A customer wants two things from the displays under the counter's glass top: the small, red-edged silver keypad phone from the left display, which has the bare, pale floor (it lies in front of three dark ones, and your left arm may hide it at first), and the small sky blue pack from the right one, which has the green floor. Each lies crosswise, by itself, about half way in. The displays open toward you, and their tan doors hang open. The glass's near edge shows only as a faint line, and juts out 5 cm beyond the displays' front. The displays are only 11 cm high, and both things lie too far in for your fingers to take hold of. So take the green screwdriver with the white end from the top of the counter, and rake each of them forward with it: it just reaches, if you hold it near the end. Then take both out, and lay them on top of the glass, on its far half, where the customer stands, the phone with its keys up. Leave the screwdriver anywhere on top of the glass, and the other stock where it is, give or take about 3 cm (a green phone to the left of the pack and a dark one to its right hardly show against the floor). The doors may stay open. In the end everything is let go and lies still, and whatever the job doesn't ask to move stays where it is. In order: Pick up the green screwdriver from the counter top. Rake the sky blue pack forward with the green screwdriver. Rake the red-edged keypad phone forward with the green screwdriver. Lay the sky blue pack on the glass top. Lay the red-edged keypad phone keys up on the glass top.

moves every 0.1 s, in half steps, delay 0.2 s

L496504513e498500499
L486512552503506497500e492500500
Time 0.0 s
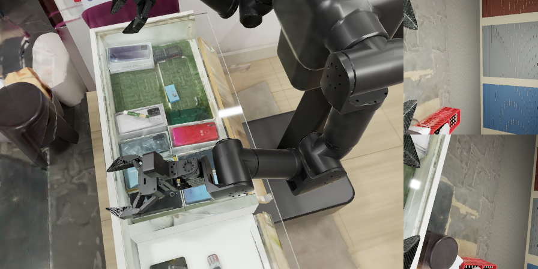C563 R423700456429559461451498587095e539692471 L429699317404527492491498600095e573694338

L477526608507512492500e484498499
L475534654507516490500e475498499
L485548690507520485500e473498500
L504564709502524480500e470496501
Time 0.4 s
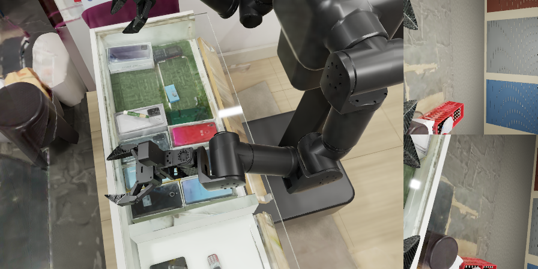C563 R423700456429559461451498587095e539692471 L426704334405531498496495600095e570694338

L527570709497526476500e469496499
L547576697493526477500e471496497
L562574672490524478500e476496497
L568572638488522479500e480496498
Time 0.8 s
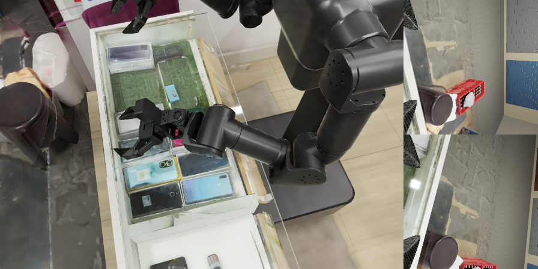C563 R423700456429559461451498587095e539692471 L430718374412546512511495599095e565693338

L559556598488518486500e486496498
L539534556492510491500e492498498
L516514522497504497500e496498499
L501502504
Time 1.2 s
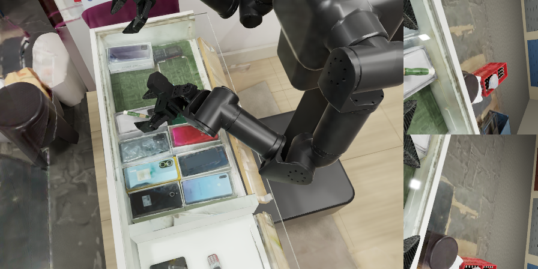C563 R423700456429559461451498587095e539692471 L442730395420557518522499598095e562693337

hold
hold
hold
hold
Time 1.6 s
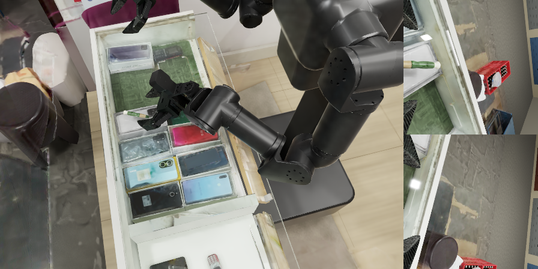C563 R423700456429559461451498587095e539692471 L442730396420557518522500598095e562693337

L496502501500502500460
L491506501500502500460
L489508501498500499460
L489508503498500499460
L490504505500500500472e478492483
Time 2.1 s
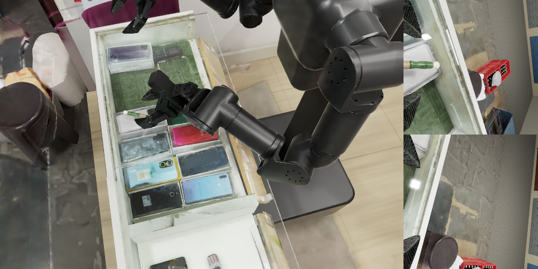C563 R423700456429559461451498587095e539692471 L441732396420557518522500597061e561692337

L491506503500500500482e477490478
L488508498497502501491
L489506503
L491508501
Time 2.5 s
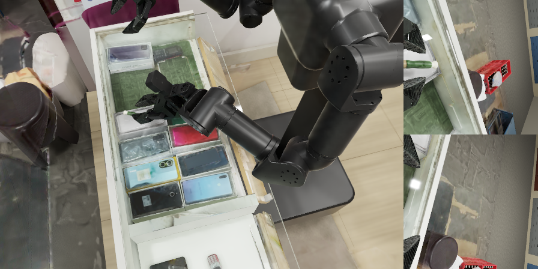C563 R423700456429559461451498587095e539692471 L439733397420557519523500597035e558691335

L492510504
L495508503e486492485
L499508504e486492483
L497510497
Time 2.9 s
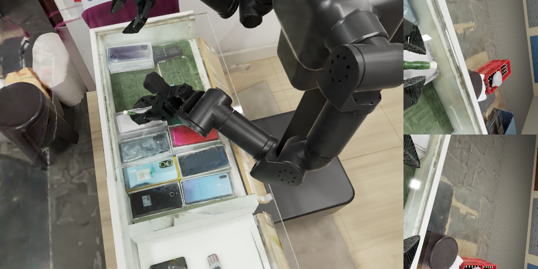C563 R423700456429559461451498587095e539692471 L438735397420557519523500597034e556691335

L500512500
L502514501
L500514500
L502514501e493494487
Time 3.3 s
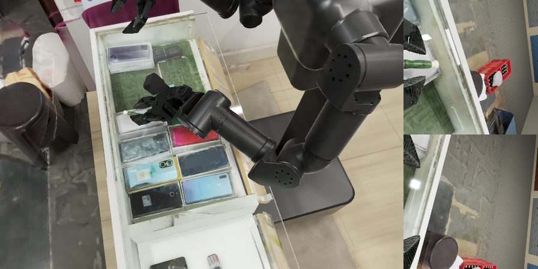C563 R423700456429559461451498587095e539692471 L437736397420557519523501597034e555690333

L502514501e492494487
L501514498
L500500500
L500500500500500500500
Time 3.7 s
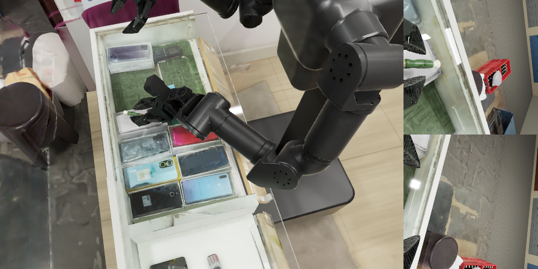C563 R423700456429559461451498587095e539692471 L437738397419556519523500597034e554689332

hold
hold
L504504501
L504504501
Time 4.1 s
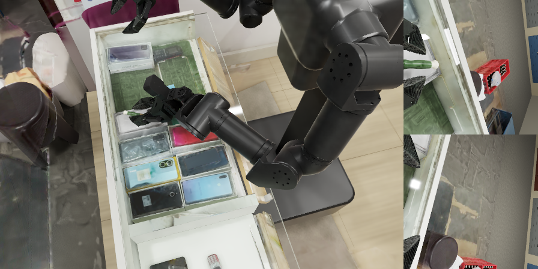C563 R423700456429559461451498587095e539692471 L436737397419556519523500597034e553689332

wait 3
L500500500
L500498500
L500498500500500500466
L501498498500500500466
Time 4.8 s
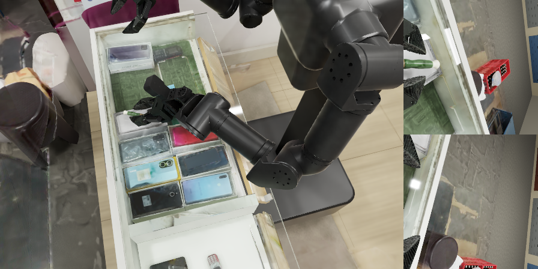C563 R423700456429559461451498587095e539692471 L437738397419556519523500597034e554689332

L501500498500500500475
L501502498500500500487
L501500498500500500487
L501500498500500500487
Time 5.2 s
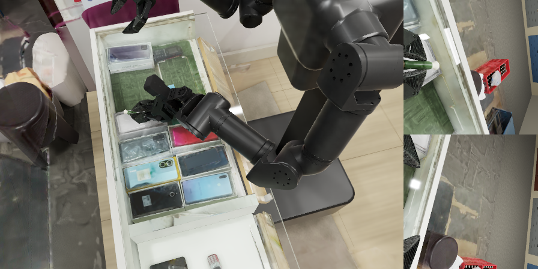C563 R423700456429559461451498587095e539692471 L437737397419556519523500597014e554689330

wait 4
L509486499500506500490
L516470495500512500490
L531456487499522502490
L541448483501532503490
L548464475499536502490
L548478473499536504490
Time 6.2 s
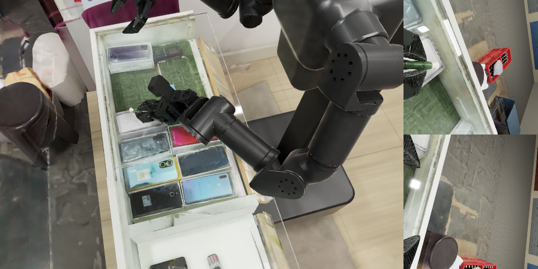C563 R423700456429559461451498587095e539692471 L445733396425557532539499592014e557686321

L553490477499538504490
L557492478499540504490
L555492477499540502490
L555492477497538501490
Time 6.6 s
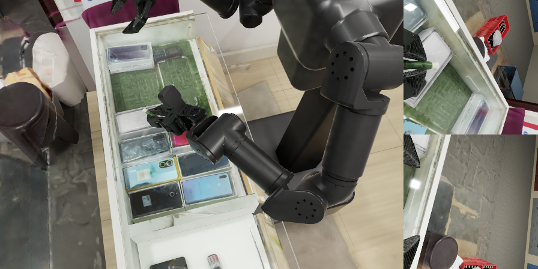C563 R423700456429559461451498587095e539692471 L457730392436556552563499578014e561677305

L553492477497538503490
L555492479499538504490
L556494476499538502490
L556496476499538502490
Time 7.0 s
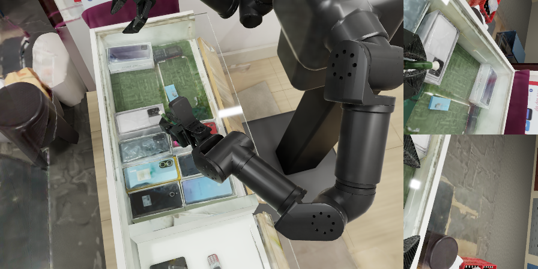C563 R423700456429559461451498587095e539692471 L470729388453556568582499557014e565668294

L552496474499538502490
L553498477499538502490
L550504476499536502490
L549510478497534501490
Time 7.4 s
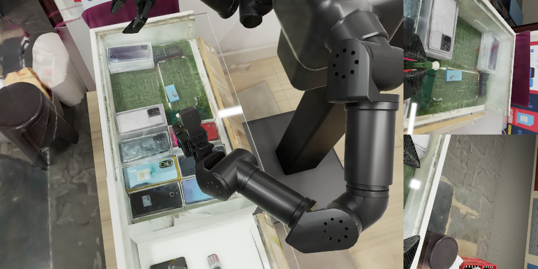C563 R423700456429559461451498587095e539692471 L483729384475556579595499531014e567662289

L539524483497524501490
L527534487499518502490
L519536493500510500490
L509530499
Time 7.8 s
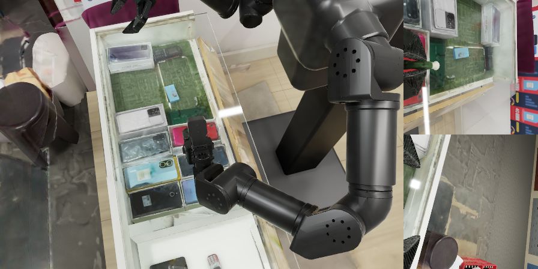C563 R423700456429559461451498587095e539692471 L491733379490556582599500512014e567661288

L503514503
L501506504
L498500506501502503520
L499500504501502503520
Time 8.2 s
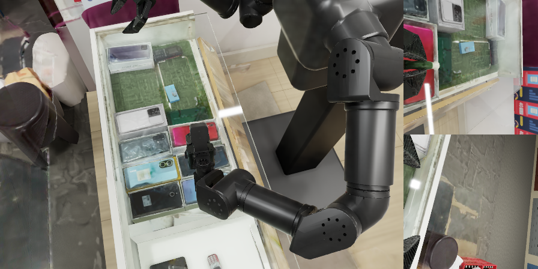C563 R423700456429559461451498587095e539692471 L492737379491557582599499511014e567662289

L501500504500502500518
L501500504500502500508
L499498504
hold
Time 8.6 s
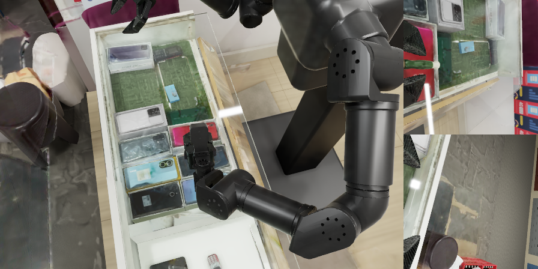C563 R423700456429559461451498587095e539692471 L493738379491556582599500511032e566663289

hold
hold
L500478494500498500517
L500458487500498500517
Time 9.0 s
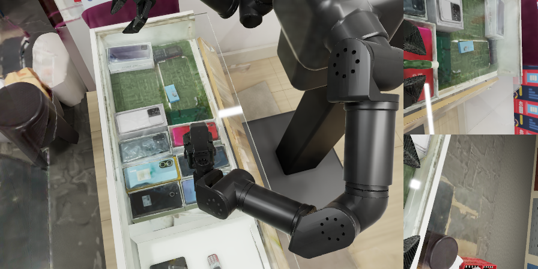C563 R423700456429559461451498587095e539692471 L492737379492556582599500510032e567662288

L491432474501486503540
L485416468505476504540
L492434470504478501540
L496456478504482501527
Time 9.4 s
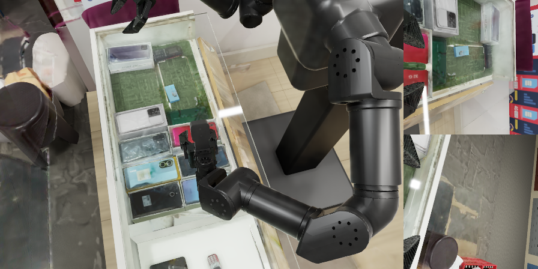C563 R423700456429559461451498587095e539692471 L491725375483554582598500520068e570656285

L499478489502490501515
L504494495500496500506
hold
hold
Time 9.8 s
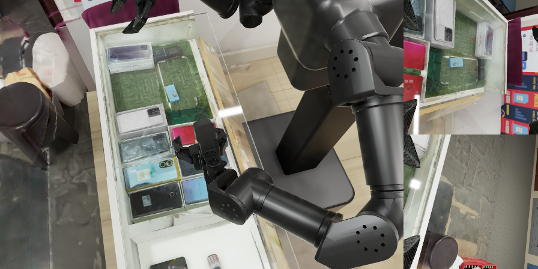C563 R423700456429559461451498587095e539692471 L491720373477553581596501527095e575650281

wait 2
L494498506e499506502
L483492526505494504500e499522510
L466480554512488510500e502542521
L455472570517482514500e506562533
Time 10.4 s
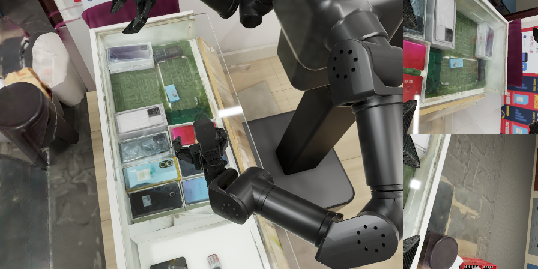C563 R423700456429559461451498587095e539692471 L489719374474552581596501530095e575653283

L442458572521472515500e517576545
L430450558522460515500e532586558
L422446528525450514500e549588572
L419454483524440510500e568584584
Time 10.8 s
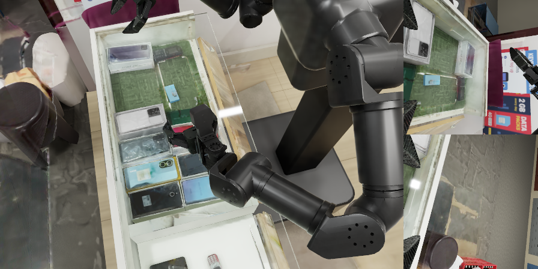C563 R423700456429559461451498587095e539692471 L476711387452538579587507549095e579665291

L426470429522430505500e584572593
L446494378517422499500e595556597
L475522337511420493500e601538599
L509546318504422487500e601520594
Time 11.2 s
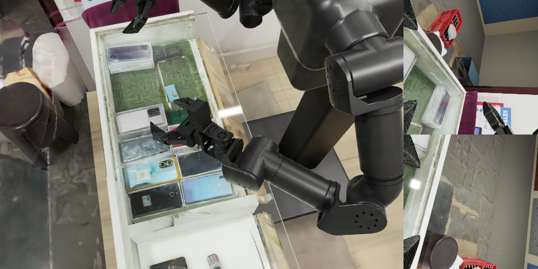C563 R423700456429559461451498587095e539692471 L460704374418524551553502585095e593679308

L537558315501428484500e590506587
L558560334497440482500e577496574
L562552368497454484500e560490556
L544532419497472489500e535492534
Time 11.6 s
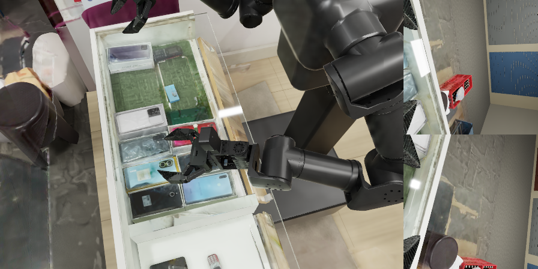C563 R423700456429559461451498587095e539692471 L464714338406533506506499600095e609683324

L520514469499488496500e515496513
L504502493
hold
hold
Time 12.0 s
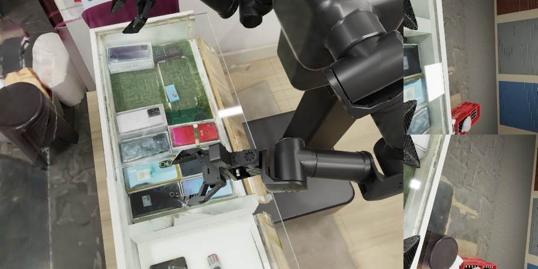C563 R423700456429559461451498587095e539692471 L469717328407537493493500600095e615682329

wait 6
R500502492502496501500e501500503
R502510467506486502500e505500510
R508524435508470502500e511498520
R518538403511456504500e514496528
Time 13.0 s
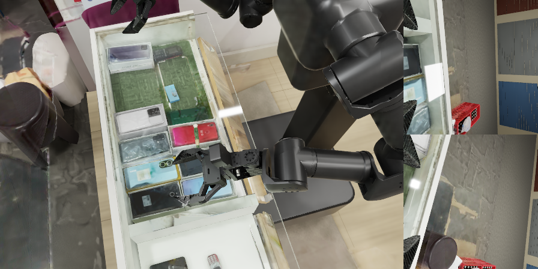C563 R422700453430558459448497585095e539692472 L470717328407537494493500600095e615682329

R535552381511448504500e520494536
R561564360509440505500e522492543
R588574353505436504500e527490548
R617582352498434499500e526488550
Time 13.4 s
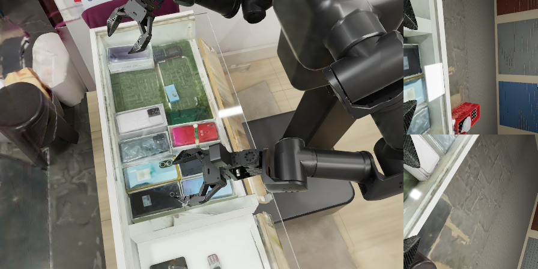C563 R428707428445558440421488560095e542691479 L470718328407537494493500600095e615682329

R642580362492436498500e526486550
R661572380487440494500e527484548
R671562401484448491500e525482548
R664548423482456490500e524480545
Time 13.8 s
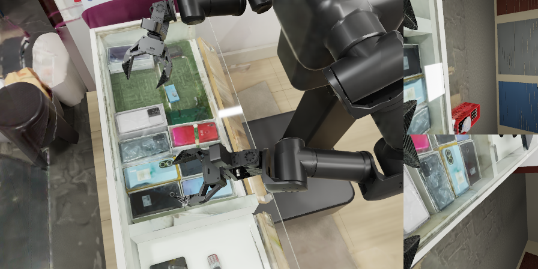C563 R455720399478553418402490519095e547688488 L470718328407537494493500600095e615682329

R653536447481464488500e520482538
R626526466483474486500e517484533
R594518481487482490500e511486524
R557510491494490494500e508492515
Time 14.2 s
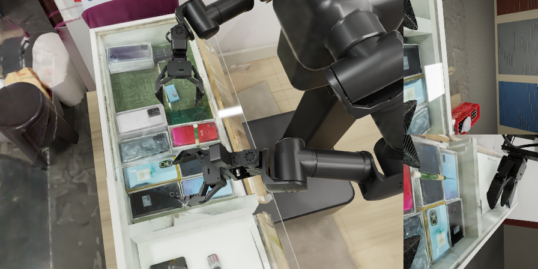C563 R485726385504540409400498494095e551685495 L470718328407537494493500600095e615682329

R523508499e504496508
R506502500
hold
hold
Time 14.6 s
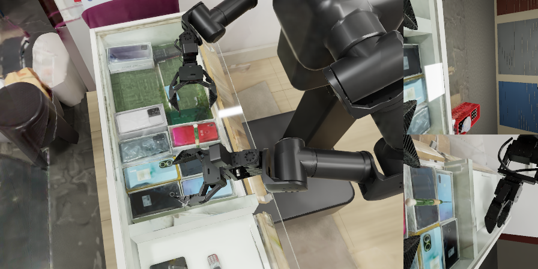C563 R492727384509538408401500490095e552684497 L470718328407537494493500600095e615682329

hold
R501504496500500500460
R502508494500500500460
R499508496500500500460
R497508495500502500460
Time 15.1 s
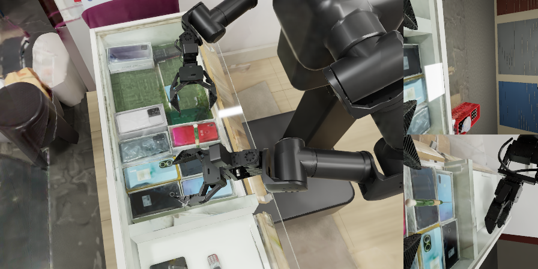C563 R492728384510538408401500490076e552684497 L470718328407537494493500600095e615682329

R498510493500502500473
R500510492498500499483
R500512494500500500493
R497512495
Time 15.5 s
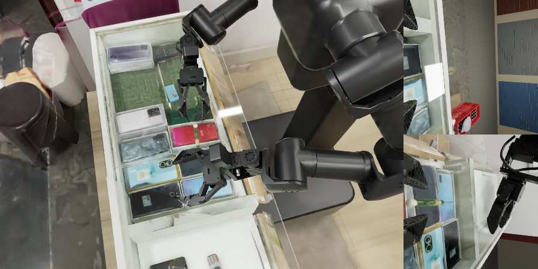C563 R492730383509537408400500490035e552685496 L470718328407537494493500600095e615682329

R497510495
R497512497
R498512499
R498514499
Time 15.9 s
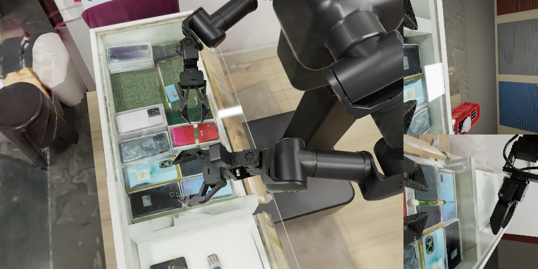C563 R492732382509538408400500490034e552685495 L470718328407537494493500600095e615682329

R498514499
R498514499
R498512499
R498512499
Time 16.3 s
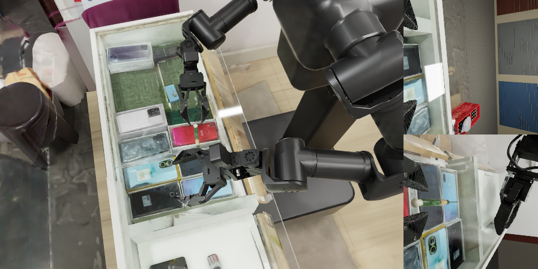C563 R492735382509538408400500490034e551686494 L470718328407537494493500600095e615682329

R498512499
R498514499
R499512497
R499512497
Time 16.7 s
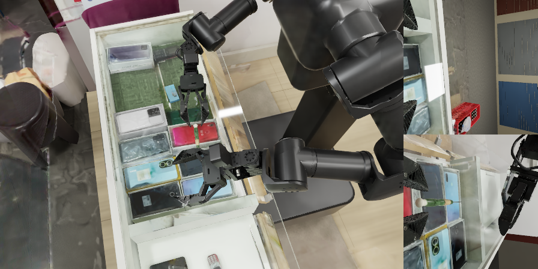C563 R492737382509538408400500490034e551686493 L470718328407537494493500600095e615682329

R498512499
R497516501
R500500500500500500500
R500500500
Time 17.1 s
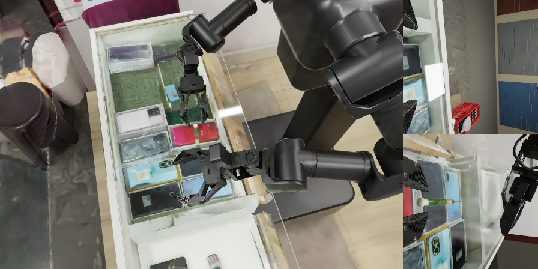C563 R492738382509536407400499490034e551686493 L470718328407537494493500600095e615682329

hold
hold
hold
R499500502
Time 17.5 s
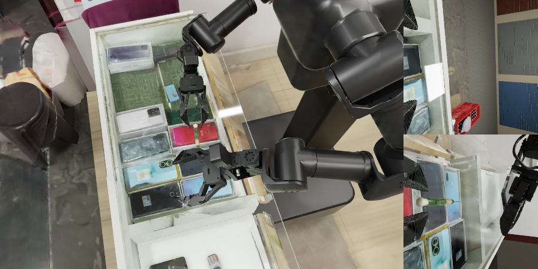C563 R492738382509537407400500490034e551686493 L470718328407537494493500600095e615682329

R497498503
R497498503500500500466
R499498502498500499466
R500500500500500500475
R500502500500500500487
R500500500500500500487
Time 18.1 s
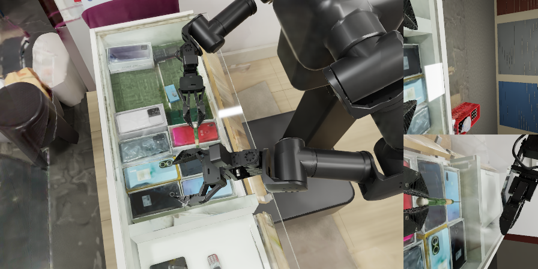C563 R492737382509537407400500490014e551686493 L470718328407537494493500600095e615682329

R500500500500500500487
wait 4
R503486505
R505470512
R516458530500510500490
R529458547500520500490
R547478559501528498490
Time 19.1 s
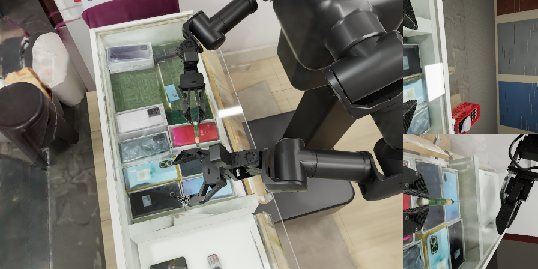C563 R492732384506537407400499494014e556684496 L470718328407537494493500600095e615682329

R552494562503532497490
R546502548504522495490
R546500546501522496490
R542496555501528498490
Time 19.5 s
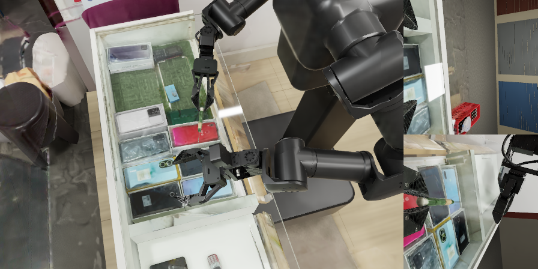C563 R500729395488538408401501513014e572675504 L470718328407537494493500600095e615682329

R545502545502522494490
R543500545502524494490
R540494552501530498490
R541500544501524496490
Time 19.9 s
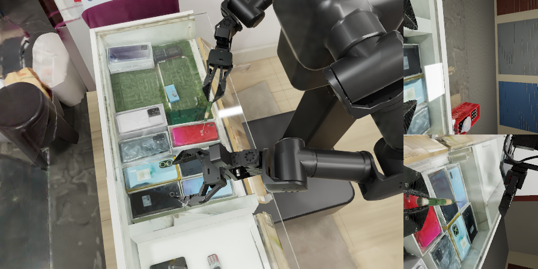C563 R505728404472539412405500530014e586664507 L470718328407537494493500600095e615682329

R542502547504524495490
R542496555503530499490
R541498544501524496490
R542504547502524494490
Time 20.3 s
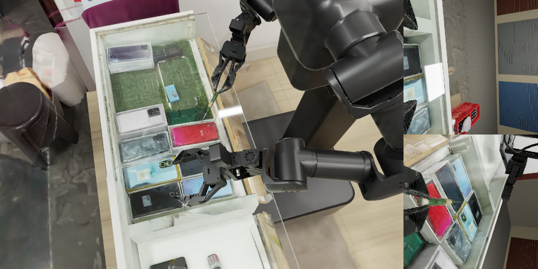C563 R512727414456540420412500548014e599653505 L470718328407537494493500600095e615682329

R540496554501530498490
R540504546501524496490
R540504546504524495490
R539498556503530497490e522444496
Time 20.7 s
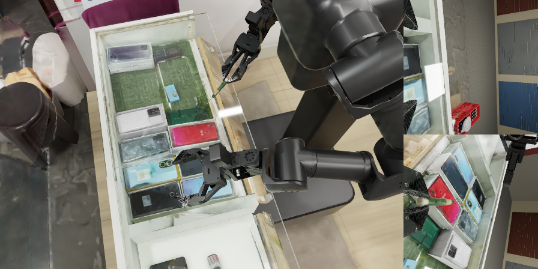C563 R520728423443541429422502563014e608641502 L470718328407537494493500600095e615682329

R538500545501524496490e508454507
R543502543501522496490
R542496553501530496490
R541502544502524494490e506466500
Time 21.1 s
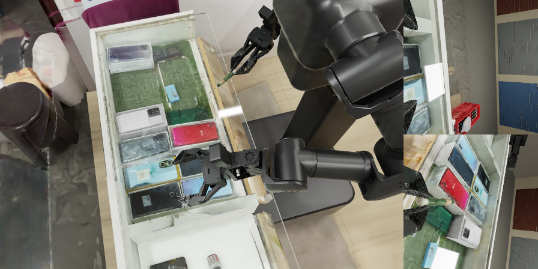C563 R525726433431542441435500576014e612633500 L470718328407537494493500600095e615682329

R539502544501524496490e500472508
R543496551501528498490
R539502542501522496490
R539500544501524496490e503482499
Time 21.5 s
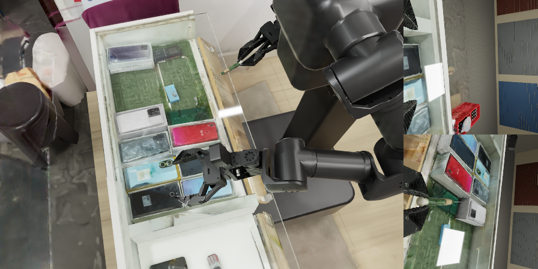C563 R532726444422544456451501587014e614627499 L470718328407537494493500600095e615682329

R538496554503530499490e499484502
R541500538501522496490
R544508533502516494490
R553512539502518492490e498492506
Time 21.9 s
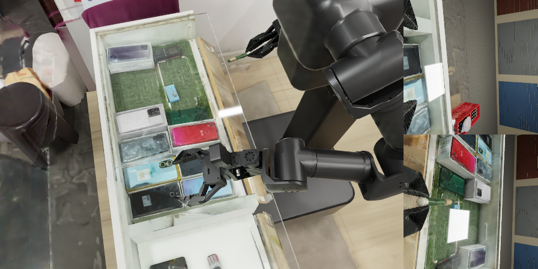C563 R540726453416546471467500594014e615623498 L470718328407537494493500600095e615682329

R545514531502514492490e491496516
R542530513501504490490
R543546511502500488490
R533540508501500490490
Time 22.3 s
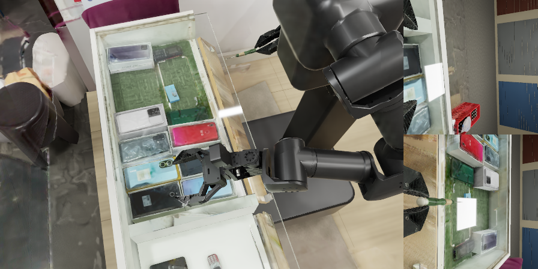C563 R548729459417551479476500597014e615623498 L470718328407537494493500600095e615682329

R503546499e487536515
R481558494501500498490e483556516
R477540493
R457516489
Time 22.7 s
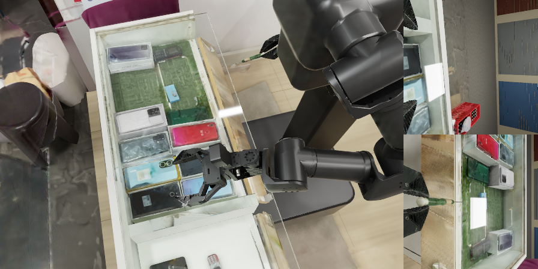C563 R552740460420556480476500597014e614628499 L470718328407537494493500600095e615682329

R440510485498500506490
R432502483497500510490
R440498485496502511490
R445494487496500513490e483536507
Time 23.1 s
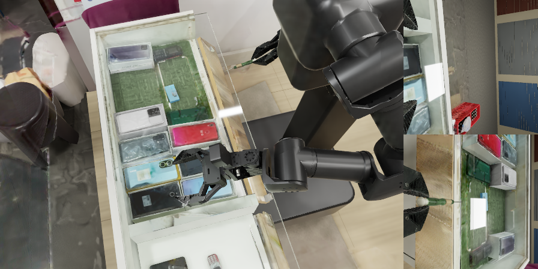C563 R543743457419554480475499597014e611635500 L470718328407537494493500600095e615682329

R451494489496500513490e482536509
R471496493497500510490
R485486495494500519490
R489476496492500531490
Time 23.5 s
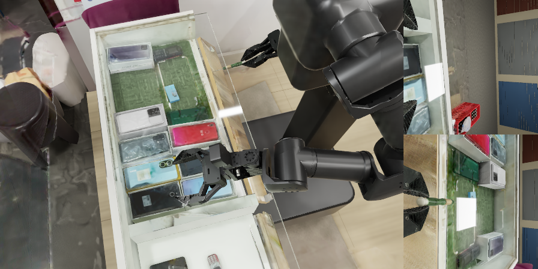C563 R534742455415547479476500597014e610641500 L470718328407537494493500600095e615682329

R489472496491502535490
R485468495491502537490e479572474
R486476498493500529490e475560486
R486484498493500521490
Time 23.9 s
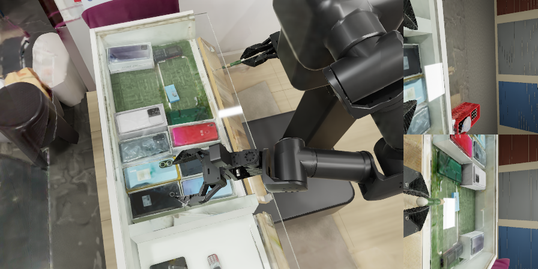C563 R534737455406526477476499597014e608650496 L470718328407537494493500600095e615682329

R488486498495500511490
R490490499496500505490
R492492498
R494492498
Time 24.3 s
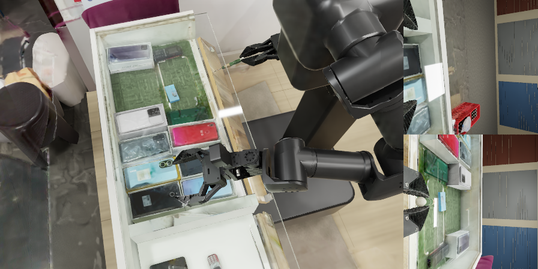C563 R533736455405519476475499597014e605657494 L470718328407537494493500600095e615682329

R494492498
R494492498
R494494498
R496494499
R498496499
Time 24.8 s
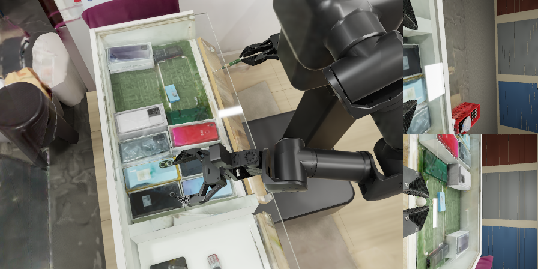C563 R533735455405518476475500597014e605657494 L470718328407537494493500600095e615682329

hold
hold
hold
hold
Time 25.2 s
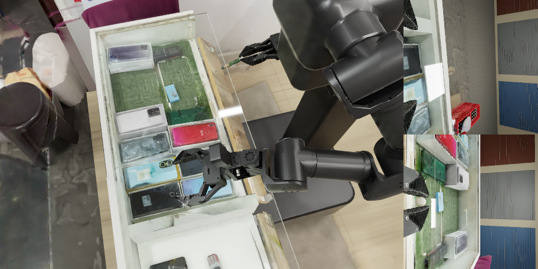C563 R532735455405517476475500597014e604659493 L470718328407537494493500600095e615682329

R500522500
R500542500501500503490
R484562497
R468572494501502503490e439578479
R473550494e447560490
R457530484
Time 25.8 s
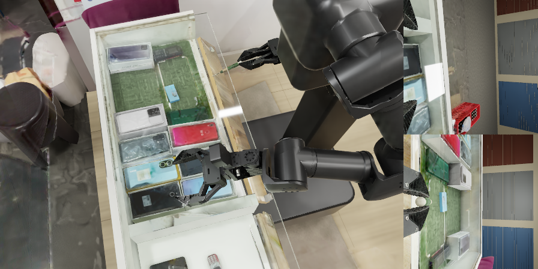C563 R530744455404515477477500597014e599666490 L470718328407537494493500600095e615682329

R444520485500498500490
R438512483
R436514482501500503490
R434514482501500504490
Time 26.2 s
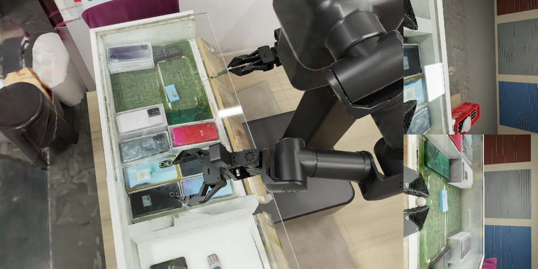C563 R519748452404513476476500597014e592673490 L470718328407537494493500600095e615682329

R436514482e458526506
R436516482499500504490e453528502
R433516481498498506490
R434518484500498506490
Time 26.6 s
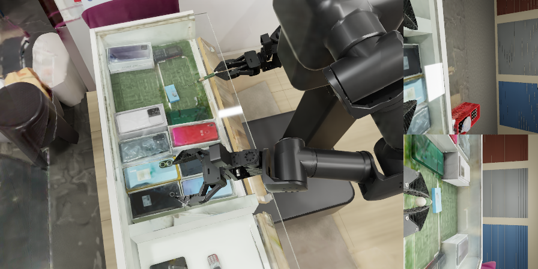C563 R506749448403510477477500597014e585678490 L470718328407537494493500600095e615682329

R434516482
R433516481501500503490
R454510486
R457510489
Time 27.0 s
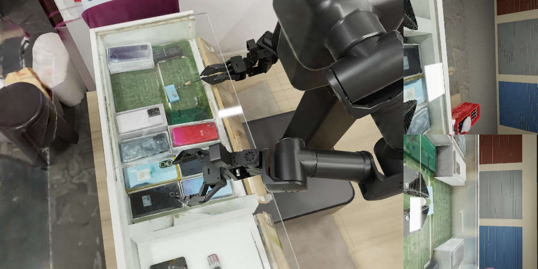C563 R492751445403506476476500597014e577683488 L470718328407537494493500600095e615682329

R455514488
R463514491502500494490
R478520495504500489490
R501520498504498487490e499488531
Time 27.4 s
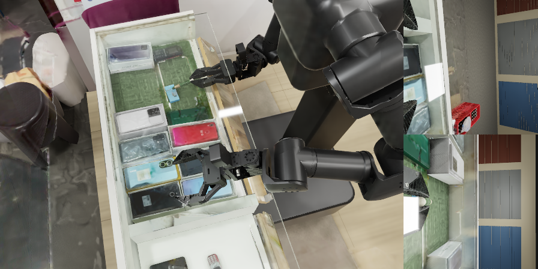C563 R483753443403506476476500597014e573685487 L470718328407537494493500600095e615682329

R512518502504498489490e501486530
R531516508504498489490
R545512512504500489490
R556512515504500489490
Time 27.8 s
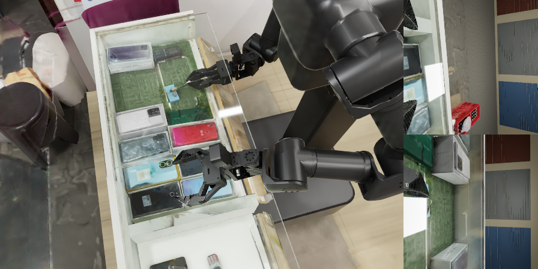C563 R484755443404513476476500597014e573683492 L470718328407537494493500600095e615682329

R560514517505500489490
R564514518506500487490
R567514519505500485490
R569512520505500483490
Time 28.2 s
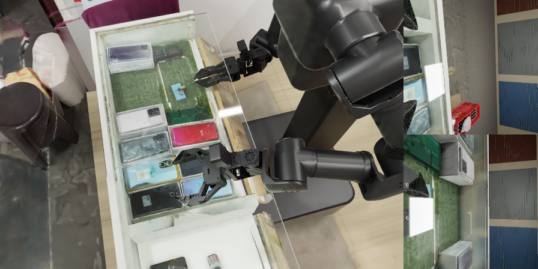C563 R493754444404518476476501597014e578678496 L470718328407537494493500600095e615682329

R571512520507500483490
R571510520507498485490
R569510520507498485490
R553508517504500489490
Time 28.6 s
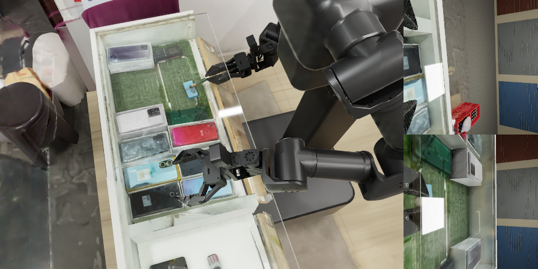C563 R504753447406526477476501597014e583672501 L470718328407537494493500600095e615682329

R542510513503500490490e524478505
R529504509502500501490
R520498508501500511490
R532496512499502510490
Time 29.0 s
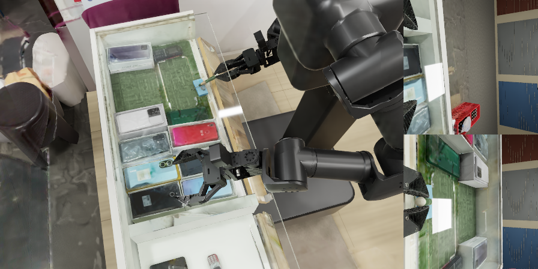C563 R511752449407528476475501597014e587669502 L470718328407537494493500600095e615682329

R545498516501502504490
R567502519
R576506524505500491490
R575508521505500489490
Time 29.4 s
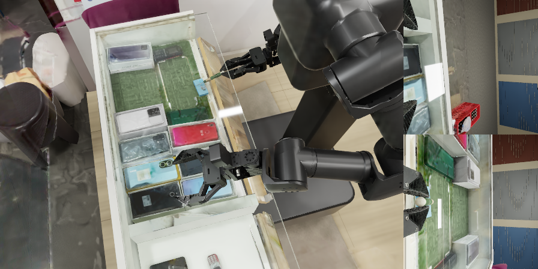C563 R518749451405521476476501597014e590669499 L470718328407537494493500600095e615682329

R577500522505500489490
R578500524504500489490
R577498522504500489490
R577494522506500487490
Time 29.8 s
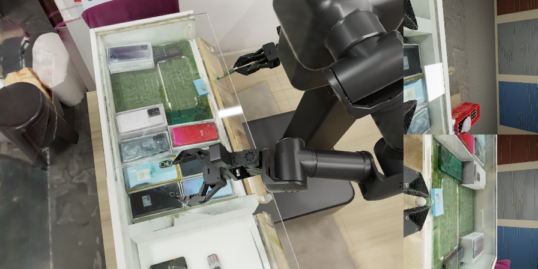C563 R532748454407527476476501597014e595664500 L470718328407537494493500600095e615682329

R579488523506500487490
R573488521504500487490
R555460517504500489490
R542428513504500493490e533408529
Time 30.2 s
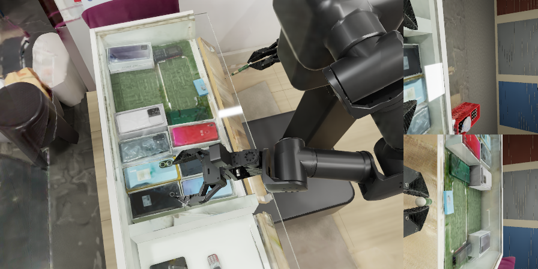C563 R545745458409534477476501597014e600655503 L470718328407537494493500600095e615682329

R528402511504500495490e532388533
R520392510504500495490
R515410507
R515436507
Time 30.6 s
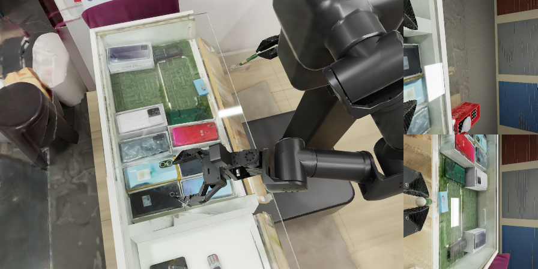C563 R548726458409535477476500597014e604640507 L470718328407537494493500600095e615682329

R511472505
R511494505
R507506504
R507506504
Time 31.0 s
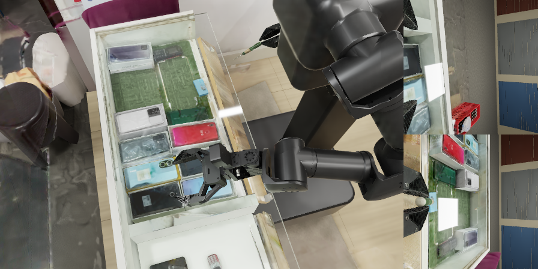C563 R549718459409536477476500597014e605629511 L470718328407537494493500600095e615682329

R507506504
R505506504
R505506504
R503504503
hold
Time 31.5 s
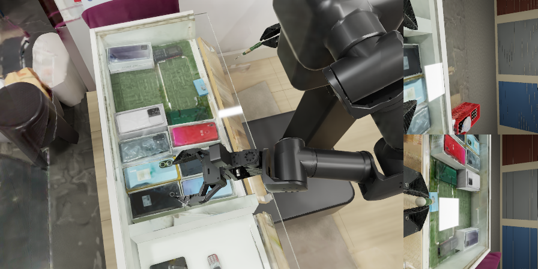C563 R550718459410537477476500597014e605629511 L470718328407537494493500600095e615682329

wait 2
R483500495499500504490
R465500491498500508490
R442498484496500513490
R428498482495500517490
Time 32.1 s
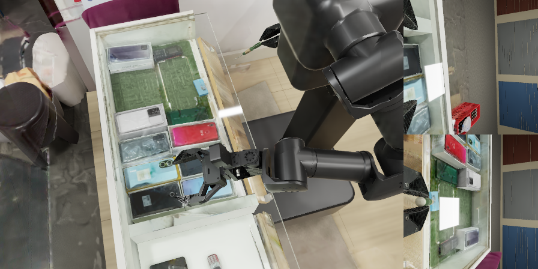C563 R548719459409535478476499597014e604631511 L470718328407537494493500600095e615682329

R428498482495500517490
R426500483496500513490
R424502482496500511490
R426498483496500511490
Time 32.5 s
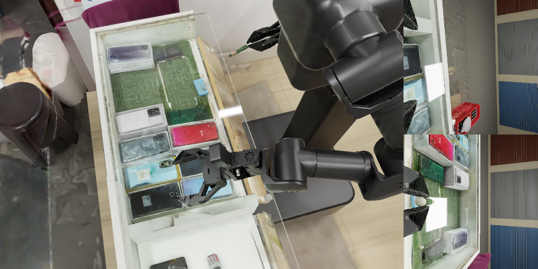C563 R534719456406526477476500597014e602637511 L470718328407537494493500600095e615682329

R425500485497498510490
R423500486498498506490
R424500487e485524502
R426498488498500506490e486526498
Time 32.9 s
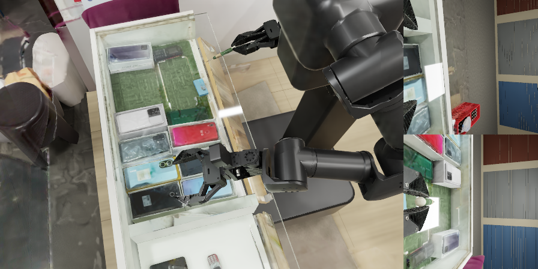C563 R520721454405522477476500597014e599644512 L470718328407537494493500600095e615682329

R423498491498502508490
R424498489498500508490
R424498489498498506490
R423500486
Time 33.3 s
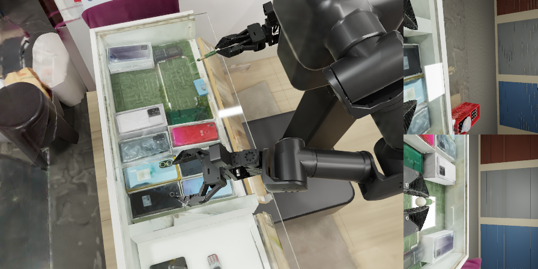C563 R506721452405519477476500597014e595649512 L470718328407537494493500600095e615682329

R423498486498498506490
R423496486498500508490
R423498486498500506490e478538489
R426498488
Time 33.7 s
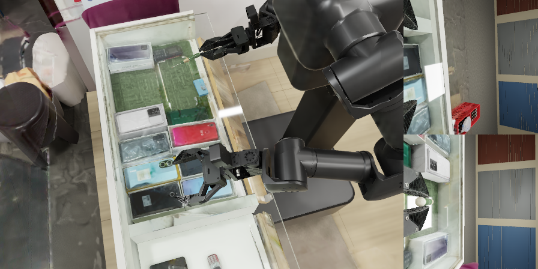C563 R491723450404517476476500597014e589655513 L470718328407537494493500600095e615682329

R429490478500500500490
R432486462501500496490
R441480461
R447476454500500494490
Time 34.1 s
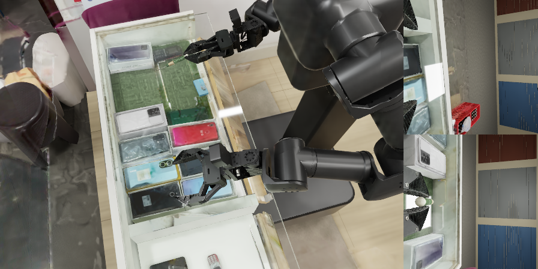C563 R478724446405519477476499597014e585661511 L470718328407537494493500600095e615682329

R452480445502500486490
R452468439502498488490
R452470439502498488490
R450468438502500488490
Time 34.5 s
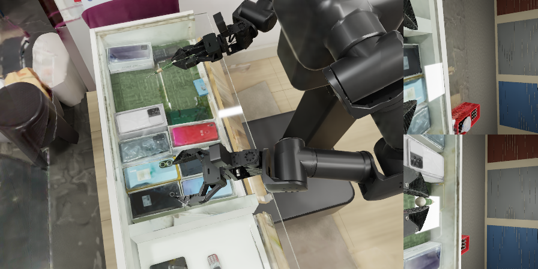C563 R469722437407529478476499597014e580666510 L470718328407537494493500600095e615682329

R450466438499500489490e470550463
R456470432498498493490
R464478428499500496490
R473484433499500496490
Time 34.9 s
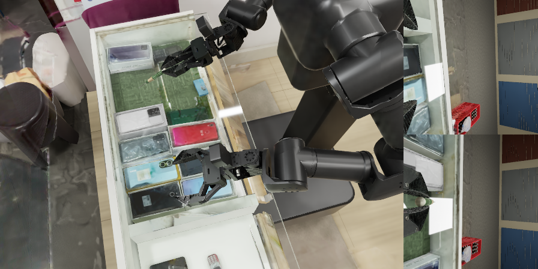C563 R461719426410539478475499597014e574674505 L470718328407537494493500600095e615682329

R482488429
R490496426497498503490
R497506424
R499508424497498503490
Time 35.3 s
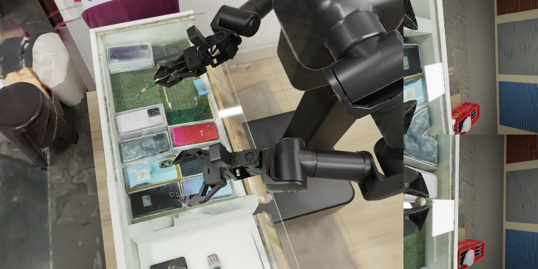C563 R458718413411540478475499597014e569683495 L470718328407537494493500600095e615682329

R499506422
R501508423
R499506422497496501490
R499508422
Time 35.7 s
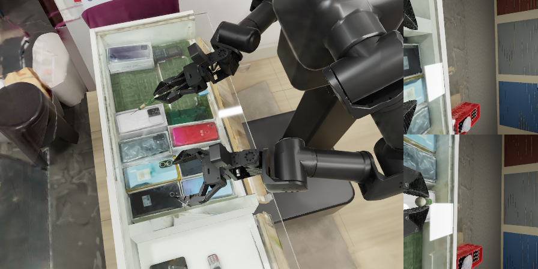C563 R458721399411539477475499597014e566688484 L470718328407537494493500600095e615682329

R500510427
R506524433499498502490e462514467
R510538440e461510477
R513556464
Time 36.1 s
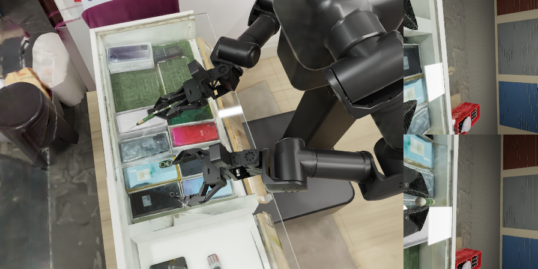C563 R458723385410537476474500597014e562691475 L470718328407537494493500600095e615682329

R517564486
R515558498
R513548500e481500509
R509528499e473500513
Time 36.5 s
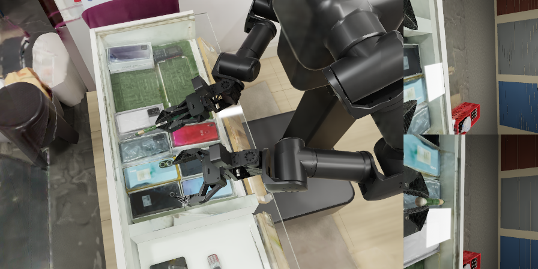C563 R460733381410536475473500596014e558692473 L470718328407537494493500600095e615682329

R503516499
R503512499500498500520
R504510499501498498520
R504508499501498498517
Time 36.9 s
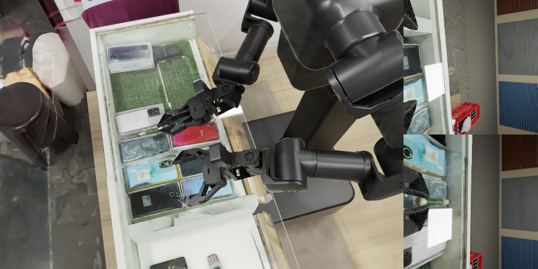C563 R461736381410536475473500596015e555692474 L470718328407537494493500600095e615682329

R501498498500500500507
hold
hold
hold
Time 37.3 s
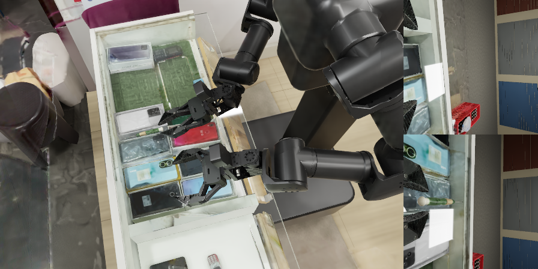C563 R461737382411537475473500596032e555692474 L470718328407537494493500600095e615682329

hold
R502478501500500500517
R505456504500500500517
R501422517497500501540e486492539
R499402531498500499540e483490549
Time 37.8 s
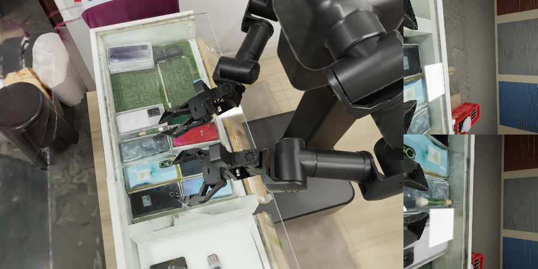C563 R462733381411537475473499596043e555692476 L470718328407537494493500600095e615682329

R490410531499498502540
R490430526499500504526
R495470517501500503514
R498490506500500500506
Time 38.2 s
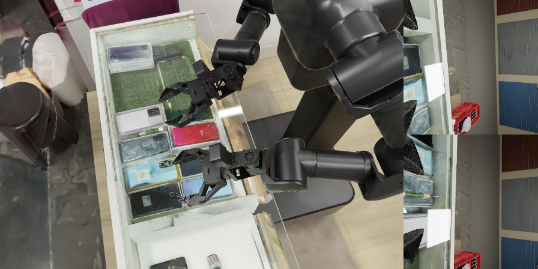C563 R461717387411537474472500596089e553691482 L470718328407537494493500600095e615682329

hold
hold
hold
hold
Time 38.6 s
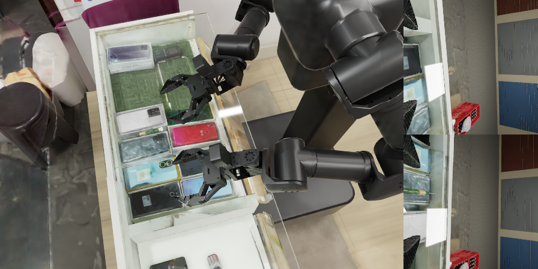C563 R461716387411537474472500596095e554690484 L470718328407537494493500600095e615682329

R500502508e507498504
R497510529495504496500e526494512
R495518557491508495500e551486524
R498526587490510493500e575476536
R504532616492512493500e591464545
R509530639495512496500e602450551
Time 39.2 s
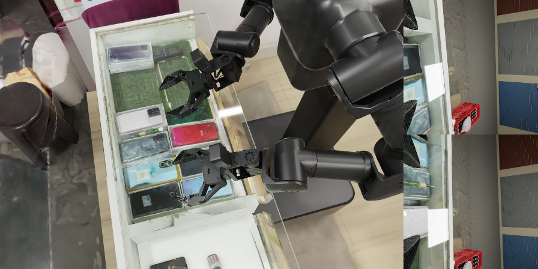C563 R460718396411538475476507597095e562687488 L470718328407537494493500600095e615682329

R518524650500508500500e603436553
R526514653504506501500e599424552
R534504645510502503500e590418549
R538492625513496506500e577416543
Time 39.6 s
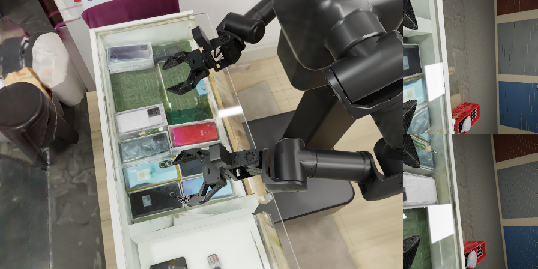C563 R461720424409536479481509598095e579676497 L470718328407537494493500600095e615682329

R537488602513494504500e560422537
R531490575512494502500e542436528
R520492542508494502500e524460516
R511498518e511482505
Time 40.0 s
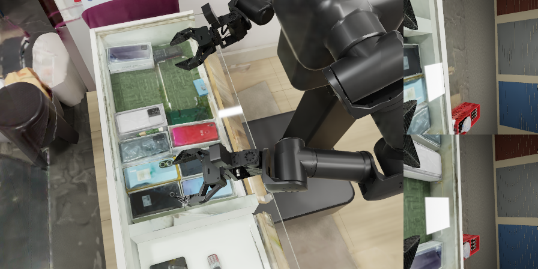C563 R467717444409534478477501597095e592664503 L470718328407537494493500600095e615682329

R505502506
hold
hold
hold
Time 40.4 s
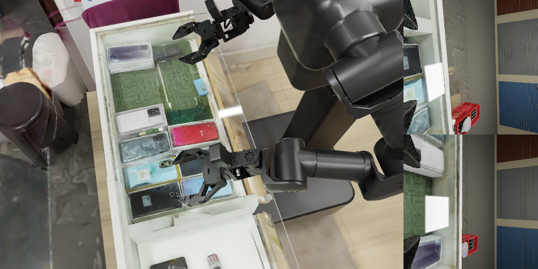C563 R468717446409534477476500597095e594660505 L470718329407537493493500600095e614682330

L497500503e496502499
L488504517502496501500e487508500
L476510537506494502500e474516504
L464514562509492505500e460524506
L459516577509490505500e450528507
L459520598510492503500e441530509
L462518610508492500500e434530511
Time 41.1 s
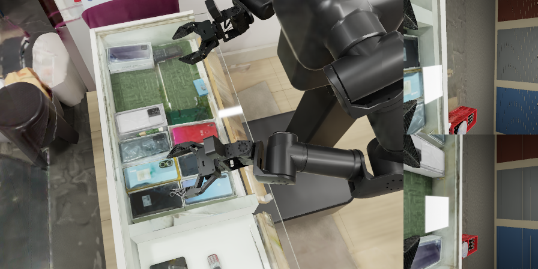C563 R468717446409534477476500597095e594660505 L464721338407536488485496599095e608686331

L469518618506492500500e429528511
L479516621503494499500e428524509
L492516621499496497500e429520507
L501512609496496499500e431516506
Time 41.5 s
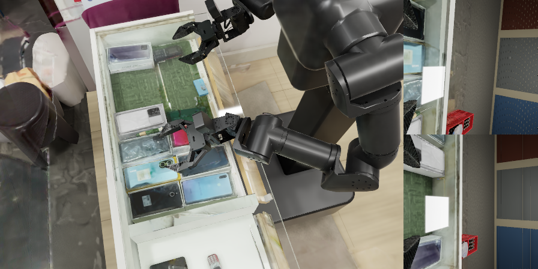C563 R468717446409534477476500597095e594660505 L459726358409537481477492597095e596691333

L509512597494498498500e436510505
L515512578492500498500e444508504
L517506560492500500500e453504502
L514506542492500500500e464502501
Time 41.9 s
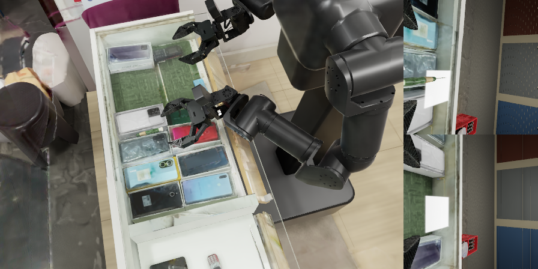C563 R468717446409534477476500597095e594660505 L462729376411538476473497596095e584693334

L508502528e477502501
L501498511e489500501
hold
hold
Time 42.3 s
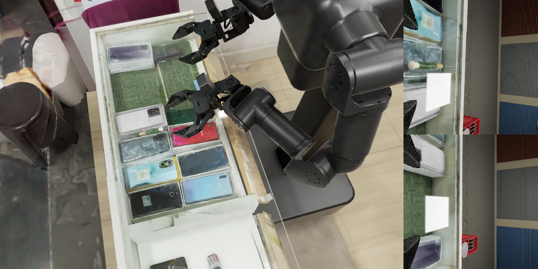C563 R468717446409534477476500597095e594660505 L464729382411538475473500596095e579694334

hold
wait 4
L498506499499500502460
L494510498500502500460
L494512500500502500460
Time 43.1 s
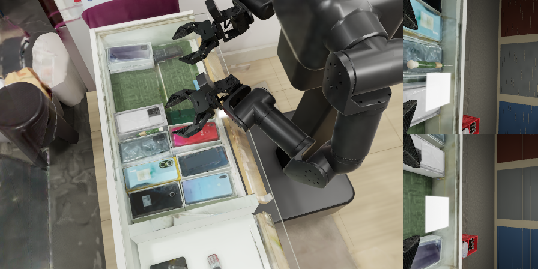C563 R468717446409534477476500597095e594660505 L464730382411537475473500596092e579694334

L492510498500502500460
L492510498498502499472
L493508496499502502482
L493512496499502502491
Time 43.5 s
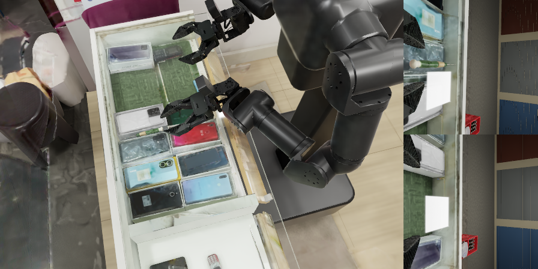C563 R468717446409534477476500597095e594660505 L463732382410538476475500597042e578694334

L497510495
L499510497e490498493
L498512499e489498495
L498512499
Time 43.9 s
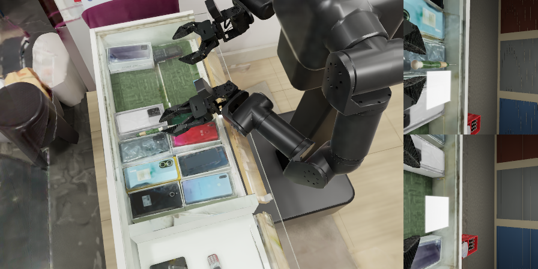C563 R468717446409534477476500597095e594660505 L462734381410537477475500597034e578694333

L499510502
L499512504
L499510504
L501510503
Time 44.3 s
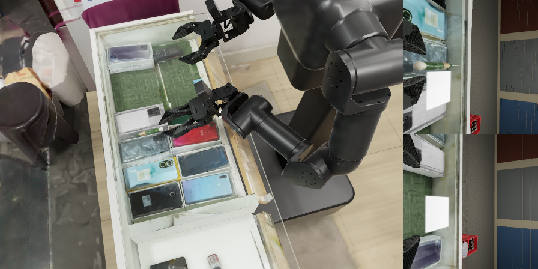C563 R468717446409534477476500597095e594660505 L462737381410537477475500597034e577693333

L501512503
L501512503
L500500500
L500500500500500500500
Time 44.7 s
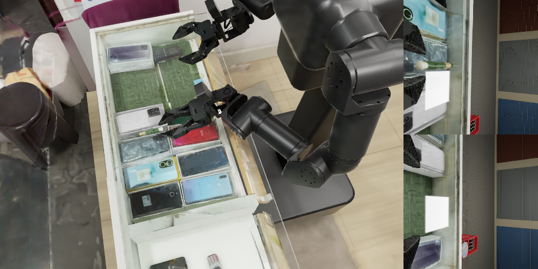C563 R468717446409534477476500597095e594660505 L461738381410536477475500597034e576694334

hold
hold
hold
hold
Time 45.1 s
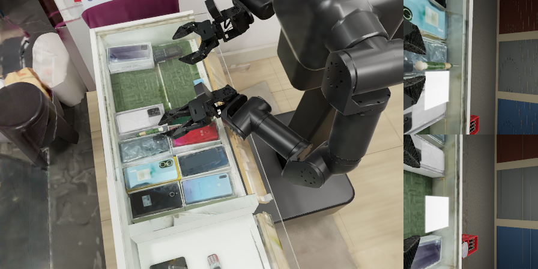C563 R468717446409534477476500597095e594660505 L461738381410536477475500597034e576694334

L503500503
L505498504
L505498504500500500466
L503498503500500500466
L502500501500500500475
L502500501500500500488
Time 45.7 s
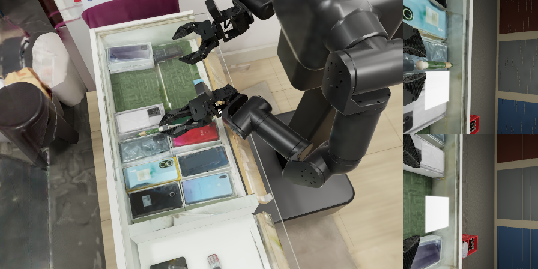C563 R468717446409534477476500597095e594660505 L461737381410536477475500597014e577694334

L502500501500500500488
L501500503500500500487
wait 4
L502480492
L507458485
L508422473
L511400466
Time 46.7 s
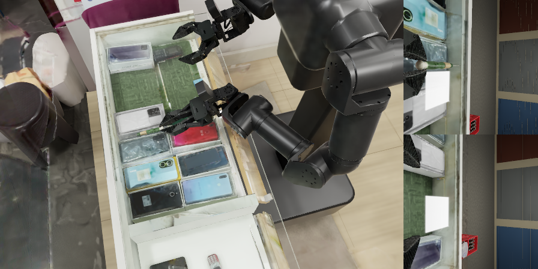C563 R468717446409534477476500597095e594660505 L463734381410536477475500597014e577693331

L506408468
L503430476
L500462485
L496482492
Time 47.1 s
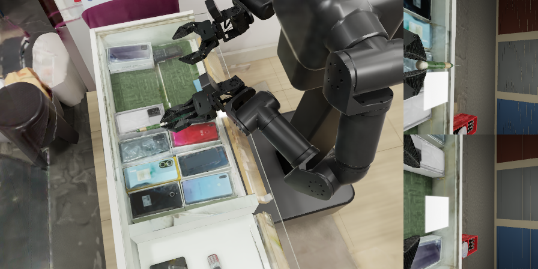C563 R468717446409534477476500597095e594660505 L465718375410537477475500597014e579691325

L495496496
L495496496
L495496496
L497496497
hold
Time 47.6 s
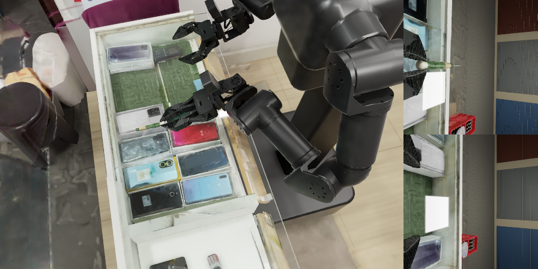C563 R468717446409534477476500597095e594660505 L465716375410536477475500597014e579690323

hold
L499502496502498501490e504500499
L503506484506496500490e520500502
L510516468511494497490e542500505
L520524448516488497490e565496508
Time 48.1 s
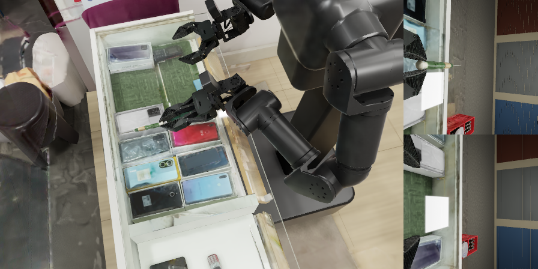C563 R468717446409534477476500597095e594660505 L464716373410536476474498597014e581690323

L528530423518484497490e581492509
L539534403518482497490e596484509
L553534383513480498490e606474508
L566532368508480500490e613462508
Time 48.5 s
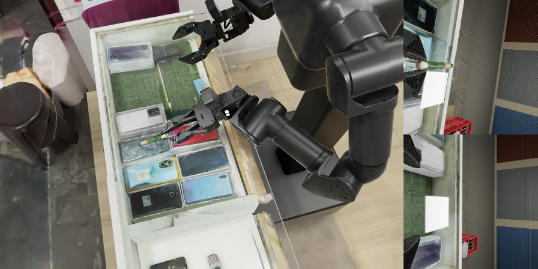C563 R468717446409534477476500597095e594660505 L468720360412540473466487593014e595688325

L580528357502482501490e615450507
L592520353496484499490e613438506
L600506353492486500490e608428504
L602492362487490500490e598420501
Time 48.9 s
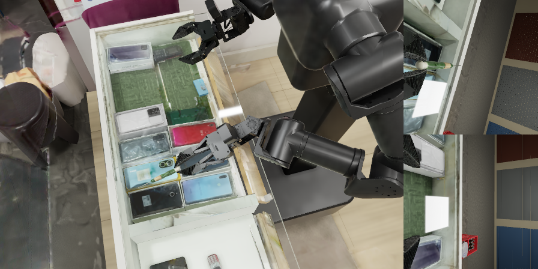C563 R468717446409534477476500597095e594660505 L481724332415539464455483588014e615679326

L596482379482496498490e586418500
L588474398480502498490e571418499
L576470417482504497490e559422498
L562470436484504497490e545432497
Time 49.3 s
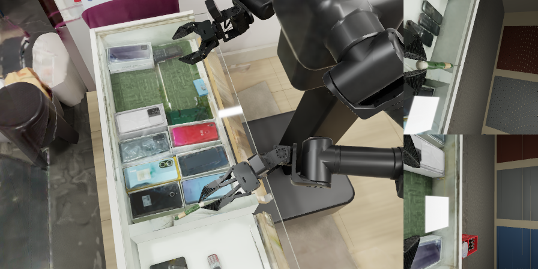C563 R468717446409534477476500597095e594660505 L498719308415533458453491588014e632665326

L544474459488506498490e530448497
L528486477492504498490e520466498
L513496492e509484499
L504498501
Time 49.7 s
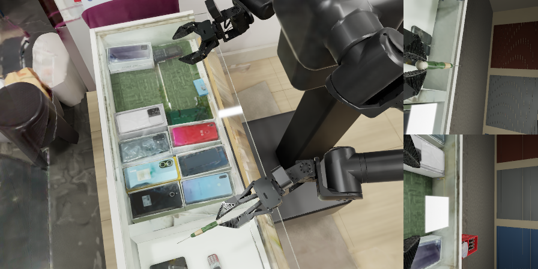C563 R468717446409534477476500597095e594660505 L507714298415531458456499590014e639655325

hold
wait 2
L518504502501502498490
L535506501501504498490
L559512498502504494490
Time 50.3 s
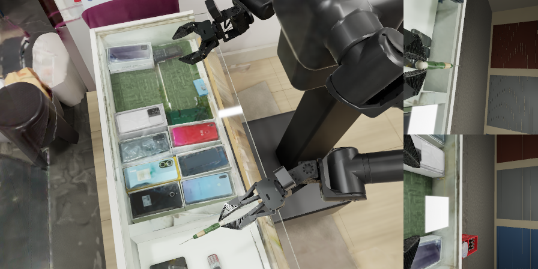C563 R468717446409534477476500597095e594660505 L508714298414530459456500590014e641652326

L575516496500504492490
L573516495500504494490
L575518496502504494490
L576518497502504492490
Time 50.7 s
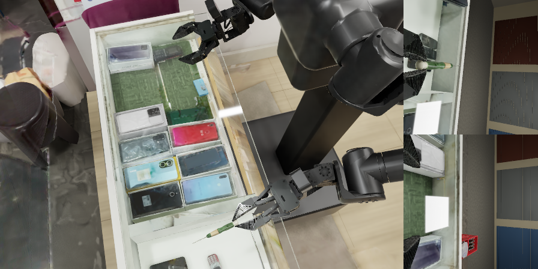C563 R468717446409534477476500597095e594660505 L520715298413533462460500592014e645643327

L577518495502504492490
L577516495502504494490
L579518495500504492490
L577518495500504492490
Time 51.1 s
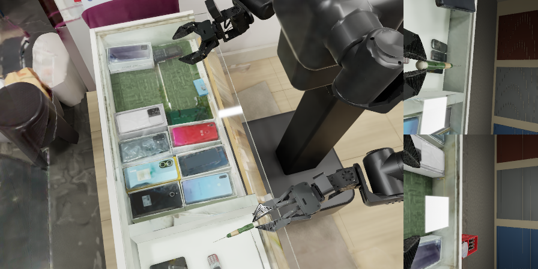C563 R468717446409534477476500597095e594660505 L534717298413535466464500593014e648634329

L577514495502504494490
L579514495502504494490
L577516495502504492490
L575516494502504492490
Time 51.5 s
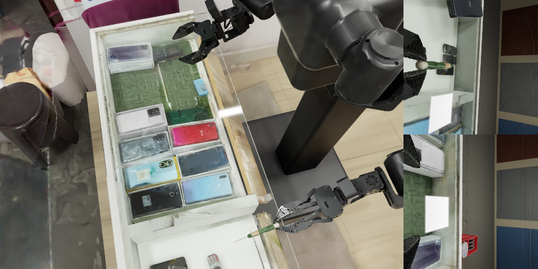C563 R468717446409534477476500597095e594660505 L548719298413539470468500595014e650627331

L577514495502504494490
L576514497500504494490
L576516497500504494490
L578516497502504492490
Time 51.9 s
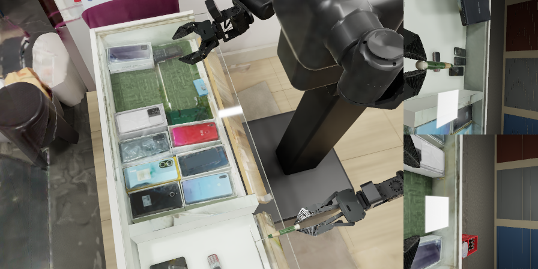C563 R468717446409534477476500597095e594660505 L562721297413542474471501596014e650623332

L576516499502502492490
L575518502502504492490
L579522504504504493490
L575520502503502490490
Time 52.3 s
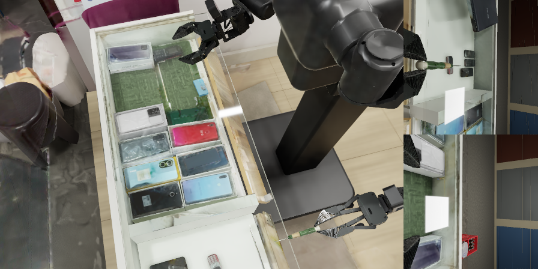C563 R468717446409534477476500597095e594660505 L576724296414545477475501597014e651622333

L565534508504500489490
L559544512504500487490
L546540512504500489490
L519550506502500492490
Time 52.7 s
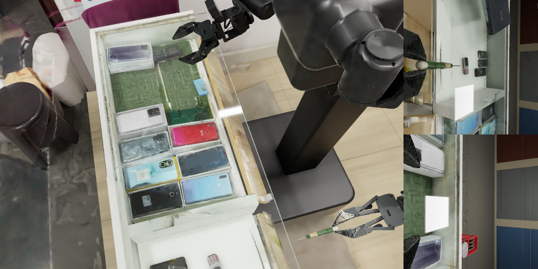C563 R468717446409534477476500597095e594660505 L590730297417552479476500597014e651623334

L497568501502500494490
L489550501
L464526493
L443518488499498504490
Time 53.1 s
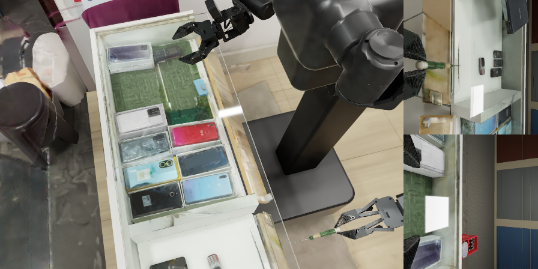C563 R468717446409534477476500597095e594660505 L591740298419556480476500597014e650629334

L437512489500500508490
L441504488499500510490
L447500488498500512490
L451498489496500511490
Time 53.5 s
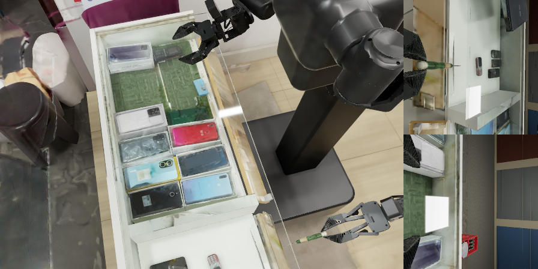C563 R468717446409534477476500597095e594660505 L581742295418553479476500597014e649634332

L470500495498500508490
L482490498497500518490
L485478500495500530490
L488476498493498537490
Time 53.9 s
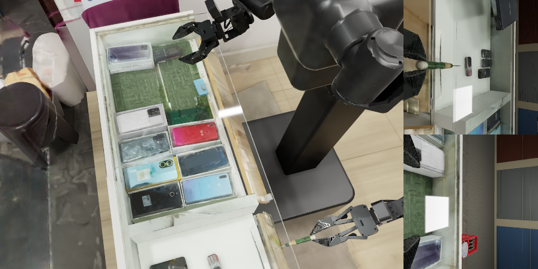C563 R468717446409534477476500597095e594660505 L574741294413545479477501597014e647641334

L487472496490498539490
L490480497491498529490
L490486499493498521490
L492490498496498511490
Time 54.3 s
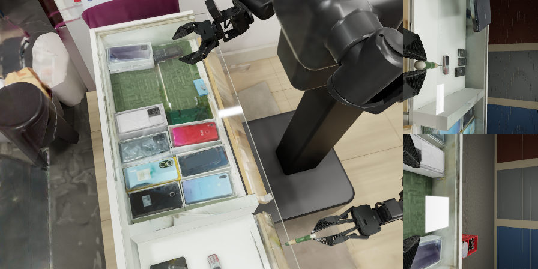C563 R468717446409534477476500597095e594660505 L574736294405523477476500597014e644654339

L492498498
L496496499
L496496499
L496498499
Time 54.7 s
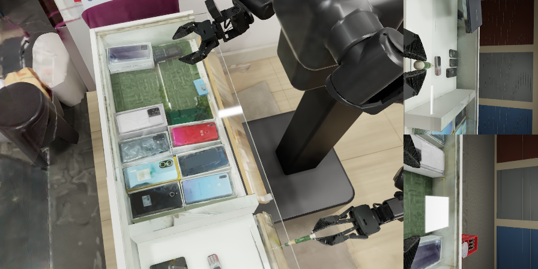C563 R468717446409534477476500597095e594660505 L573735294405518476476500597014e641659340

L496498501
L496498501
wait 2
L497518501
L497540503
L482562503501500503490
L468568501
L471548499501500503490
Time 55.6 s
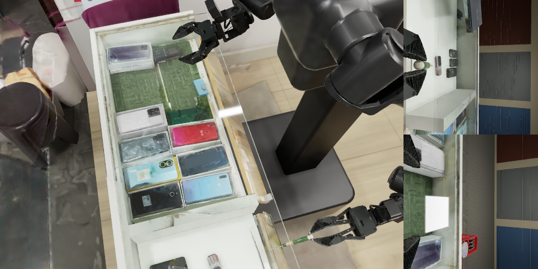C563 R468717446409534477476500597095e594660505 L572741294404516476476501597014e637665341

L461528492499500502490e466534496
L444520485499500502490
L436514484
L436514484501500503490
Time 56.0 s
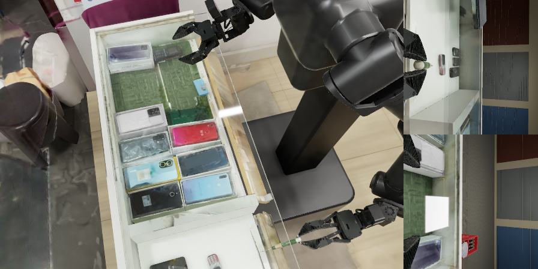C563 R468717446409534477476500597095e594660505 L562747292404513476476501597014e629674341

L435514486
L433514487501500503490
L435516486499502504490
L433520485498502506490
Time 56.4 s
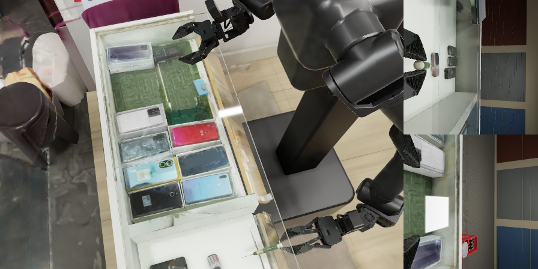C563 R468717446409534477476500597095e594660505 L549749288404511475475500597014e623678338

L433520485500500506490
L431518485
L431518485501500503490
L455512490
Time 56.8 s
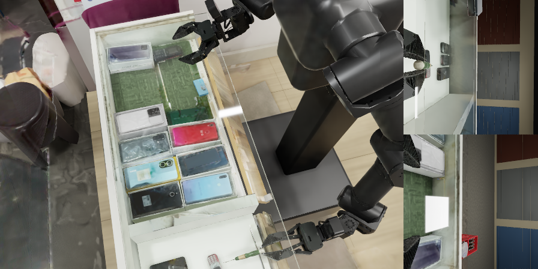C563 R468717446409534477476500597095e594660505 L535751285403506475475500597014e614684336

L459510491
L455512490
L461514490502500494490
L476518495504500489490
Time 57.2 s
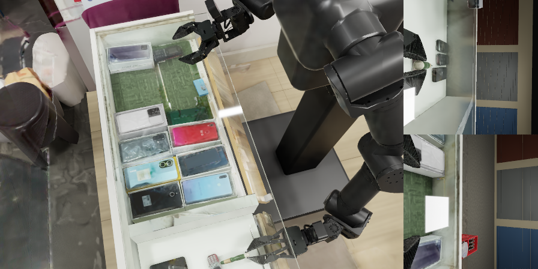C563 R468717446409534477476500597095e594660505 L525753283403506475475500597014e609686334

L497524501505502485490e530476472
L508526507503504482490e534474471
L525526514504504487490
L541516517502502492490
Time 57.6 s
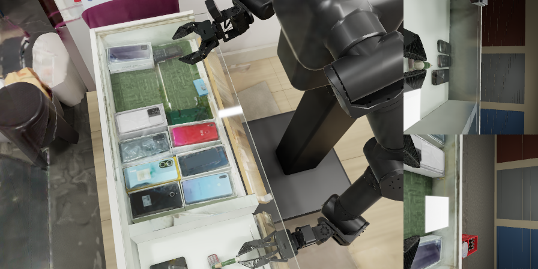C563 R468717446409534477476500597095e594660505 L521755281404513475475501597014e611684331

L553516517502500492490
L558514516503500490490
L562510515504500487490
L567508513503500482490
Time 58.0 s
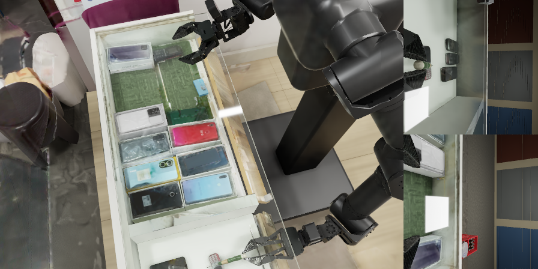C563 R468717446409534477476500597095e594660505 L528756284404516477476500597014e618680329

L571504516505500478490
L572502518507500477490
L573500521508502475490
L571500520506502475490
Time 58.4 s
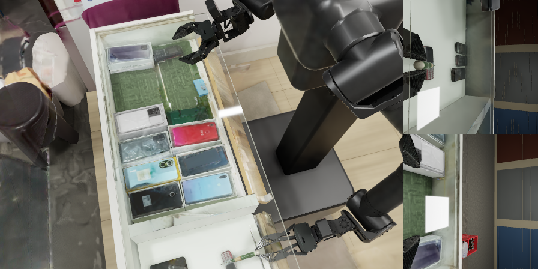C563 R468717446409534477476500597095e594660505 L539754286407527476475500597014e628670327

L569500520505502476490
L567500519505502478490
L551504512504500487490
L534506506502500492490
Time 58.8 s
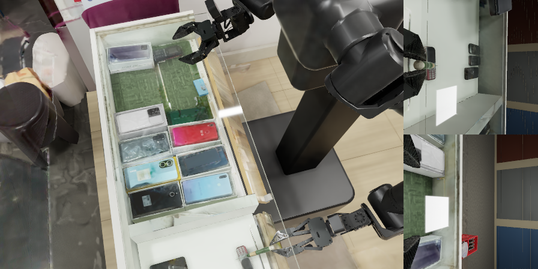C563 R468717446409534477476500597095e594660505 L549752289411540478476500597014e637658324

L520504504498500508490
L516502503493500521490
L525506506495498522490
L532506504497498516490
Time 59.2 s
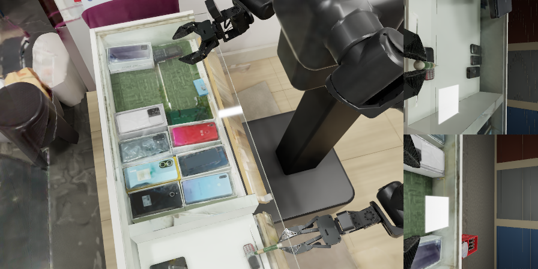C563 R468717446409534477476500597095e594660505 L553751290408533478477500597014e637658327

L555504511
L571504516499498496490
L574504519502500492490
L578502520503500490490
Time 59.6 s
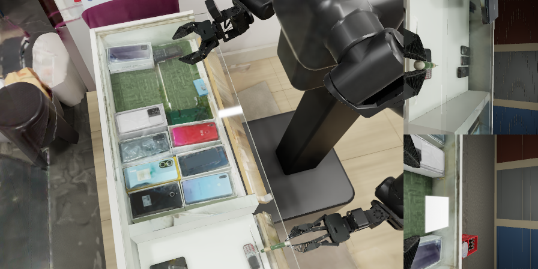C563 R468717446409534477476500597095e594660505 L561749292406525477476500597014e635665333

L578498520503500490490
L579498521503500490490
L579494521504500489490
L579490523504500487490
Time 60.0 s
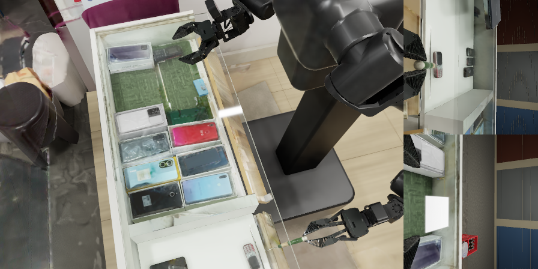C563 R468717446409534477476500597095e594660505 L574747295407528477476500597014e639661336

L577488522504500487490
L560458517504500489490
L546428512503500490490
L534402506502502494490e543378497
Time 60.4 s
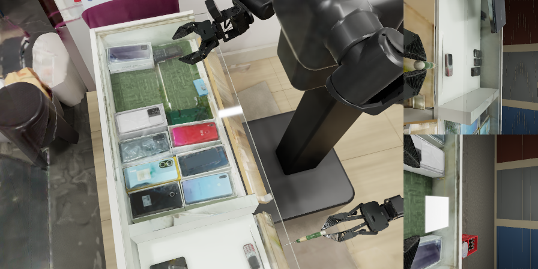C563 R468717446409534477476500597095e594660505 L586742298409534477475500597014e644650337

L522390505e534372500
L513406500
L512434502
L510470503
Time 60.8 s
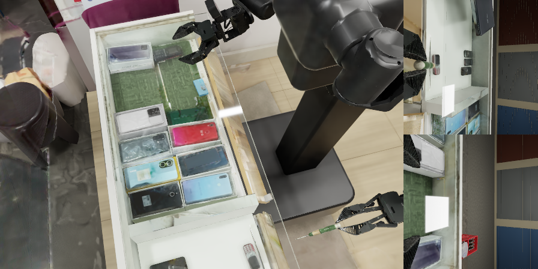C563 R468717446409534477476500597095e594660505 L589722299409535477476500597014e650632336

L510492503
L508502500
L506504500
L508506500
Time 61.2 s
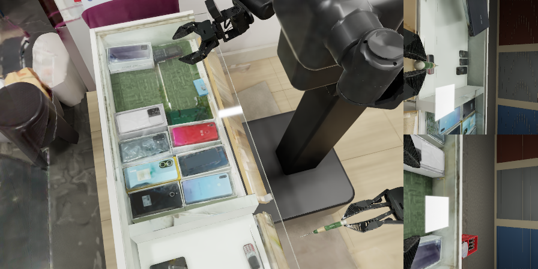C563 R468717446409534477476500597095e594660505 L589718299409536478476500597014e651625335

L508506500
L506504500
hold
hold
hold
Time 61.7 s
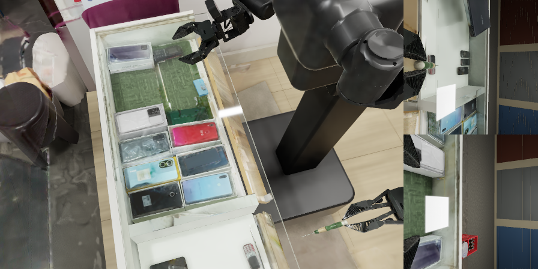C563 R468717446409534477476500597095e594660505 L590718299410537478476500597014e651625335

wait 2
L486500506
L471498512
L448494519
L436494524
L441490521
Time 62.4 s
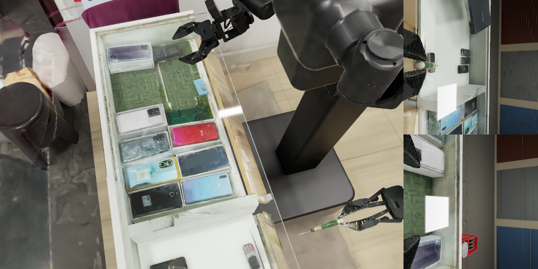C563 R468717446409534477476500597095e594660505 L585719301410538478476500597014e651624335

L442490519
L436494524
L436492524
L435496522
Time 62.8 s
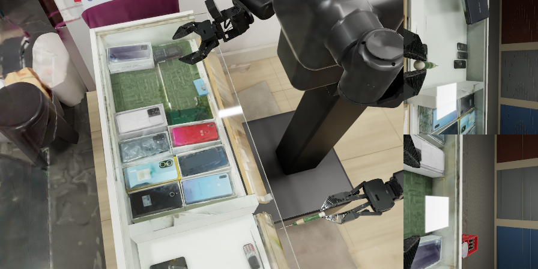C563 R468717446409534477476500597095e594660505 L573718306410538478476500597014e651622337

L431502520
L433502519
L432504516
L429508520
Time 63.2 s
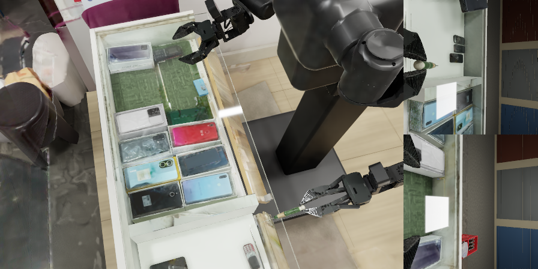C563 R468717446409534477476500597095e594660505 L560719310410538478476500597014e651624338

L429506520
L429508520e493534487
L426512521e492540487
L435508522
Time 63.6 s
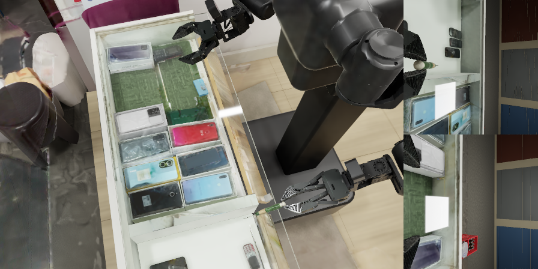C563 R468717446409534477476500597095e594660505 L548722313410538477476501597014e651629337

L455522517
L468540515
L488556511
L502558507
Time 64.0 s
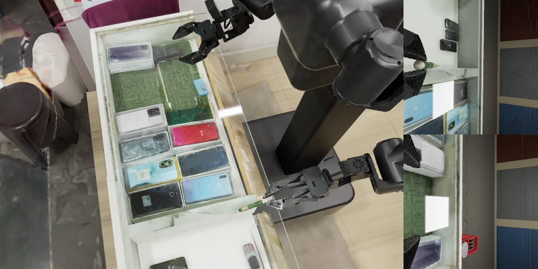C563 R468717446409534477476500597095e594660505 L539726317410537478477500597014e649637336

L507548504
L503536503
R515502500 L501522503
R530506503501500498500 L501514504
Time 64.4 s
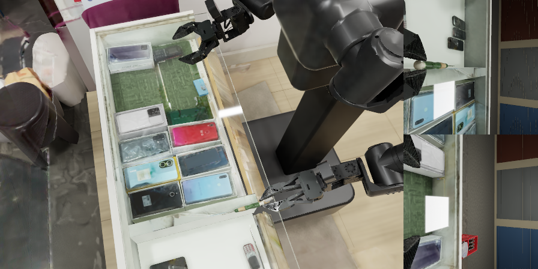C563 R468717446409534477476500597095e595659505 L539735317410536478476500597014e647645338

R542514507 L503510505501500498520
R539512508499500496500 L501506504501500498520
R534512506 L501506504501500498517
R526508504501500496500 L499500504500500500508
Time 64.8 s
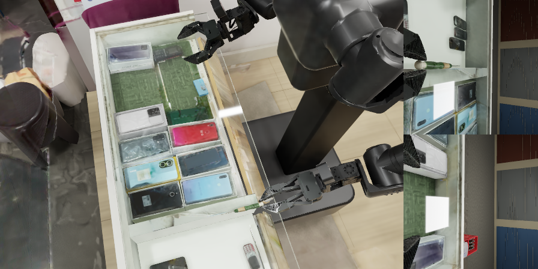C563 R474718447409534477475500597095e597656505 L540737317410537478476500597025e647647338

R522508503 Le499500491
R516504503 Le499498489
R514504502
R514504502
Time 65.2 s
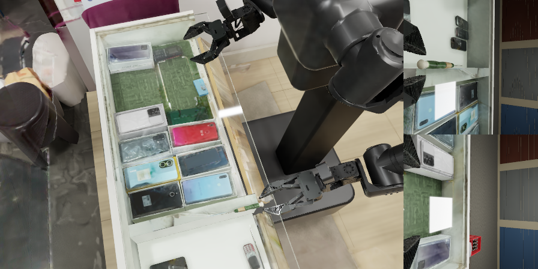C563 R479719448410536477475500597095e599653506 L539737318410537478476500597032e646647338

R514506502501498498500
R514506502
R510504503
R504502501
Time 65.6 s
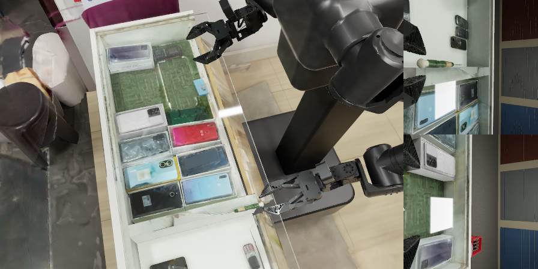C563 R481719448410536476474500597095e600651506 L539737318410537478476500597032e646646337

hold
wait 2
R530506505501500498500 L503486499500500500506
R558512510501498496500 L506474500500500500506
R570522511500498492500 L509470499500500500505
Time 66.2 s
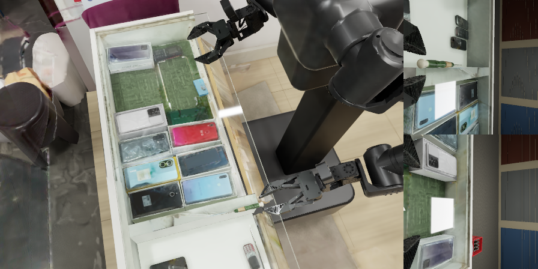C563 R483719448410536476474499597095e601649506 L539736318410537478476500597033e647645337

R572522512500500492500 L524472484501498498522
R574518512502500494500 L534468471501498496521
R572520512502498494500 L537472470499500496516
R569520513502498494500 L541484463499500496526
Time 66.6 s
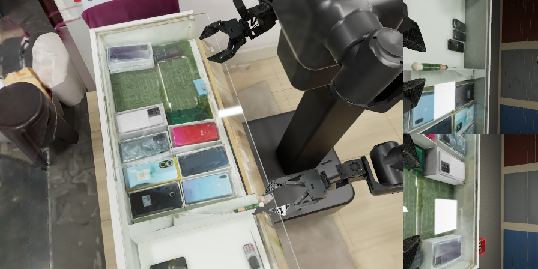C563 R496722450411539475473500596095e605641506 L543730315411538477475499597051e648639335

R570520511502500494500 L548496452500500494522
R572520512502500494500 L552500447500500494517
R571520514502500494500 L552500447500500494524
R571522514502498492500 L555502446500500494519
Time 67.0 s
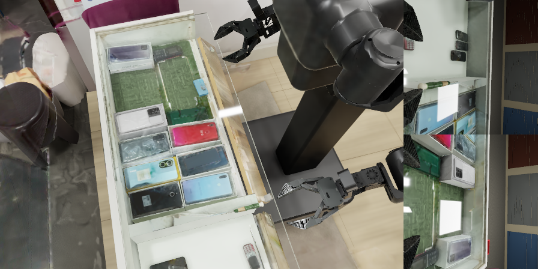C563 R509725452413541474472500596095e608635505 L552728306412541477474499597076e649632332

R567520513500498494500 L552502447500500494515
R563532513499500496500 L552516460500498494507
R561548513 L553528471
R545544510501500496500 L542528480
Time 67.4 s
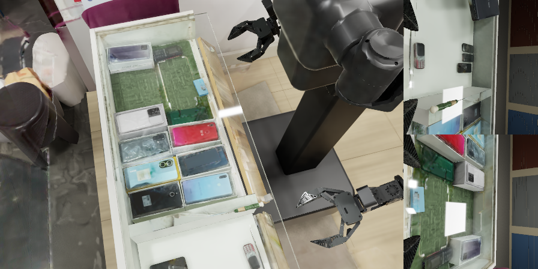C563 R522729455414544473471500596095e609632504 L562729297414544476473500596095e649629329

R522552505501498496500 L524546491
R506562500501496498500 L513564500501498498500
R500558500 L507562504
R483554495500496500500 L487558500
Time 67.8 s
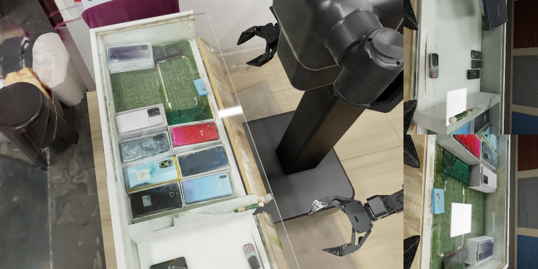C563 R529740456416547472469500595095e609638502 L569738294415546475472500596095e648635330

R470556489500494500500e472558504 L471562493500498500500
R462552488e470556503 L464558493500496500500
R452544485 L453548490
R443538482 L443542487
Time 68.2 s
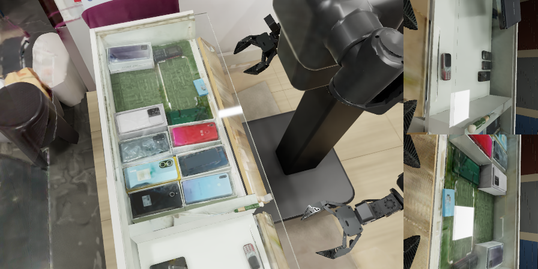C563 R525751455417547470466500594095e605648501 L566750293416547474471500596095e645647331

R441532480 L438536485
R445528481 L442532486
R453524483 L447528488
R458518487 L455522488
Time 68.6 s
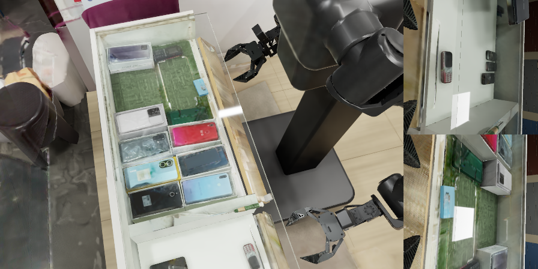C563 R515758452417547470466500594095e601657500 L556759290416547473470500595095e640655330

R468514488 L465518491
R474512490 L471514493
R483508493e484512505 L480510496
R485508493e485510508 L482508497
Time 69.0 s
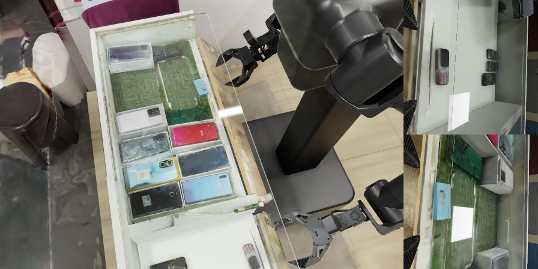C563 R509762450417547470466500594095e598662499 L549762288416547473470500595095e637661329

R487508494 L486508498
R487506496 L484506497
R489506496 L486506498
R489506496 L486506498
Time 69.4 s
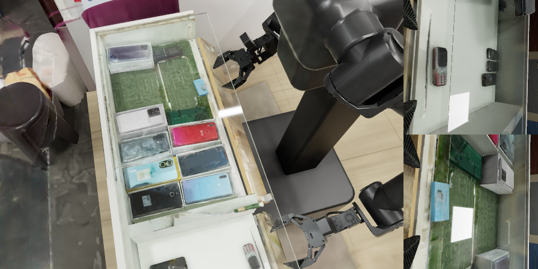C563 R507763449417547470466500594095e596664499 L547764287416547473470500595095e635663328

R489506496 L486508498
R491504495 L490506499
R495502496 L493502502
L497502501
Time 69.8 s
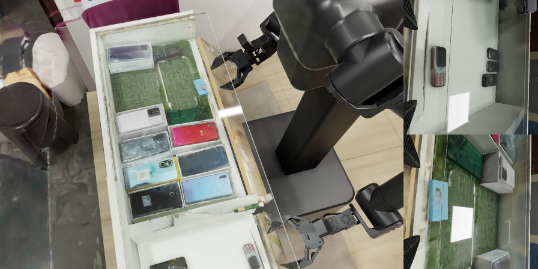C563 R505764449417547470466500594095e595665499 L545765287416546473470500595095e634664328

hold
hold
L497500503
hold
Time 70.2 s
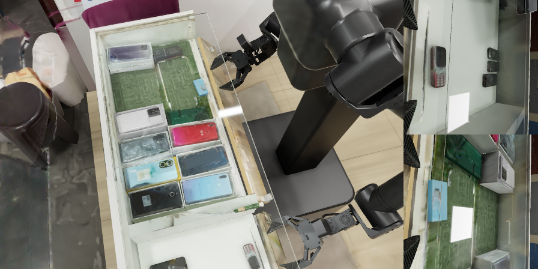C563 R505764449417546470466500594095e594666498 L544765287416546473470500595095e633665328

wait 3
R489504495 L486504498
R478508491 L475508494
R466508487 L464510489500502500500
R464510487 L464510487
R466508487 L466506487
R472506489 L474506490
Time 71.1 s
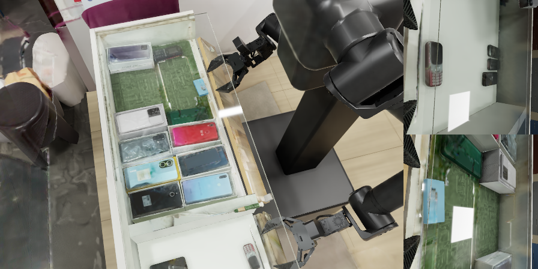C563 R500766447417547470466500594095e592668497 L538767286415547475471500596095e631667327

R477504493 L480506492
R485502495 L488504492
R489500496e487504508 L492502493
R489502495e487504508 L492504493
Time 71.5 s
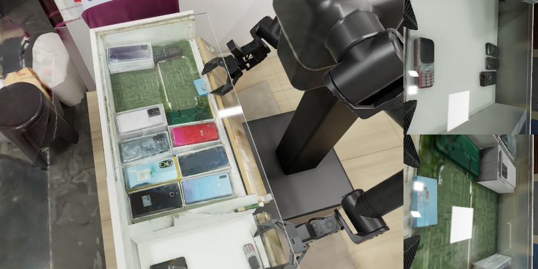C563 R495767445417547470466500594095e590671496 L534768285415547475471500596095e629669326

R487502496 L490504493
R486502498 L488504492
R488502498 L490502493
R490500497 L494502494
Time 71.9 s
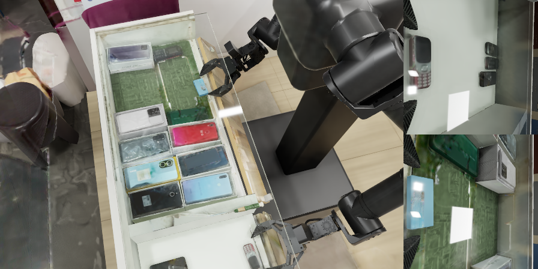C563 R493768444417547470466500594095e588672497 L532769284415547475471500596095e627670325

R496500499 L497500495
hold
hold
hold
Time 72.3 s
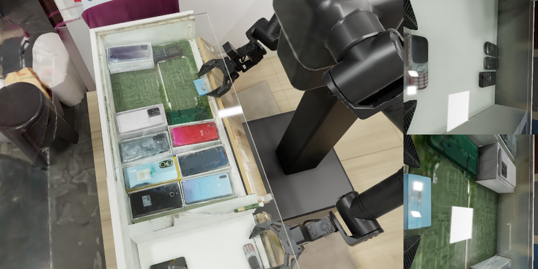C563 R492768444417547470466500594095e588672497 L531769284415547474471500596095e627671325

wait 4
R500500500500500500462 L502500501500500500462
R500500500500500500462 L502500501500500500462
R500500500500500500466 L502500501500500500466
R500500500500500500481 L502500501500500500479
R500500500500500500482 L502502501500500500480
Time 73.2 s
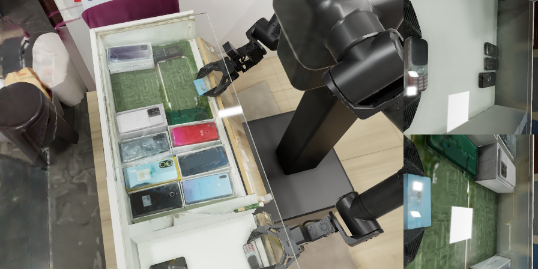C563 R492768444417546470466500594076e588672497 L531769284415547474471500596078e627671325

R500500500500500500482 L500502500500500500480
R500500500500500500482
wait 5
R507496504 L510496503
R517490507 L519490506
R541482515 L545480512
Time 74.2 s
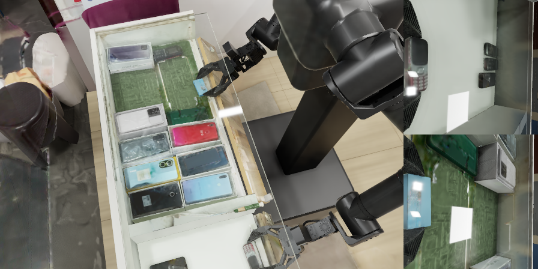C563 R492768444417546470466500594076e588671497 L531769284415547474471500596078e628670325

R559476520 L561470513
R550486515503502499490 L550478507
R552486516 L550480509500502500490
R559480518500504500490 L556472509
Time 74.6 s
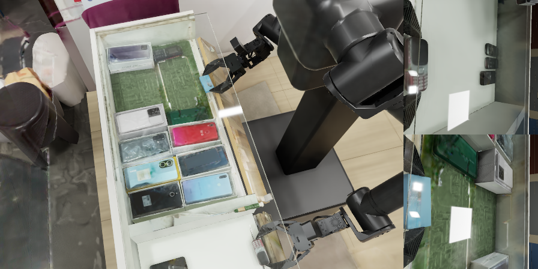C563 R501764447417547471467500594076e592667499 L541766287416547475471500596078e632665327

R567484521 L566478510
R569486521 L567478513
R571484522501502498490 L569474513
R569486521 L568476511498500499490
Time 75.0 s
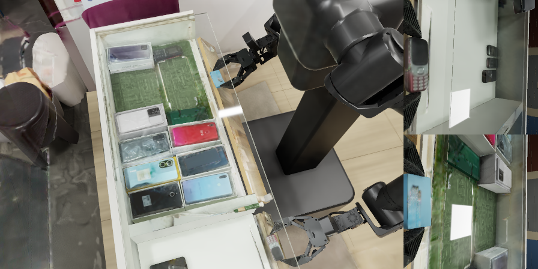C563 R512760450416546472468500595076e597661500 L551761290415547476473500596078e637659329

R571470520501506498490 L572464512499502497490
R575454521501508498490 L576448513
R564428518501508496490 L563422511500504500490
R544410514501508498490 L546404508
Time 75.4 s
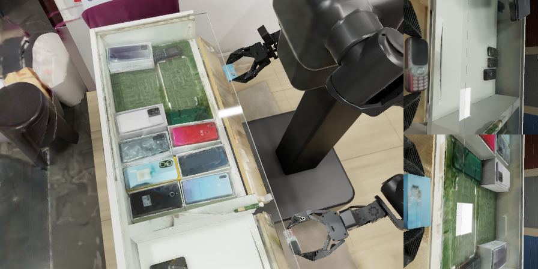C563 R525753453415546475472500596076e603652501 L565755293415547477474500597078e643650330

R508400502 L505394497
R480404496 L478396491498502499490
R454424492 L451418489
R447448488 L445444489
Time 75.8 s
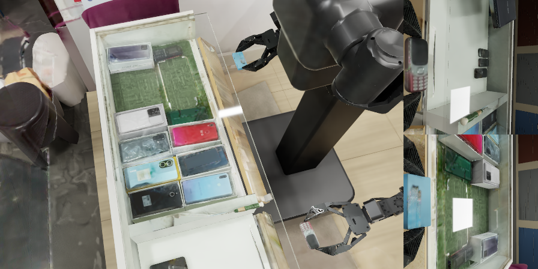C563 R527735454414546478475500597076e607638505 L567736294414547478475500597078e647634328

R447464490 L444458491
R439476487 L435472492
R433490487 L428488494
R429490484 L426490496
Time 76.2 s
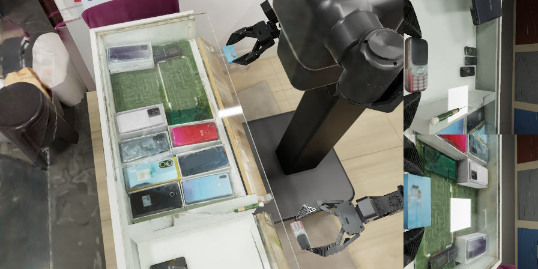C563 R517729452415548478476500597076e605634509 L557729292415548478475500597078e647626322

R428492484 L424490495
R425494485 L420490494
R427492486 L420490494
R426492483 L420490494
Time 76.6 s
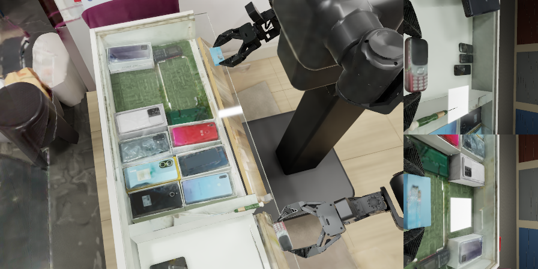C563 R503729450415548478476500597076e602640510 L544729292415548478475500597078e644628317

R424492482 L420490494
R425490485 L422488495
R425490485 L420488494
R423492484 L418490493
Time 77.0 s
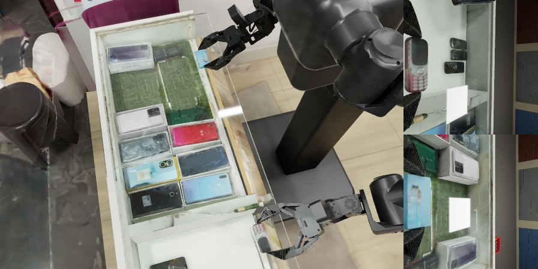C563 R490729447415548478475500597076e597649510 L530729291415548478475500597078e640633311

R425490485 L421488496
R423490484 L423490499
R421492484 L421492498
R423488484 L421490498
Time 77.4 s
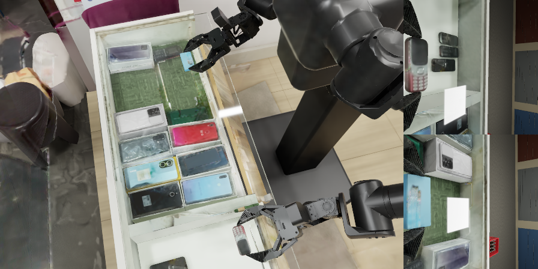C563 R477730444415548478475500597076e591659509 L516729289415548478475501597078e634639305

R424490487 L421490498
R423494486 L419492498
R426492488 L423490497
R425494485 L424492495
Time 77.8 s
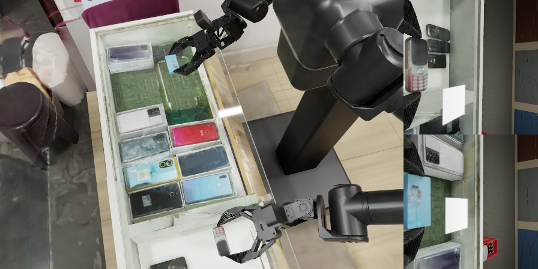C563 R463729441415548478475500597076e582668506 L502729289415548478475500597078e626646299

R423498484 L420496494
R429498486 L425494493
R437506487 L433502492
R449516488 L444512491
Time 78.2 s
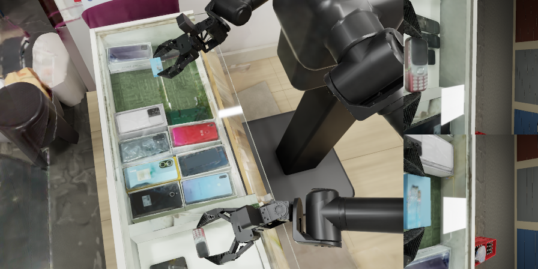C563 R450730439415547478475500597076e573676502 L488730288415548479476500597078e617653296

R457518489 L452514491
R465514491 L460508494
R476508495 L474502496
R486510498 L482504498
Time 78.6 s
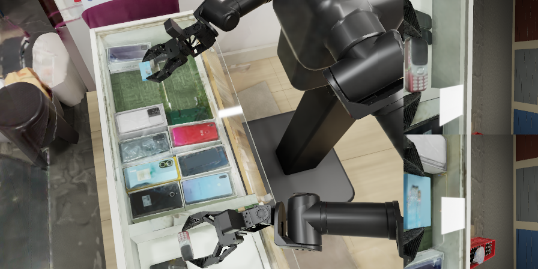C563 R441733437414547478475500597076e566681499 L479734286415547478476500597078e610659295

R490512497 L484508497
R490514497 L486510498
R490510497 L489506496
R492510498 L490506497
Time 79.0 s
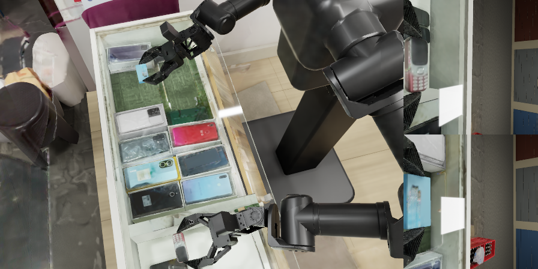C563 R439736436414547478475500597076e564682497 L477736286415547478476500597078e608662296

R492508498 L490504497
R496510499 L492504500
R498508499 L494504500
R500506500
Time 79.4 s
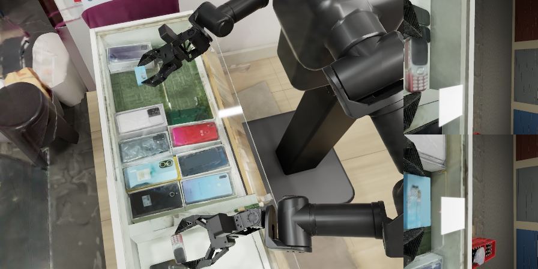C563 R438738436414546478475500597076e563683496 L476738286415547478476500597078e607664297

hold
hold
hold
R500500500500502500520 L500500500500500500517
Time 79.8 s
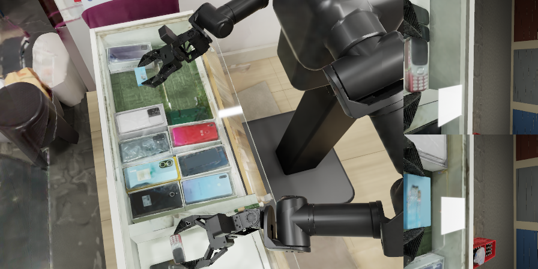C563 R438738436414547478475500597076e563683496 L475738286414547478476500597078e606665298

R500500500500502500520 L500500500500500500517
R500500500500500500517 L500500500500500500515
R500500500500500500509 L500498500500500500509
hold
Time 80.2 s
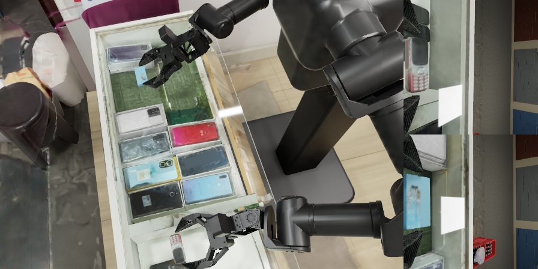C563 R438738436414546478476500597092e563684496 L475739286414547478476500597092e606665298

hold
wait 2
R513482504 L514480502
R527464506 L528462505
R546432512 L545432510
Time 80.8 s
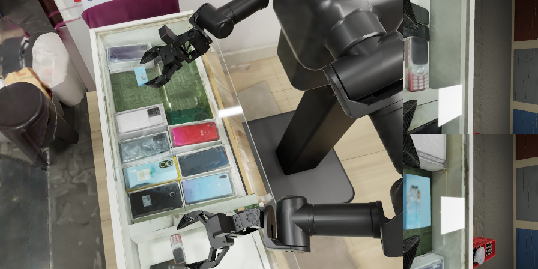C563 R438737436414546479476500597095e564682497 L476737286414547478476500597095e608662296

R558412516 L558412514
R548420513 L550422515
R537442509 L540446513
R521472507 L524476505
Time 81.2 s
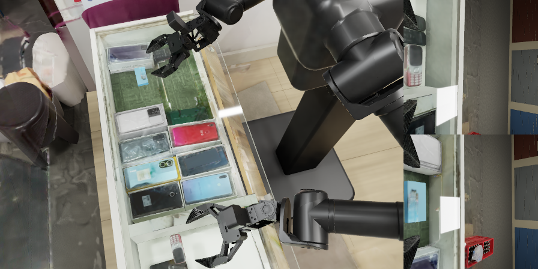C563 R447722438414546478476500597095e570678502 L484721288414546478476500597095e615651293

R508490502 L509494499
L503502497
hold
hold
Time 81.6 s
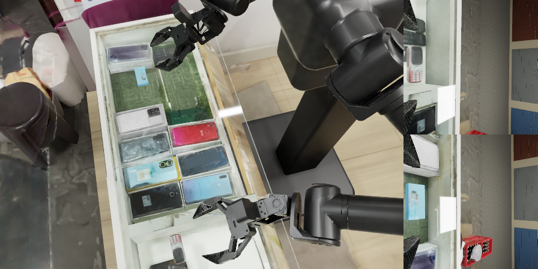C563 R450719439414546478476500597095e573675505 L487718289414547479476500597095e618646293

hold
hold
hold
hold
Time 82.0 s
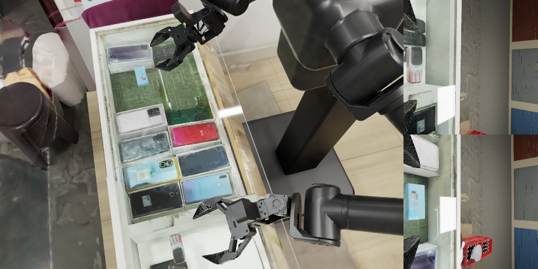C563 R450718439414546478476500597095e572675505 L487718289414547479476500597095e618646293

hold
hold
hold
hold
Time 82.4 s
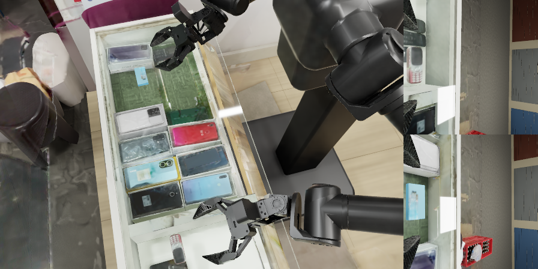C563 R450718439414546478476500597095e573675505 L487718289414547479476500597095e618646293

hold
hold
hold
hold
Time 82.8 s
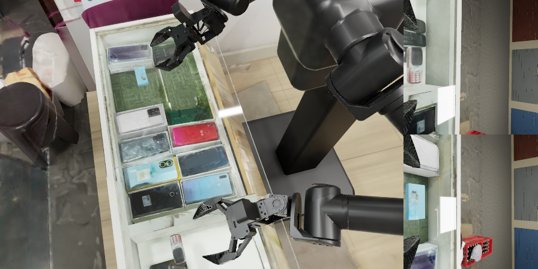C563 R450718439414546478476500597095e573675505 L487718289414547479476500597095e618646293

done
